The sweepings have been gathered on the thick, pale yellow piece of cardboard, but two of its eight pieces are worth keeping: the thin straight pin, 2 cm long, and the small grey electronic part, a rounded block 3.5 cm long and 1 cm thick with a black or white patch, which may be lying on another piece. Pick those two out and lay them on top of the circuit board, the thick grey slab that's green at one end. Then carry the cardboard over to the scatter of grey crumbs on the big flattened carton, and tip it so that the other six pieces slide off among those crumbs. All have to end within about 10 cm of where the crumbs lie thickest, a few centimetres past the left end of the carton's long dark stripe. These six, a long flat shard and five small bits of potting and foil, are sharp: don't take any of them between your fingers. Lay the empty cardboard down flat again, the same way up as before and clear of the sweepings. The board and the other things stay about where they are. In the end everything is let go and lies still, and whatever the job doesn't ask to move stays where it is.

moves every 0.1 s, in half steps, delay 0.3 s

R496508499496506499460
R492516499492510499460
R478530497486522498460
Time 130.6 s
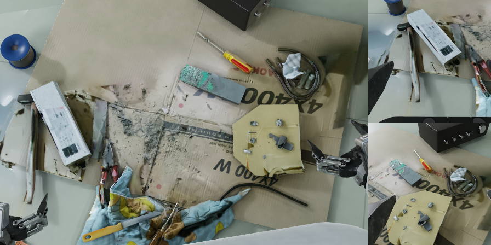C574 R579741318464555575591502542102e630652187 L422747287510561579599499488102e427658148

R472542496481532495460
R455552493474540496467
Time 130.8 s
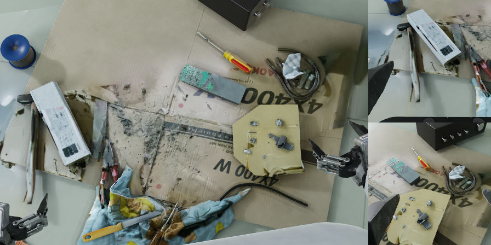C574 R579742317467557575592502539085e629653187 L422747287510561579599499488102e427658148

R450556498470544495478
R443558499470546497491
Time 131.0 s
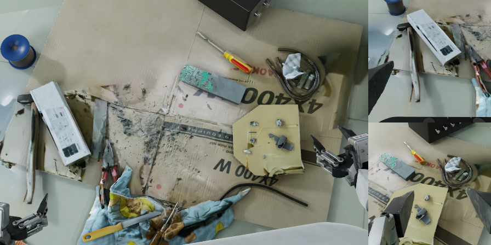C574 R579747317476563574596502529057e625658186 L422747287510561579599499488102e427658148

R445558503472548496500
R449568502472546496500e372606553
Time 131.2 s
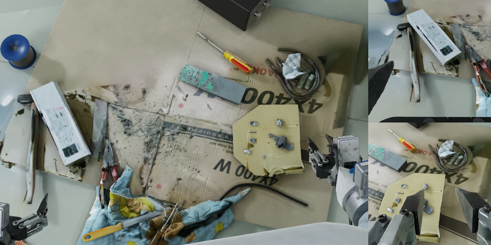C574 R577752315486569571598501518039e620664185 L422747287510561579599499488102e427658148

R453574505472542496500e386588571
R468574509477534494500
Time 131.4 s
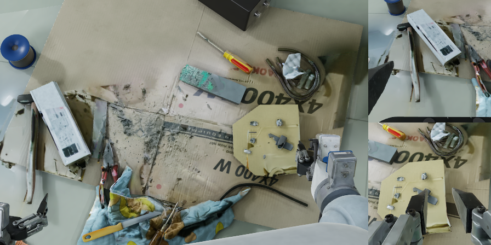C574 R572760314503579562600499496030e604678186 L422747287510561579599499488102e427658148

R470570511480528497500
R485554508486520498500e465532557
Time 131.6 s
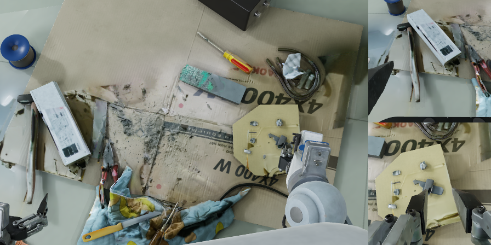C574 R568767313514584552598496480030e590688190 L422747287510561579599499488102e427658148

R491536507492512499500e504520549
R501516506496504497500
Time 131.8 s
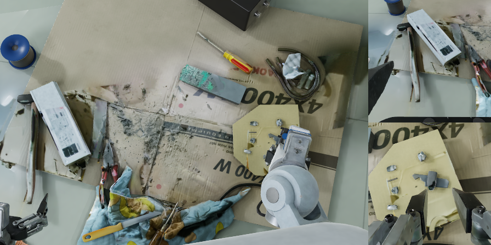C574 R565773314520587545596493471030e582694195 L422747287510561579599499488102e427658148

R498506502
hold
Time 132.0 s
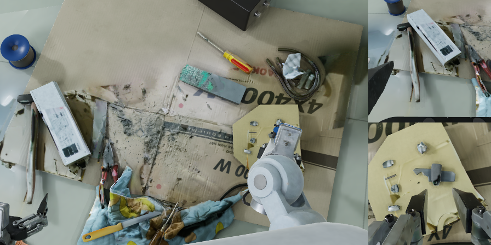C574 R563779314524590538593491463030e576698201 L422747287510561579599499488102e427658148

hold
hold
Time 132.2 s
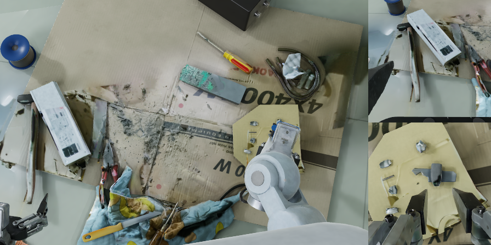C574 R563781315525590536592490462030e577698204 L422747287510561579599499488102e427658148

R503506507500504500500
R504510513500508498500
R510516528500512498500e515512543
R512522536500512500500e525514557
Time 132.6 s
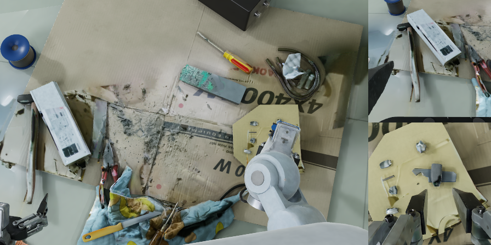C574 R563781315525590536592490462030e577699204 L422747287510561579599499488102e427658148

R517524533502506498500
R509524520
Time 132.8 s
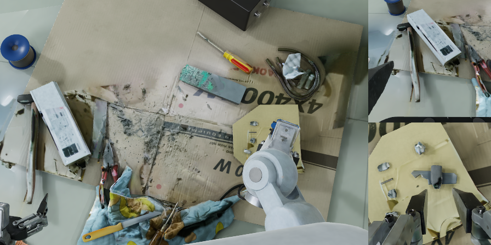C574 R563782316526590536591490460030e576699205 L422747287510561579599499488102e427658148

R505520505e538500528
R503512505e548498530
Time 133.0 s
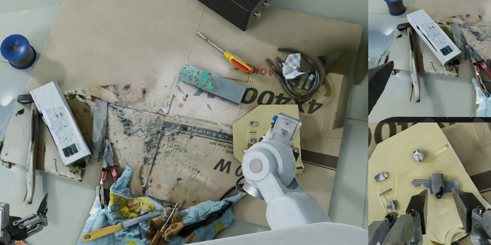C574 R565784320528590534589490455030e579701211 L422747287510561579599499488102e427658148

R503504505500498498470
R500500502500498498470
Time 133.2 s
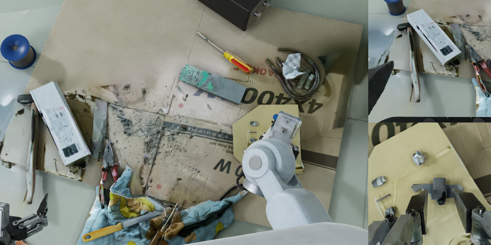C574 R565787321528590534588490454030e581701213 L422747287510561579599499488102e427658148

R502498500500500498479
R502500502500500500486
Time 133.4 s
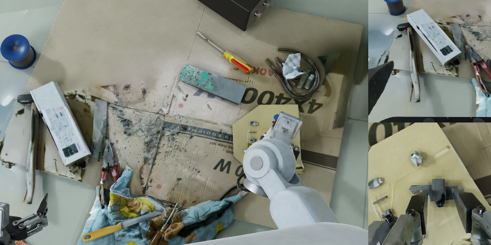C574 R566788321528590534588490454030e585701216 L422747287510561579599499488102e427658148

R500500502500500500486
R500500502500500500486
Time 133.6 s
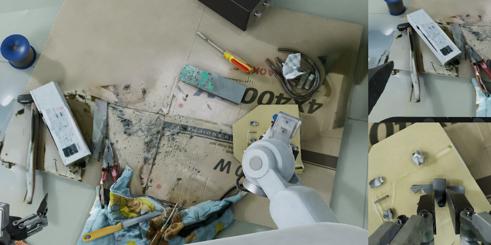C574 R565788321528590534589489455015e585701216 L422747287510561579599499488102e427658148

hold
hold
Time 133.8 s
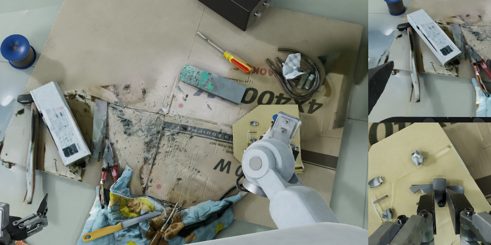C574 R566788321528590534589489455015e585701216 L422747287510561579599499488102e427658148

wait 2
R500490500
R500482500
R488466512500494502490e539494522
R476456521500486502490e553492537
R457448552504470503490
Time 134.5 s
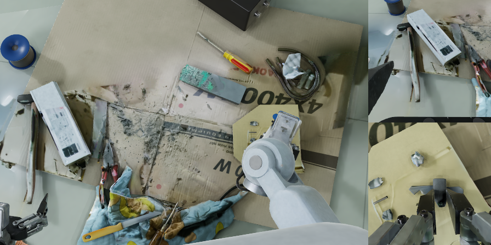C574 R566787321529589534589489455015e586701217 L422747287510561579599499488102e427658148

R435454563501460506490
R428470574501452506490e554488592
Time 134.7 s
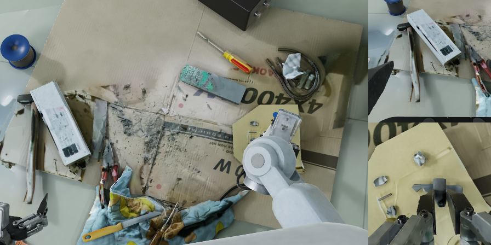C574 R565784322527590534590489457015e589700219 L422747287510561579599499488102e427658148

R422482581501446506490e567478612
R429496580501440504490
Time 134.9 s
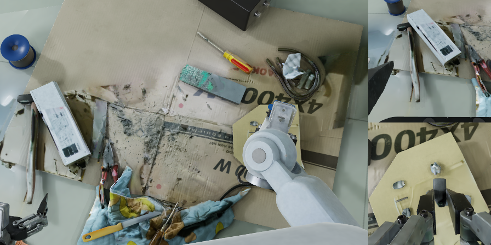C574 R560779327522590537594490468015e594699224 L422747287510561579599499488102e427658148

R427504578501440506490
R434510573499444504490
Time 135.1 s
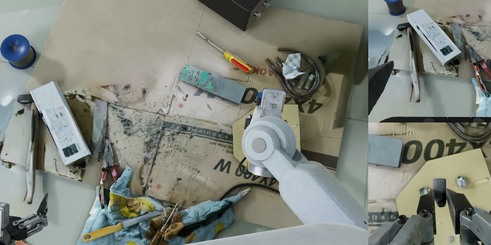C574 R552777334512591540599493485015e598698233 L422747287510561579599499488102e427658148

R438510573500446502490e541430652
R445520568500456502490e510444627
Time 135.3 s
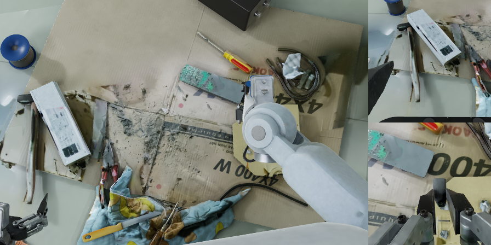C574 R543777342501591542600496507015e604695244 L422747287510561579599499488102e427658148

R454530564500466500490
R465542545500482500490
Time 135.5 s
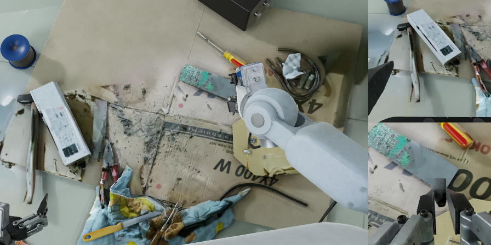C574 R536778349490591540596499526015e608690257 L422747287510561579599499488102e427658148

R473546532500494500490
R487542516e477486543
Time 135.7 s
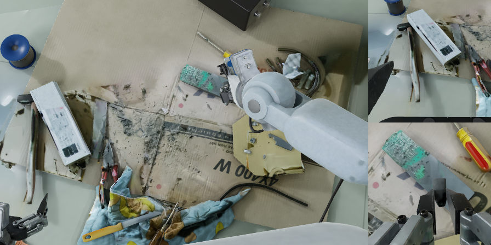C574 R530780355483591539591500540015e609685269 L422747287510561579599499488102e427658148

R492532511e487480543
R505518509
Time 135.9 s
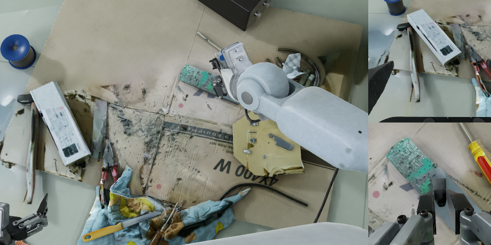C574 R526784360481591538589500545015e605684275 L422747287510561579599499488102e427658148

R502512502
R498506498
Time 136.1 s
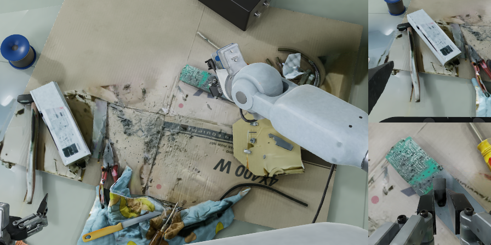C574 R524787361481591538589500545015e603684278 L422747287510561579599499488102e427658148

R496502499e502490514
Re502490512
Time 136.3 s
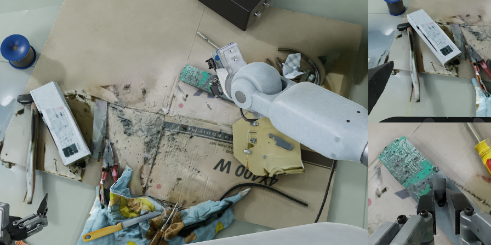C574 R525789362482591538589499545015e603682280 L422747287510561579599499488102e427658148

hold
hold
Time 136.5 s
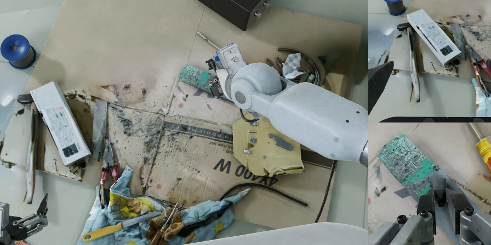C574 R525790362482591538589499545015e602682280 L422747287510561579599499488102e427658148

hold
hold
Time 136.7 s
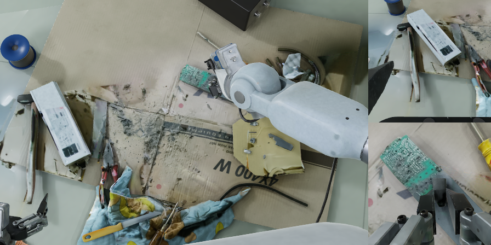C574 R524789362481591538589500545015e603681282 L422747287510561579599499488102e427658148

hold
hold
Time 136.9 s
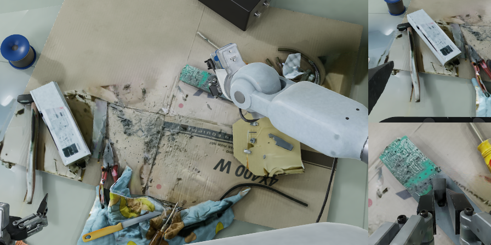C574 R524789362481591538589500545015e603681282 L422747287510561579599499488102e427658148

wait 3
R500500500500500500514
R500500500500500500513
R500500500500500500511
hold
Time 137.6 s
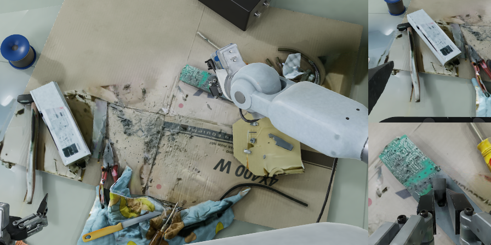C574 R525789362481591538589500545015e603681282 L422747287510561579599499488102e427658148

hold
hold
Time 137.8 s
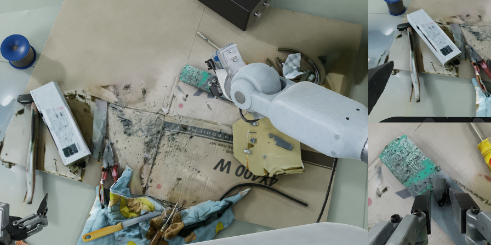C574 R525790362481591538589500545023e603681282 L422747287510561579599499488102e427658148

hold
R500492498
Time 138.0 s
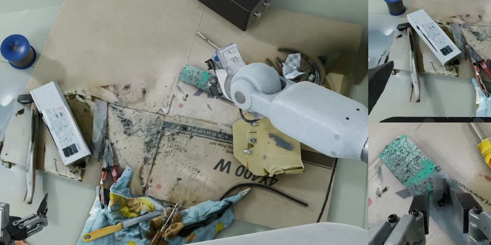C574 R525790362481591538589500545026e603681282 L422747287510561579599499488102e427658148

R503484496
R506470489500494500500
R511460481500488502500e544458515
R523462467501476504500e566436519
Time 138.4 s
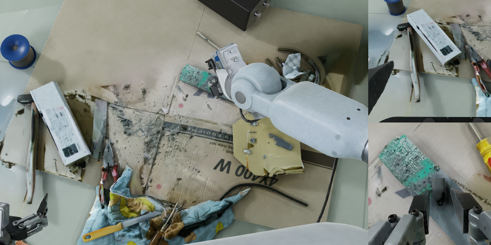C574 R525789361481591538589499545026e603681282 L422747287510561579599499488102e427658148

R535466459504464503500
R549482443502452502488
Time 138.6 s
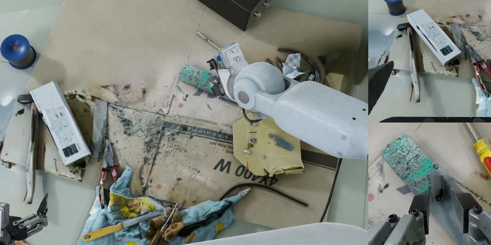C574 R526787361481591537589499546026e605680281 L422747287510561579599499488102e427658148

R550490437501444506488
R561496437501442506491
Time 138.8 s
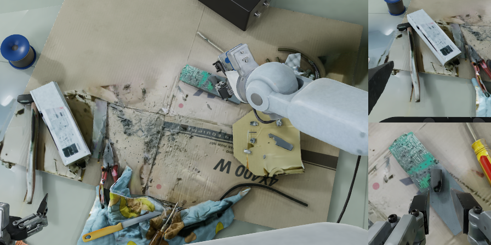C574 R529782357475590536583501555026e613672283 L422747287510561579599499488102e427658148

R563498437501444504500
R561502437501444504500
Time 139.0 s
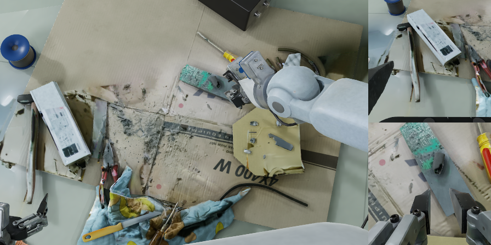C574 R533781351467589531571502570021e621665282 L422747287510561579599499488102e427658148

R561508437501444504500
R553516444501450504500
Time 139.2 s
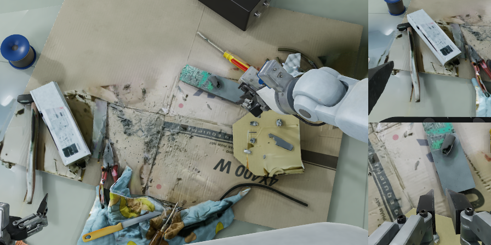C574 R538780346461588526559503580015e626660281 L422747287510561579599499488102e427658148

R544522450501458504500
R528522466502470502500
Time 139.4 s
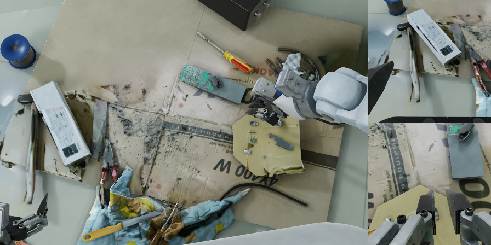C574 R544780338453587515537503593015e630655280 L422747287510561579599499488102e427658148

R520520479500482500500
R505508493500492500500
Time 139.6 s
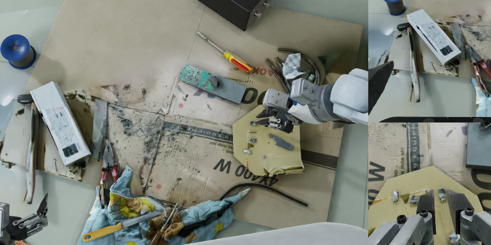C574 R549782332449586508520503598015e631652280 L422747287510561579599499488102e427658148

hold
hold
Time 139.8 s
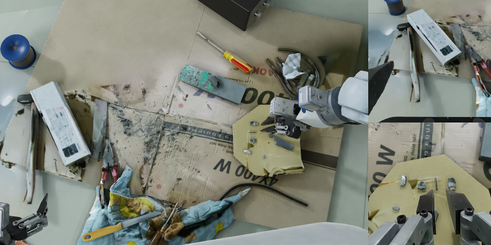C574 R552784328448585503511503599015e631652280 L422747287510561579599499488102e427658148

hold
hold
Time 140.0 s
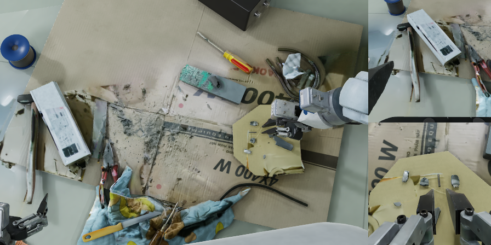C574 R552785328448585502509503600015e631653281 L422747287510561579599499488102e427658148

R494504499
R490510498
R492510499500498500500
R494512499
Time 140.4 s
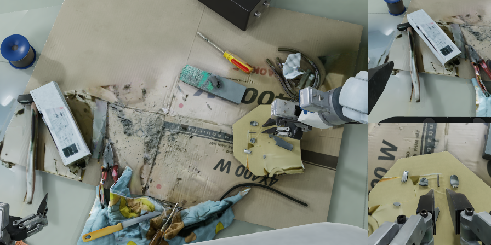C574 R552785328448586502509503600015e631653281 L422747287510561579599499488102e427658148

R492512501
R490510498
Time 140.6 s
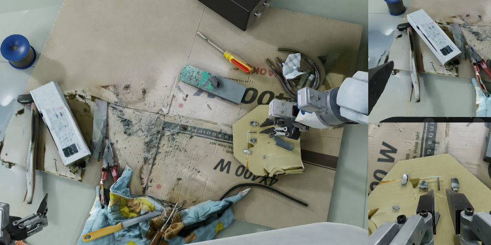C574 R551785328448585502508503600015e630653281 L422747287510561579599499488102e427658148

R492512499500498500500
R494512499
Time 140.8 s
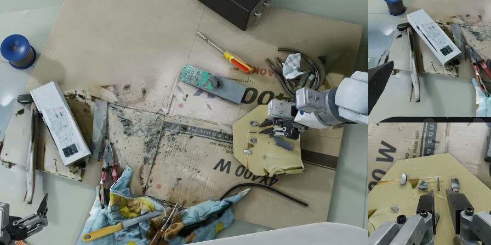C574 R551786328448585502508503600015e629654282 L422747287510561579599499488102e427658148

R494512499
R492512499
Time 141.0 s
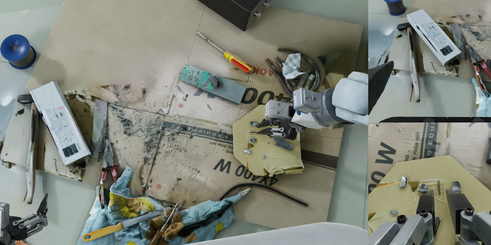C574 R549787328448585501507503600015e628655282 L422747287510561579599499488102e427658148

R490512498500498500500
R492510499
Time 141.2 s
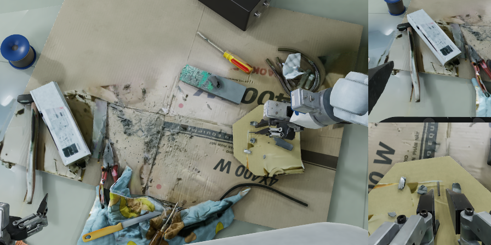C574 R548788328448585501507503600015e627656283 L422747287510561579599499488102e427658148

R496510497
R498512498
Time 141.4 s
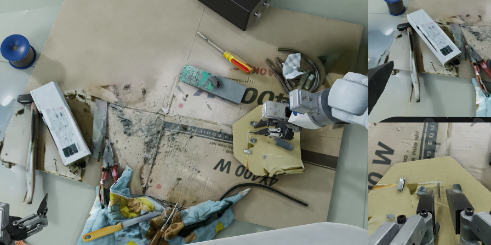C574 R547789328448585501506503600015e627657283 L422747287510561579599499488102e427658148

R498512498
R500510498
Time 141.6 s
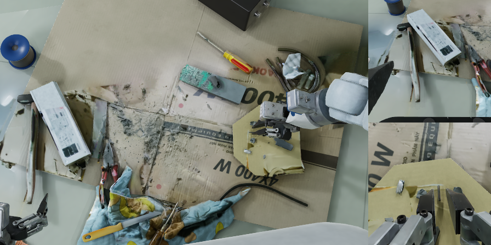C574 R547790328448585501506502600015e626657284 L422747287510561579599499488102e427658148

R502510498
R502510498
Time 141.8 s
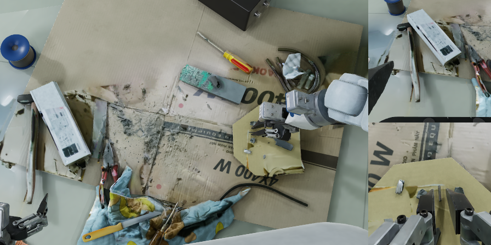C574 R546791328448585501506503600015e625658284 L422747287510561579599499488102e427658148

R500500500
hold
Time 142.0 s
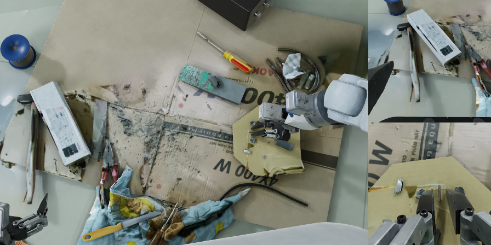C574 R546792328448585501506503600015e625658284 L422747287510561579599499488102e427658148

hold
hold
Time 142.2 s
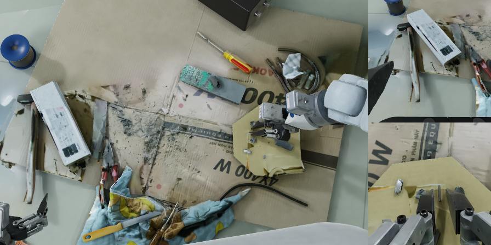C574 R546792328448585501505503600015e625659284 L422747287510561579599499488102e427658148

R502500500500500500485
R502500500500500500485
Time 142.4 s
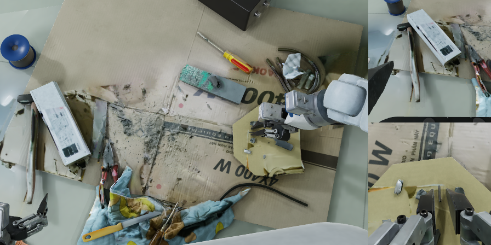C574 R546792328448585501506503600015e625658284 L422747287510561579599499488102e427658148

R502500500500500500491
hold
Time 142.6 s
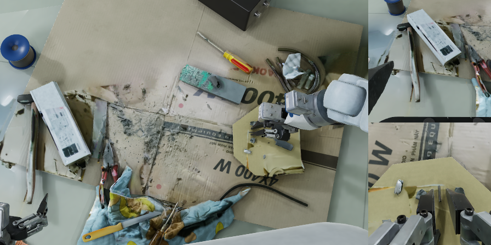C574 R546792328448585501506503600012e625658284 L422747287510561579599499488102e427658148

hold
hold
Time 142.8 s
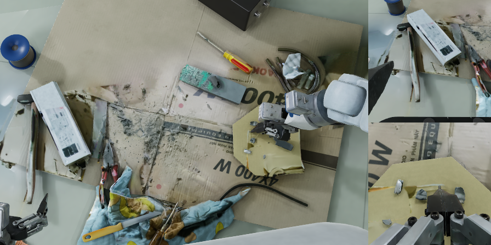C574 R546792328448585501506503600002e625658284 L422747287510561579599499488102e427658148

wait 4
R500492500
R500484500
R494466511500502502499
R487454520502504502499
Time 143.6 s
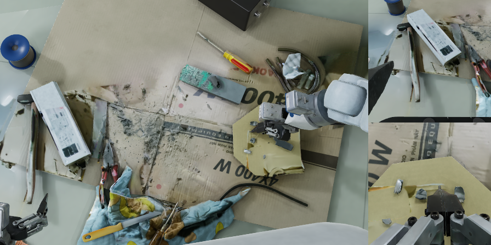C574 R547791328448585501506503600002e625658284 L422747287510561579599499488102e427658148

R476446547503514505499
R466446561503520507499
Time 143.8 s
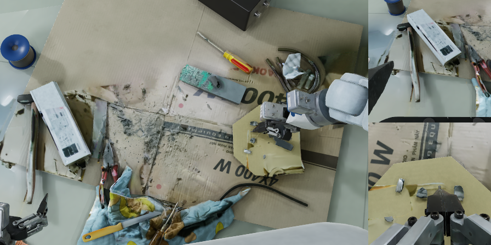C574 R547790328448585501506503600002e626657284 L422747287510561579599499488102e427658148

R465460569505530507499
R467474570507540509499
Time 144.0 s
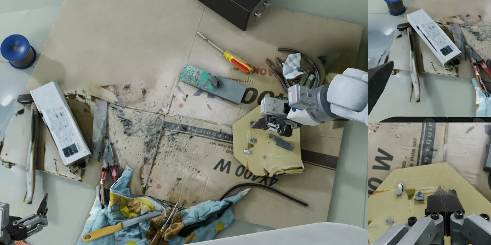C574 R546785331448585502509503600002e627655283 L422747287510561579599499488102e427658148

R472496552505542509499e498532477
R475510543505542509499e492542474
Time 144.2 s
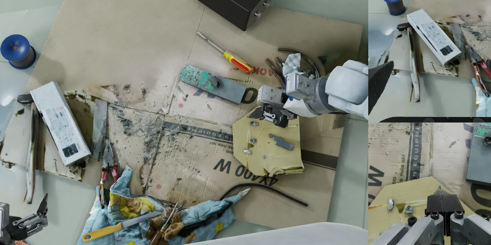C574 R543781338446584508517502598002e628655283 L422747287510561579599499488102e427658148

R473524540503532509499
R476534539501522506499
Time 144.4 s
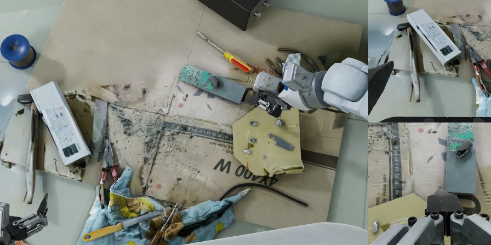C574 R541779345446582518532500595002e628656282 L422747287510561579599499488102e427658148

R482538540502512502499
R489540531
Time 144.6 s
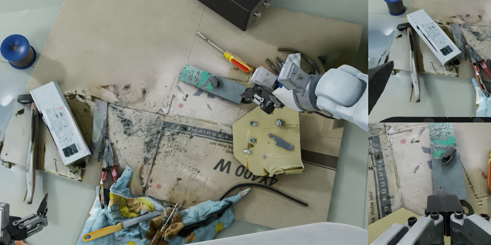C574 R538780349446580527545500590002e627660280 L422747287510561579599499488102e427658148

R495534519
R500528512
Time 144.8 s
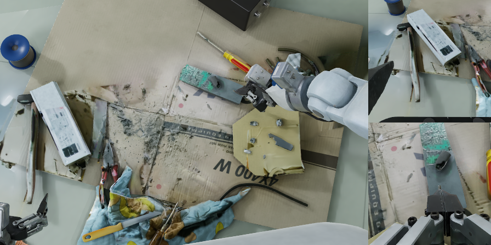C574 R536783353447579531550500587002e623664281 L422747287510561579599499488102e427658148

R501518504
R500512500
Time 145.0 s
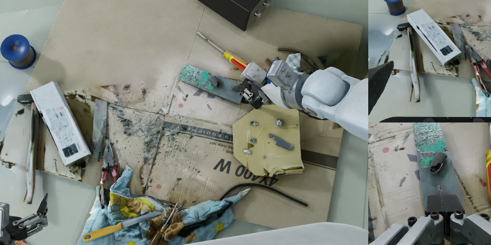C574 R534787356447579531551500586002e620667282 L422747287510561579599499488102e427658148

R498506498
R496504497
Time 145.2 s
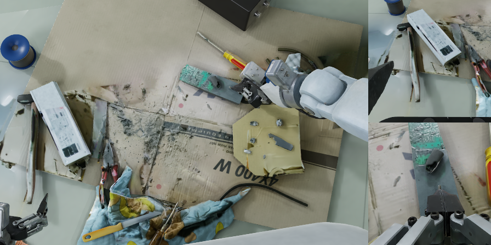C574 R535789357447579532551500586002e618668283 L422747287510561579599499488102e427658148

R496500497
hold
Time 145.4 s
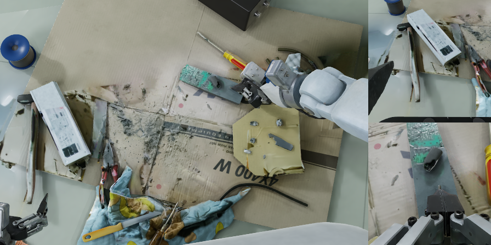C574 R535790357447579532551500586002e618668283 L422747287510561579599499488102e427658148

hold
hold
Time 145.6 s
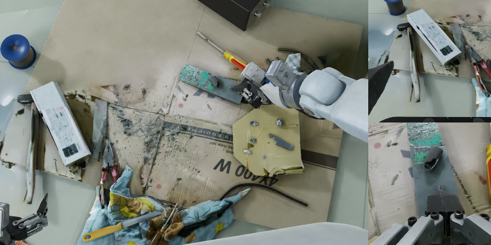C574 R535790357447579532551500586002e618668283 L422747287510561579599499488102e427658148

hold
R498502500500500500514 L514504504500506500460
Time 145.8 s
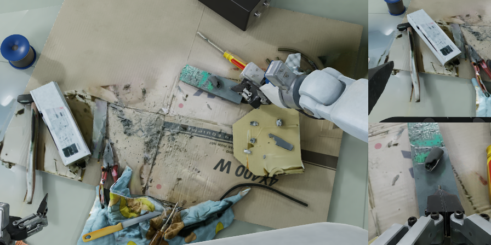C574 R535790357447579532551500586002e618668283 L422747287510561579599499488102e427658148

R500502500500500500511 L527508508500510500460
R502496500500500500509 L557516521500522502460
R504488499 L582524529498532502465
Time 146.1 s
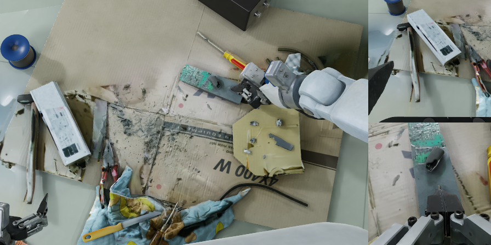C574 R534790357447579531551500586002e618668283 L423747287510561579599499488098e427658148

R509476495 L608530537498540502478
R511466496 L619534541498544502488
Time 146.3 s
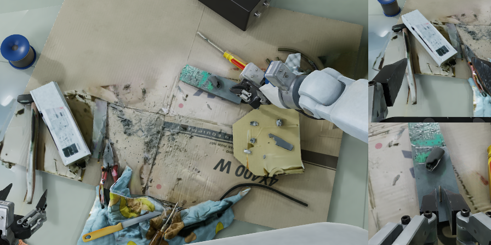C574 R534790357447579531551500586011e618668283 L426749288514561578599499483068e425659150

R522460489 L627536542500548500500
R531460481501500504500 L625534544500548502500
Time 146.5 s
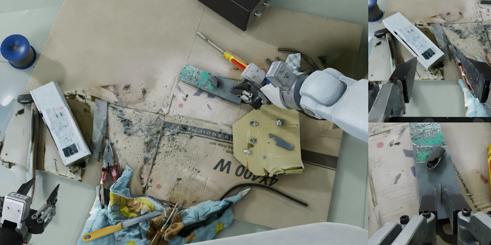C574 R535789356447579531551500586012e619668282 L436751291523562575596500471048e421662154

R548472465503498507489 L623536544498548502500
R558482452503498507489 L624534546498548502500
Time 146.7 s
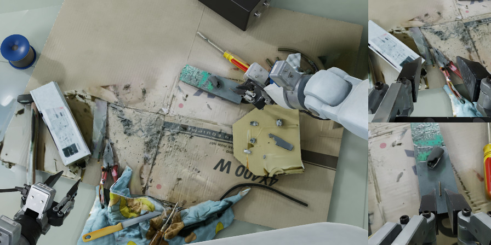C574 R537786355447579531551500586012e622665281 L448755295534562570590500456041e416666161

R570492444503498507493 L622536548500546502500
R570492442503496509500 L624534548500546502500
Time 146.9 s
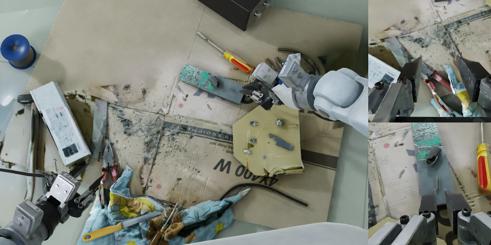C574 R541782353446578532551500586010e626662279 L461758299546563563581501441041e412672170

R572496441501496506500 L624536546498548502500
R574496443503498507500 L622534548500548502500
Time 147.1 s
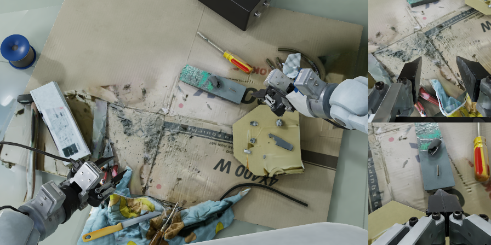C574 R547780349444576533550500586000e631659275 L473762303555564554570501428041e411679181

R572494443503498507500e532476452 L614536546500544502500
R574498441501498506500e529478456 L609540543499540504500
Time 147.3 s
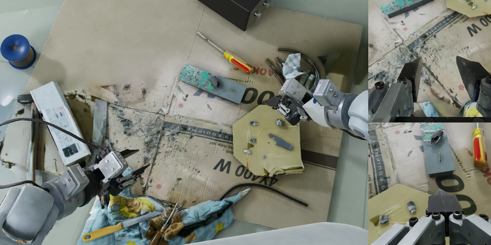C574 R554779343441574533549500587000e635656271 L486765306563564543556500417041e412685193

R566502452503498507500 L595546539499534504500
R561510459 L586548534498532502500
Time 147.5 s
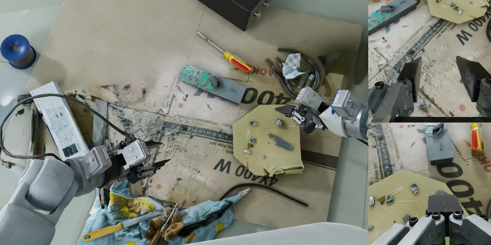C574 R561778338439572534548500588000e638653267 L498769310569565532542501409041e415691206

R552524464502498502500 L573556528498528502500
R543534470 L566556529497524504500
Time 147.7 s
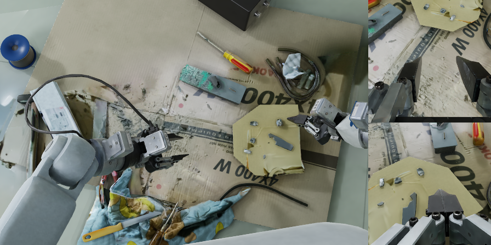C574 R568778332437570534547500588000e641651263 L509772314572565523529501404041e420695218

R534538477500500502500 L557552521497520504500
R527536482 L549546520498518502500
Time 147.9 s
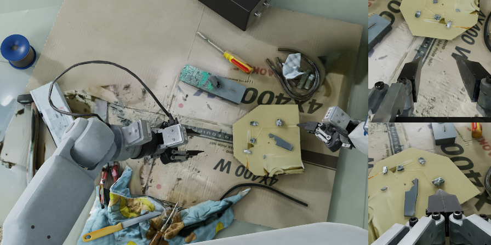C574 R573779329436569534547500588000e642650261 L518777317574565514518501402041e427697229

R520526487 L530536513498512502500
R513518492 L517526509497508504500
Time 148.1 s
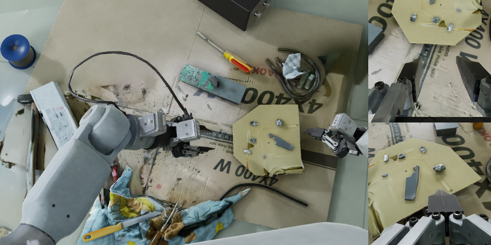C574 R577782326435568534546500589000e641652261 L525782320575566508510501400041e433698238

R505506497 L506514503e502492523
Re499510492 L504504503e494494513
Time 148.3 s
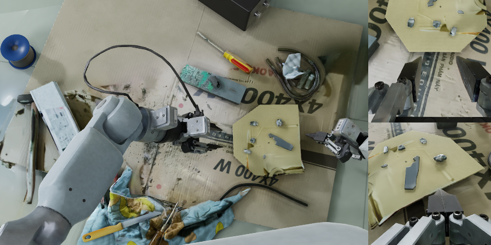C574 R579785324435568534546500589000e641654260 L530785321575566503504500400041e438698245

Re499508492
L496502499
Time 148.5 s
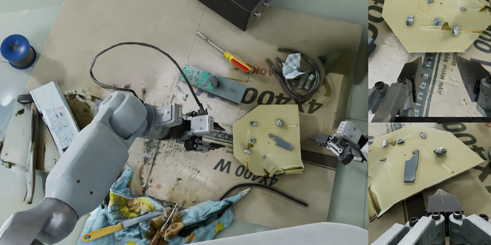C574 R581787324435568534546500589000e640654260 L531787322575567501502499400041e441697248

hold
hold
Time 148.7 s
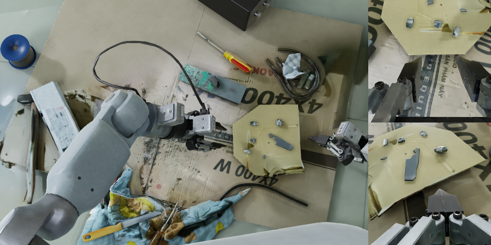C574 R581787323435568534546500589000e640655260 L532787322574567501501499400041e440697249

hold
hold
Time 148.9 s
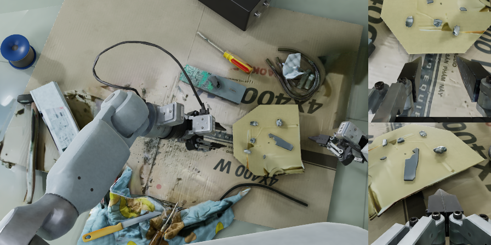C574 R581787323435568534547500589000e640655259 L531788322574567501501499400041e440696249

hold
hold
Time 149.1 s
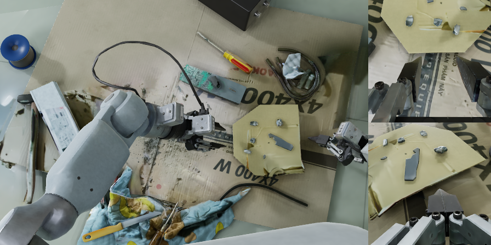C574 R581787323435568534546500589000e640655259 L531788322574567501501499400041e440696249

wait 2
R498508500502500502500 L502508500
R496516499 L506516499
R496530499 L512528498
R496536501 L516536499502500500500
R492532501 L514532498
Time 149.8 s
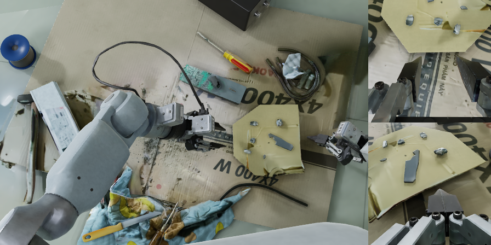C574 R580787324434567534546500589000e640656259 L531789322574567501502499400041e441696250

R492524499 L515526496e511494518
R492512499 L516512499e505492519
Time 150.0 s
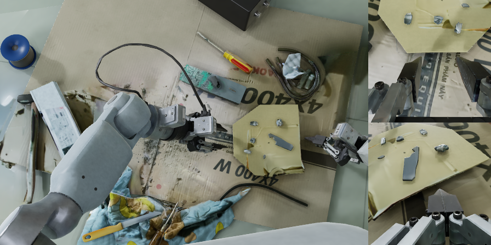C574 R579790324434566535546500589000e638659260 L533791322574567501502500400041e443697250

R490504498e498510488 L514506498
R490500498e500508486 L514502500
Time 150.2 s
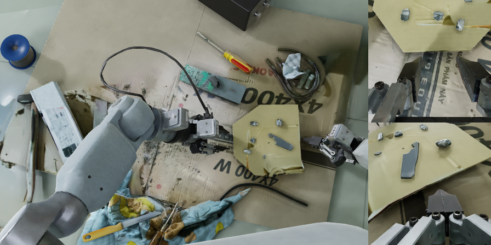C574 R578793324434566534547500589000e636661260 L534794322574567502502500400041e445697251

R488498500 L512500500
R488498500 L512498500
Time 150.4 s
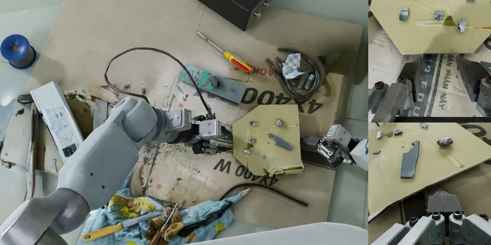C574 R577794324434567534546500589000e636663260 L536795322574567502502500400041e445696253

R488498498 L512496500
R488498498 L512496498
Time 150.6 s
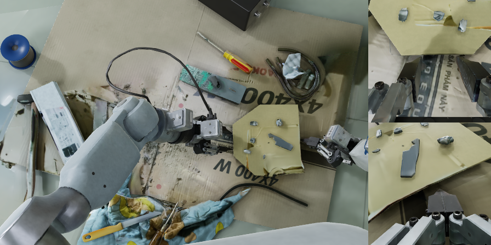C574 R577794324435567535547500588000e636663259 L536796322574567502502500400041e445696253

R488498498 L512496498
R488498498 L512496498
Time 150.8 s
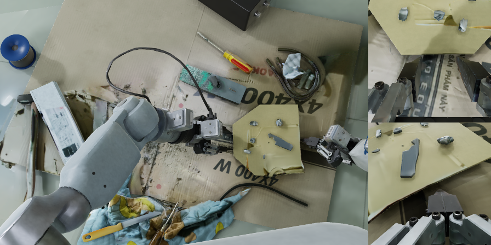C574 R577794324435567535547500588000e636663259 L536796322574568502502500400041e445696253

R488498498 L512496498
R488498498 L512496500
R488498498 L512496500
R488492498 L512486498
R486486498 L514476498
R480472497502496502500 L511464496
R476464496501496504500 L505458493501500496500
R462450494501492504500 L492448487501494496500
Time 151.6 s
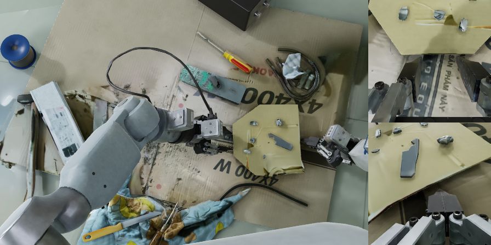C574 R577794324435568535547500588000e636662258 L536795322573568502502500400041e445696253

R455444493500490502500 L483440481501492496500e434496457
R435446490500486502500 L468442471501490494500e424494443
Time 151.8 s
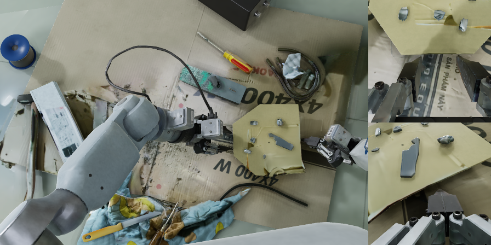C574 R576792324435568534546500589000e638661258 L535793321573568502502500400041e442696251

R423452486499482504500 L455450463501488496500
R410464480497480504500 L445466453499484496500
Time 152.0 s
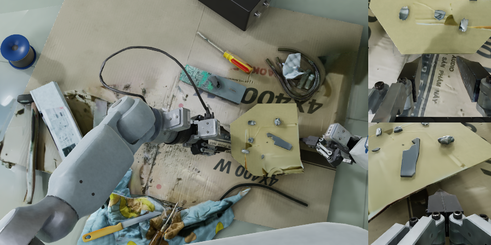C574 R575789323434567533545500589000e639658258 L534790320573568503504499400041e439696249

R406474479496480501500e493512503 L440470454499482496500
R396484478496480501500e485526506 L432482455497482495500
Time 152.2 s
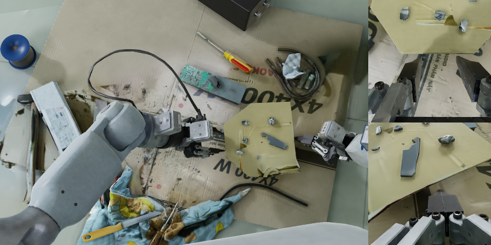C574 R571784322433568530541500591000e641655258 L530784318573568506508499400041e431695244

R392488479495480503500 L430488455495482495500
R392490477493478503500 L428490456495482495500
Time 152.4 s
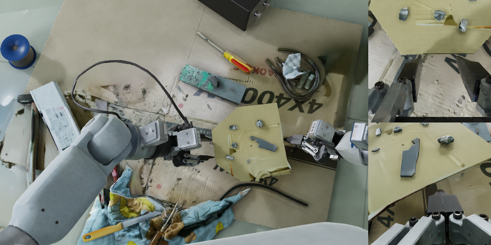C574 R561780320431569524534501594000e641654259 L521781313573567511516498401041e423694234

R392490479495478503500 L430490457497482495500
R394492479493480503500 L433492461497482495500
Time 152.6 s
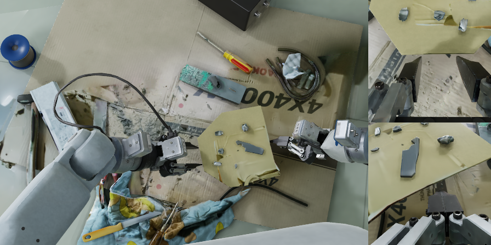C574 R553780319430570518528503596000e639657260 L513781308573567514523496403041e417692226

R399496476492480501500 L435494461493482495500
R410498480490484500500 L446496471491486494500
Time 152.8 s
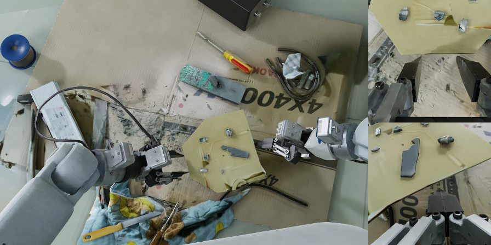C574 R543779317430570512521505598000e637660262 L504781304572567517529494405041e412690219

R418502481488486500500e460538522 L453500478491490493500
R436510484486490498500e460536520 L467504489487494490500
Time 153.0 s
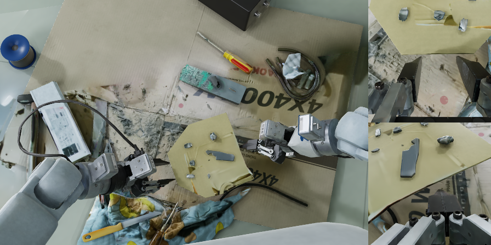C574 R534780315429571506515507599000e633663265 L497781299571567521535491407041e408687213

R441510487484494498500 L473510494485496492500
R457508491484498498500 L483508503487498492500
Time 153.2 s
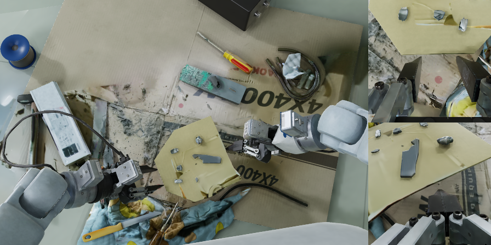C574 R527780314430572500510511599000e630666268 L490782296571567521540487409041e405684210

R465508492486498498500 L491508507489500490500e514514514
R475506492492498499500 L501502508495500493500e514514512
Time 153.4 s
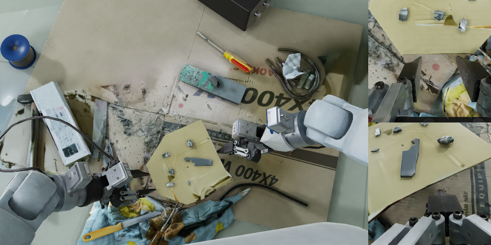C574 R522782313432573494508516598000e626670270 L486783294572567519541481411041e404683209

R479502493494498501500 L503500509497500495500
R483498491 L509494507
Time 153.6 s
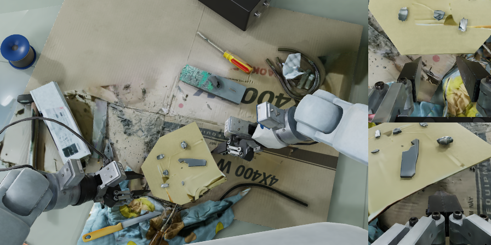C574 R519783313433574490509521597000e623672272 L483785293573566516541476412041e404684210

R485496494 L511494508
R487496492 L515492506
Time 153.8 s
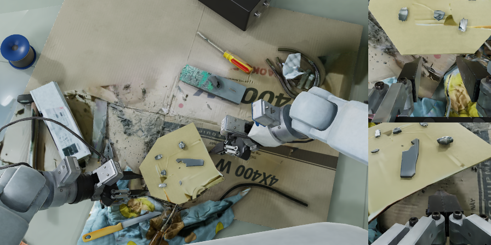C574 R518784313434574488509523597000e621672274 L482786293574566514541473413041e405685211

R487496490 L513492506
R487496490 L513492506
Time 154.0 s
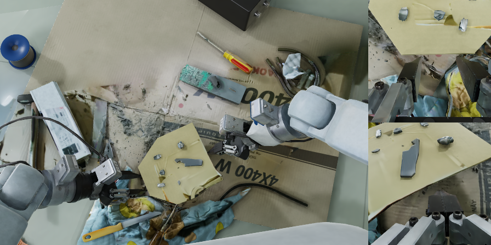C574 R518785313434574488509524597000e620673274 L481786294574566514541472413041e405685212

R487496490 L515492506
R487496490 L515492506
R487496490 L515492506
R487496492 L513492506
R485496494496498501500 L511492508499500494500
R481494495492498499500 L509490509495500493500
R478494499488498498500 L504490513493500493500
R480490501488498498500 L506490515491500493500
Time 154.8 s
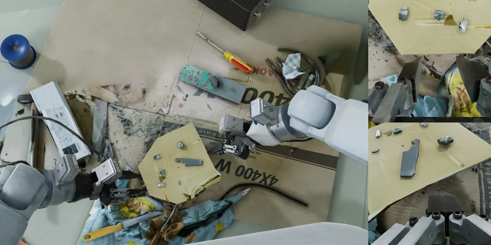C574 R518785313434574487509524597000e620673274 L481786294574566513540472413041e405685212

R482490499490498498500 L508488515491500493500
R484488498490498498500 L510486514493500493500
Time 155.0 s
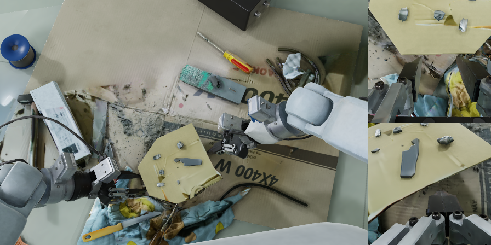C574 R517785313436575485509527596000e619673275 L481786294575565512540469414041e406685214

R485488496490498498500 L510486512493500493500
R484488498490500498500 L510486512493500493500
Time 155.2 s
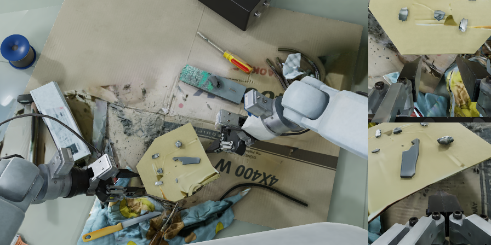C574 R517784314437575482510530595000e617674277 L480785295576564509540465415041e406685216

R484488498490500498500 L510486512493500493500
R484488498490498498500 L510486512493500493500
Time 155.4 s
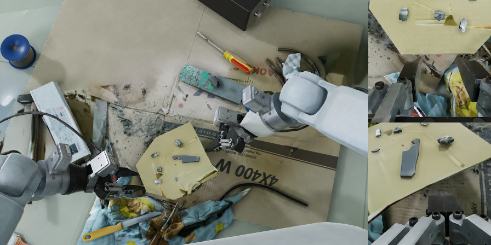C574 R516784314438576480510533594000e616673279 L480784295577563507539462416041e406686217

R484488498490498498500 L510486512491500493500
R484488498490498498500 L510486514493500493500
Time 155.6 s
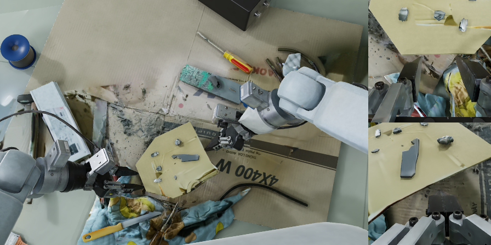C574 R516783314439576478511536593000e615673280 L480784295578562505538458418041e407686219

R486488498490498500500 L510486514493500493500
R486488498490498500500 L510486512493500493500
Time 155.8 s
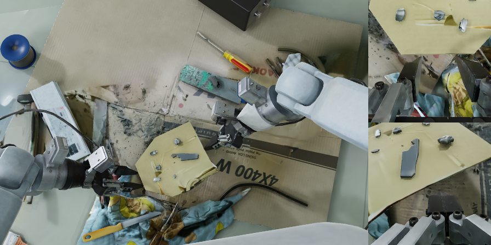C574 R516782315440576475512539591000e614673281 L479783296579561503538455419041e407686220

R486490498490498498500 L510486514493498493500
R484490499490498498500 L510486514493498493500
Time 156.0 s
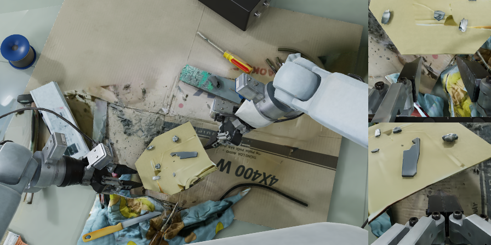C574 R516782315441576473512542590000e613673283 L479782296580560501537452421041e407686222

R484488499490498498500 L510488514493500493500
R486490498492500499500 L510488514495500493500
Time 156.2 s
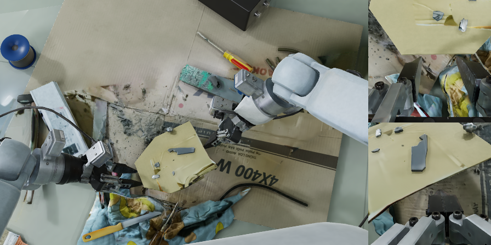C574 R515781316442576470512544589000e611673284 L479781297581559499536449422041e408686224

R486490498492500501500 L510488512495500493500
R487490494492498501500 L511488510495500495500
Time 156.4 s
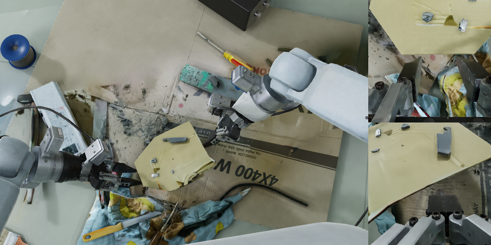C574 R515781316444576467513547587000e610673286 L479781297582557498536446424041e408687225

R486490498494498499500 L512490512495500495500
R486490498494498499500 L512490512497500493500e498494524
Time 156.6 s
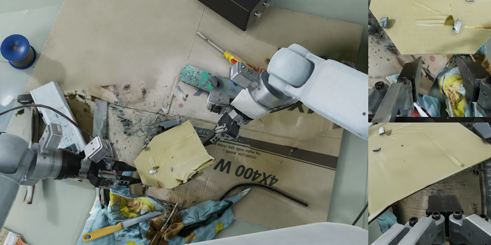C574 R515780317444576466514549586000e609673287 L478780298583556496535444425041e409687227

R486492496494498501500 L510490512497500493500e496492524
R483490493494498501500e487490520 L507490509497500495500
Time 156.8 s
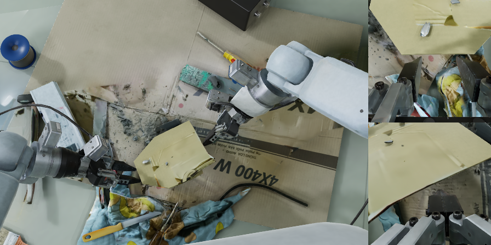C574 R515780317445575464514551585000e608673288 L478780298583556495535442426041e409687228

R485490494494498501500e486488522 L508488511497500495500
R486492496494498501500 L510488512497500495500
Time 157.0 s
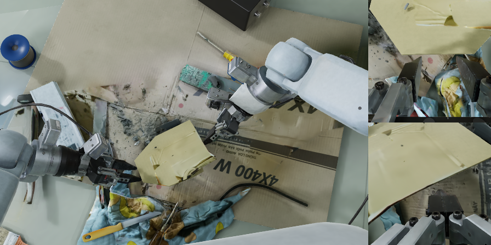C574 R515779317446576463515552584000e607672289 L479780298584554494534440428041e409686230

R486492496492498501500 L510488512495500495500
R486492496492498499500 L510490512495500495500
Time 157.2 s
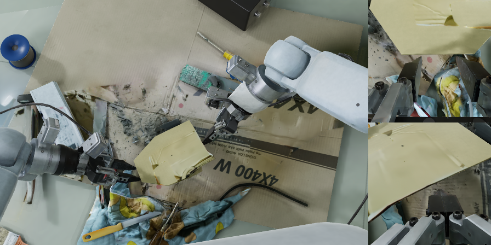C574 R515779317446575462515554583000e606672290 L478779298584553493533438429041e408686232

R486490500494498499500 L510490514497500495500e500494524
R486490498494498501500 L510490514497500495500e498492526
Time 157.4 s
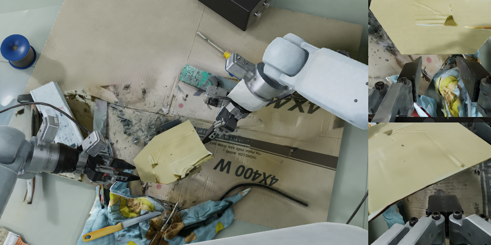C574 R515779318447575460515555582000e604671292 L478779299585553492533437430041e408686233

R485490496494498501500 L508490511497500495500
R485492496494500501500e485490520 L508490511497500495500
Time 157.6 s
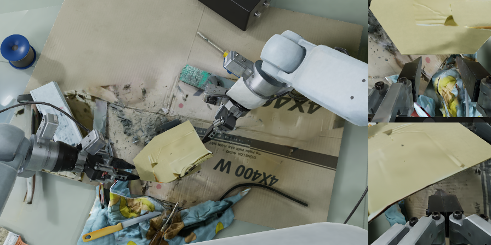C574 R515778318448574458516557581000e603671293 L478778299585552491532435432041e409686234

R486492496494500501500e485486520 L511492510497500495500
R488494496 L512490512
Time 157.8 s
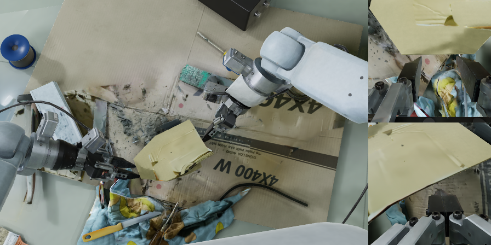C574 R514778319448574457517558580000e602670294 L478778300585551490532433433041e408685236

R487492494496498501500 L511492510499500496500e497492520
R487492494 L511492508e497492518
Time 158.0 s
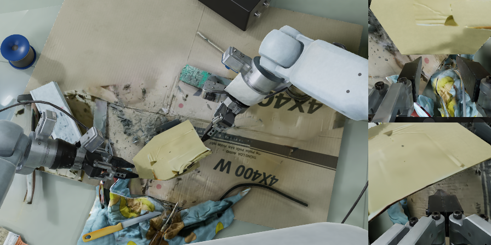C574 R514778319448573456517559579000e601670295 L477778300586550489532432434041e408685237

R483492493 L509494506
R485494494 L509494507
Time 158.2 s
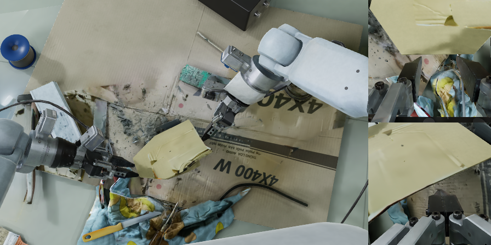C574 R514778319449574455518560578000e600669297 L478777300586549489531431435041e409684239

R485494492 L509494507
R485492492 L511492508
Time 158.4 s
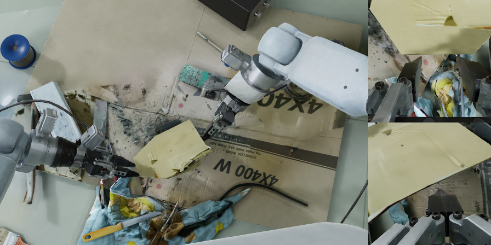C574 R514778319449573455518560578000e600669297 L478777300586549488531430435041e408684240

R487492492 L511492508
R487494492 L511492508
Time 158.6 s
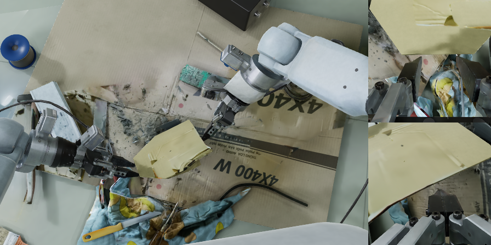C574 R514778319449573455518560578000e600669297 L478777300586549488531430435041e408683240

R487494494 L511492508
R487490490 L514490504
R490486488501498504500 L514486502504500499500
R495476481503498505500 L519476495506500499500
R496468475505498507500 L522468489508500499500
R507464469509500507500 L533462485514502500500
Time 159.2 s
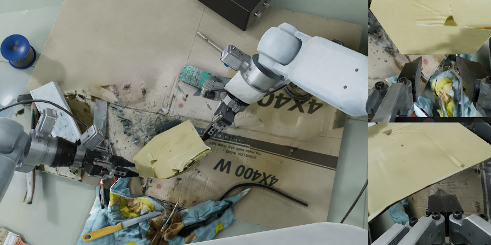C574 R514777319449574455518560578000e600668297 L478777300586549488531431435041e408683239

R515462468513500508500e571466473 L541460484516502502500e467478462
R535468471517504509500e583460462 L558466493520508501500e481486477
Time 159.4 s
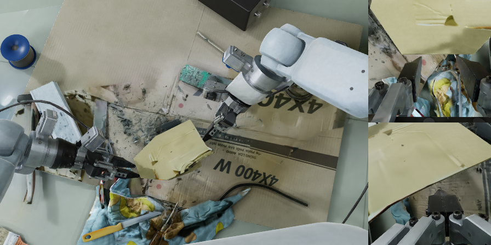C574 R515775318449574456517559579000e604667295 L478775299586551489532432434041e405682237

R546476475520506511500 L569476499524512502500
R570492483525510510500 L589492516528516502500
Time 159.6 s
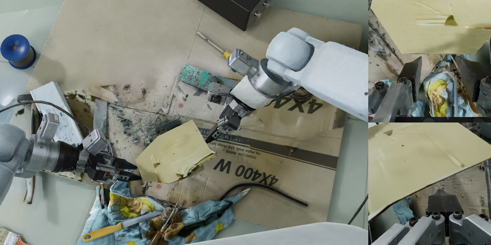C574 R516773317448575459517556581000e608666294 L479774298585552491533435431041e403681233

R578502492527514510500 L597504525530518505500
R589512500529516509500 L607508539532520505500
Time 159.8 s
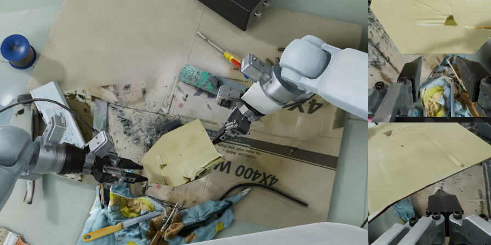C574 R520770315445576465517551584000e616662290 L483771297584554493533440427041e400679231

R591516502529518509500 L606510545534520503500
R592520504529518509500 L610510550534520503500
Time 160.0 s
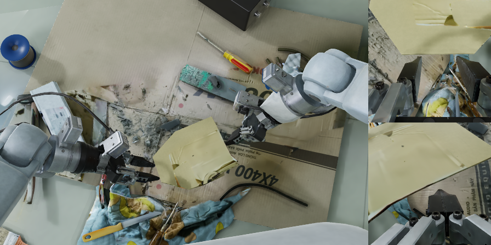C574 R528770315442577474519544588000e625658284 L490771298582557494530448420041e402680231

R588522506529518509500 L608514547534520503500
R586528509529518509500 L606514549532520503500
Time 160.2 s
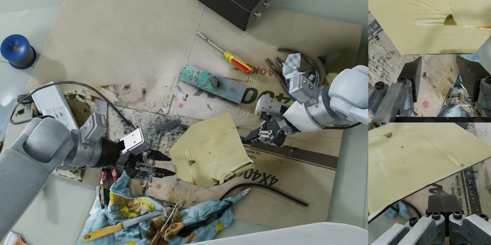C574 R540771317438578490525532591000e634654274 L501774303579561496525461412041e407684236

R582530509527516508500e515504454 L602514548530520503500
R571538509523514508500e506520464 L594520543526518502500
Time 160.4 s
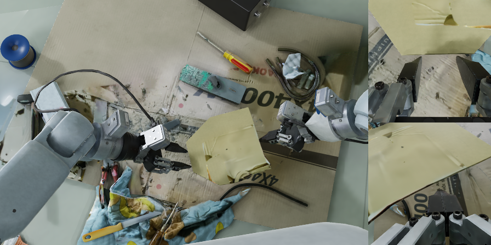C574 R550773319435576503531522592000e639650268 L511776308578563498520472406041e412686240

R563544512521514507500 L585528538522516501500e578520543
R543550507515510506500 L568538529516512501500e573518536
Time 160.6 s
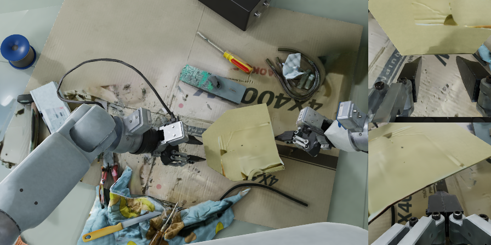C574 R560776321434574516536513592000e641649264 L519779313576565500514483402041e418689245

R532554505510508504500 L557540523510510500500
R514548504506504503500 L540540514506506499500
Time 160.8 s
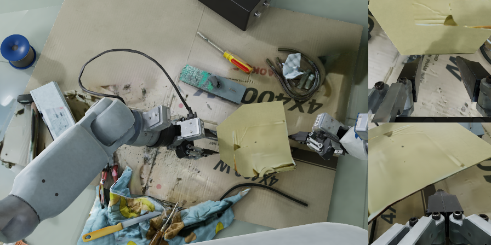C574 R566778322434571523540507591000e642650261 L526781316575566501510490401041e423690249

R508544503504502503500 L533536509504504499500
R496530499 L524528504
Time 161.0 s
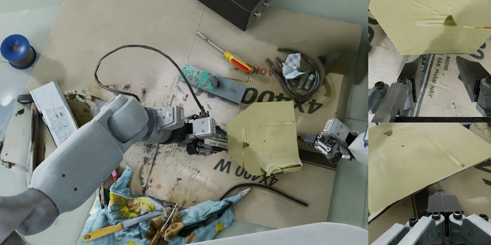C574 R573785323434568531544502590000e640655259 L532786320574567502505497400041e432692253

R492522499 L520516503
R488510498 L516506502
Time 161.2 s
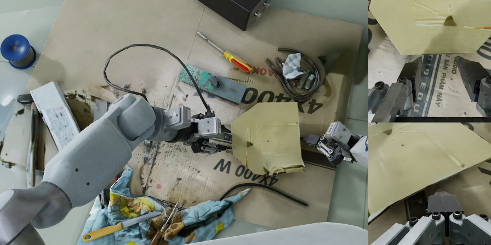C574 R576790324435568534546500589000e638658260 L535791321574567502503499400041e437692256

R486506498e494516489 L514502500
R488500498e496512489 L514496500
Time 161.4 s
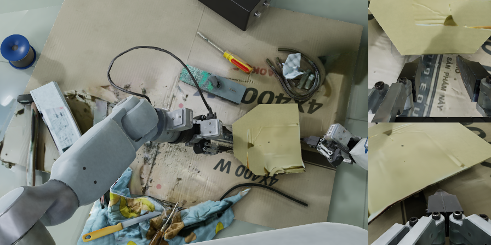C574 R577793324435568534547500589000e637661260 L536794322574568502503500400041e439693257

R488498498 L516492501
R488498498 L516492501
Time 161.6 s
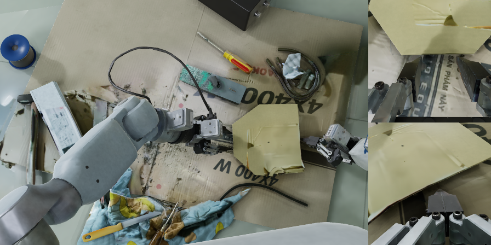C574 R577794324435568534546500589000e636662260 L536795322574568502503500400041e441693258

R488498496 L516492501
R486498496 L514492500
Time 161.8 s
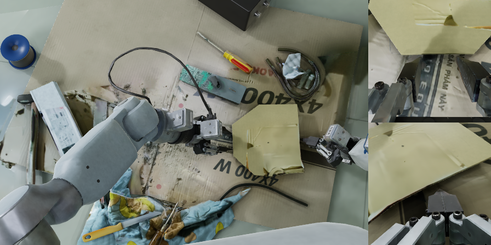C574 R577794324435567534546500589000e636663259 L536796322574568502503500400041e441693258

R486498496 L514492500
R486498496 L514492500
R486498496 L514492498
R490498496 L508492499
R494498497 L504492499
R507494497 L492484499
R516488499 L478480499
R528470500 L458464497
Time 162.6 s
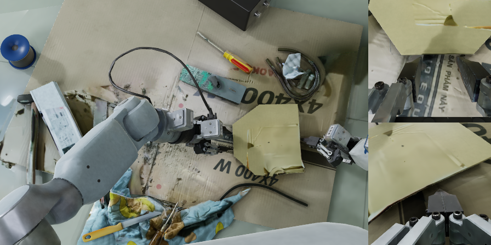C574 R577794324435567534546500589000e636663259 L536795322574567502503500400041e441693258

R538456502 L444452495
R534442501502502500540 L421442489502500500540
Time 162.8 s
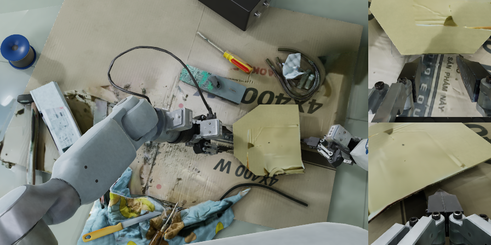C574 R577794324433567534546501589000e636663258 L536793322574567502502500400041e439692257

R530438501502500500540e532450477 L408438481502502498540
R531436499500500500540e530448476 L386442476500502500540
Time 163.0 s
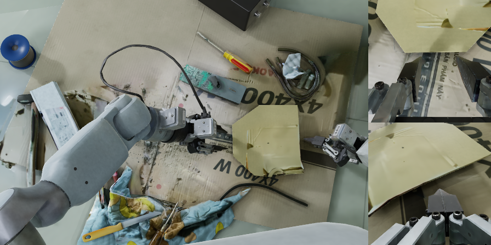C574 R580790324434567534546501589000e638660258 L531790321574567501502500400041e434691255

R530434501500500500540 L382444477500500500533
R531436499500500500540 L380444477500500500521
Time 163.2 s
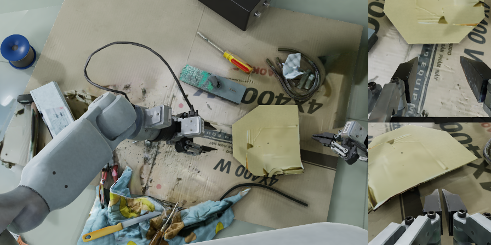C574 R584785324434566534546500589015e641655256 L523784320574567502502500400059e425689252

R529440498500500500540 L380444475500500500511
R520456499500500500538 L380444477
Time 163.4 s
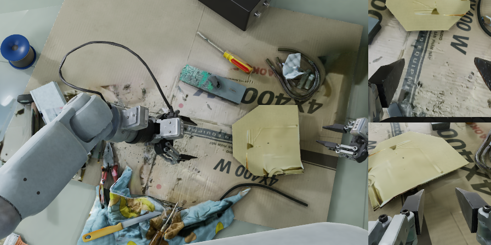C574 R586780324434567534546500589038e643651255 L514780318575567501501500400080e418687249

R512470500500500500525 L378444477
R504486499500500500513 L376446476
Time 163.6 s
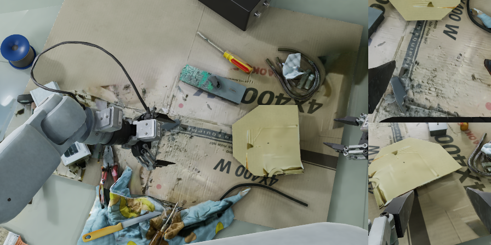C574 R590772324434566535546500589070e646644253 L499773315575567501501500400099e407681243

R504496499 L376446476
L380450477e455454450
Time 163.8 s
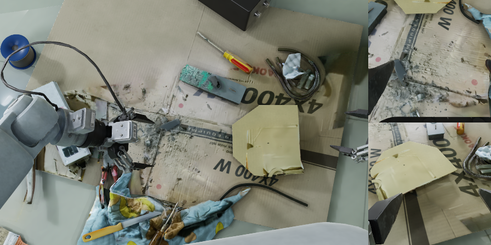C574 R592768324434566535546500589093e648640253 L487767312575566501501500400100e399676238

L384452480e463456454
L415464487
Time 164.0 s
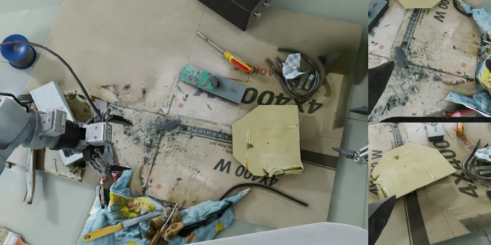C574 R593767324434566535546500589101e648639252 L475762310575566501501500400100e393670234

L438476492
L473492494
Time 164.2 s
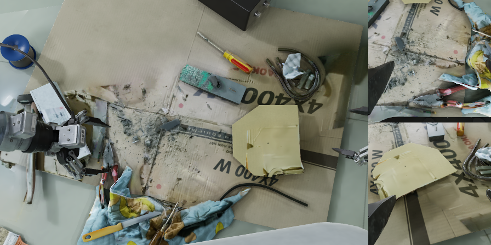C574 R592767324434566535546500589101e648639252 L464756307575566501501500400100e389665230

L486500498
L496502499
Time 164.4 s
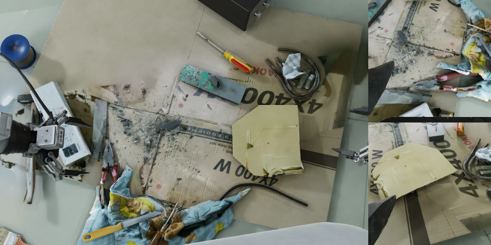C574 R593767324434566535546500589101e648639252 L456753306575566501501500400100e386662227

L496502499
L496502499
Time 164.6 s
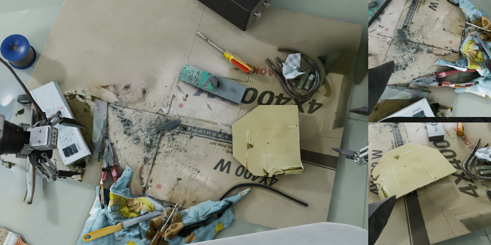C574 R593767324434566535546500589101e648639252 L454752306575567501501500400100e386661226

L496502499
L496500499
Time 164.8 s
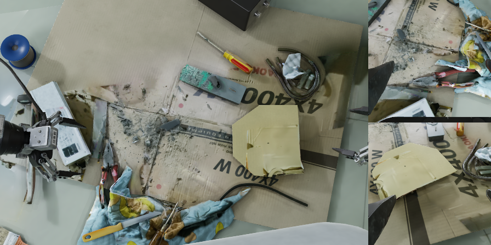C574 R593767324434566535546500589101e648639252 L454752306575566501501500400100e386661226

hold
hold
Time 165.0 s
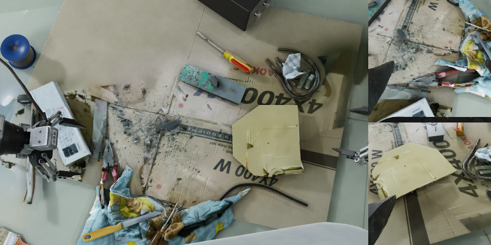C574 R593767324434566535547500589101e648639252 L454752306575566501501500400100e386661226

hold
hold
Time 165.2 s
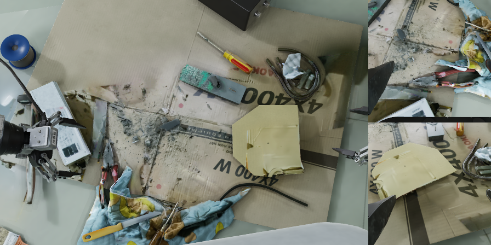C574 R593767324434566535547500589101e648639252 L454752306575567501501500400100e386661226

hold
hold
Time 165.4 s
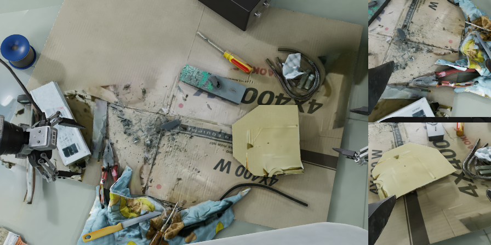C574 R593767324434566535547500589101e648639252 L454752306575567501502500400100e386661226

hold
hold
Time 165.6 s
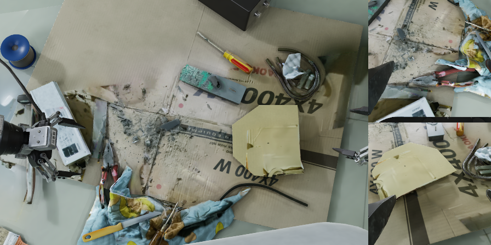C574 R593767324434567535547500589101e648639252 L454752306575567501502500400100e386661226

hold
hold
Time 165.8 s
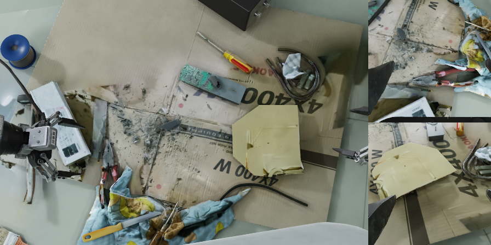C574 R593767324434567535547500589101e648639252 L453752306575567501502500400100e386661226

done
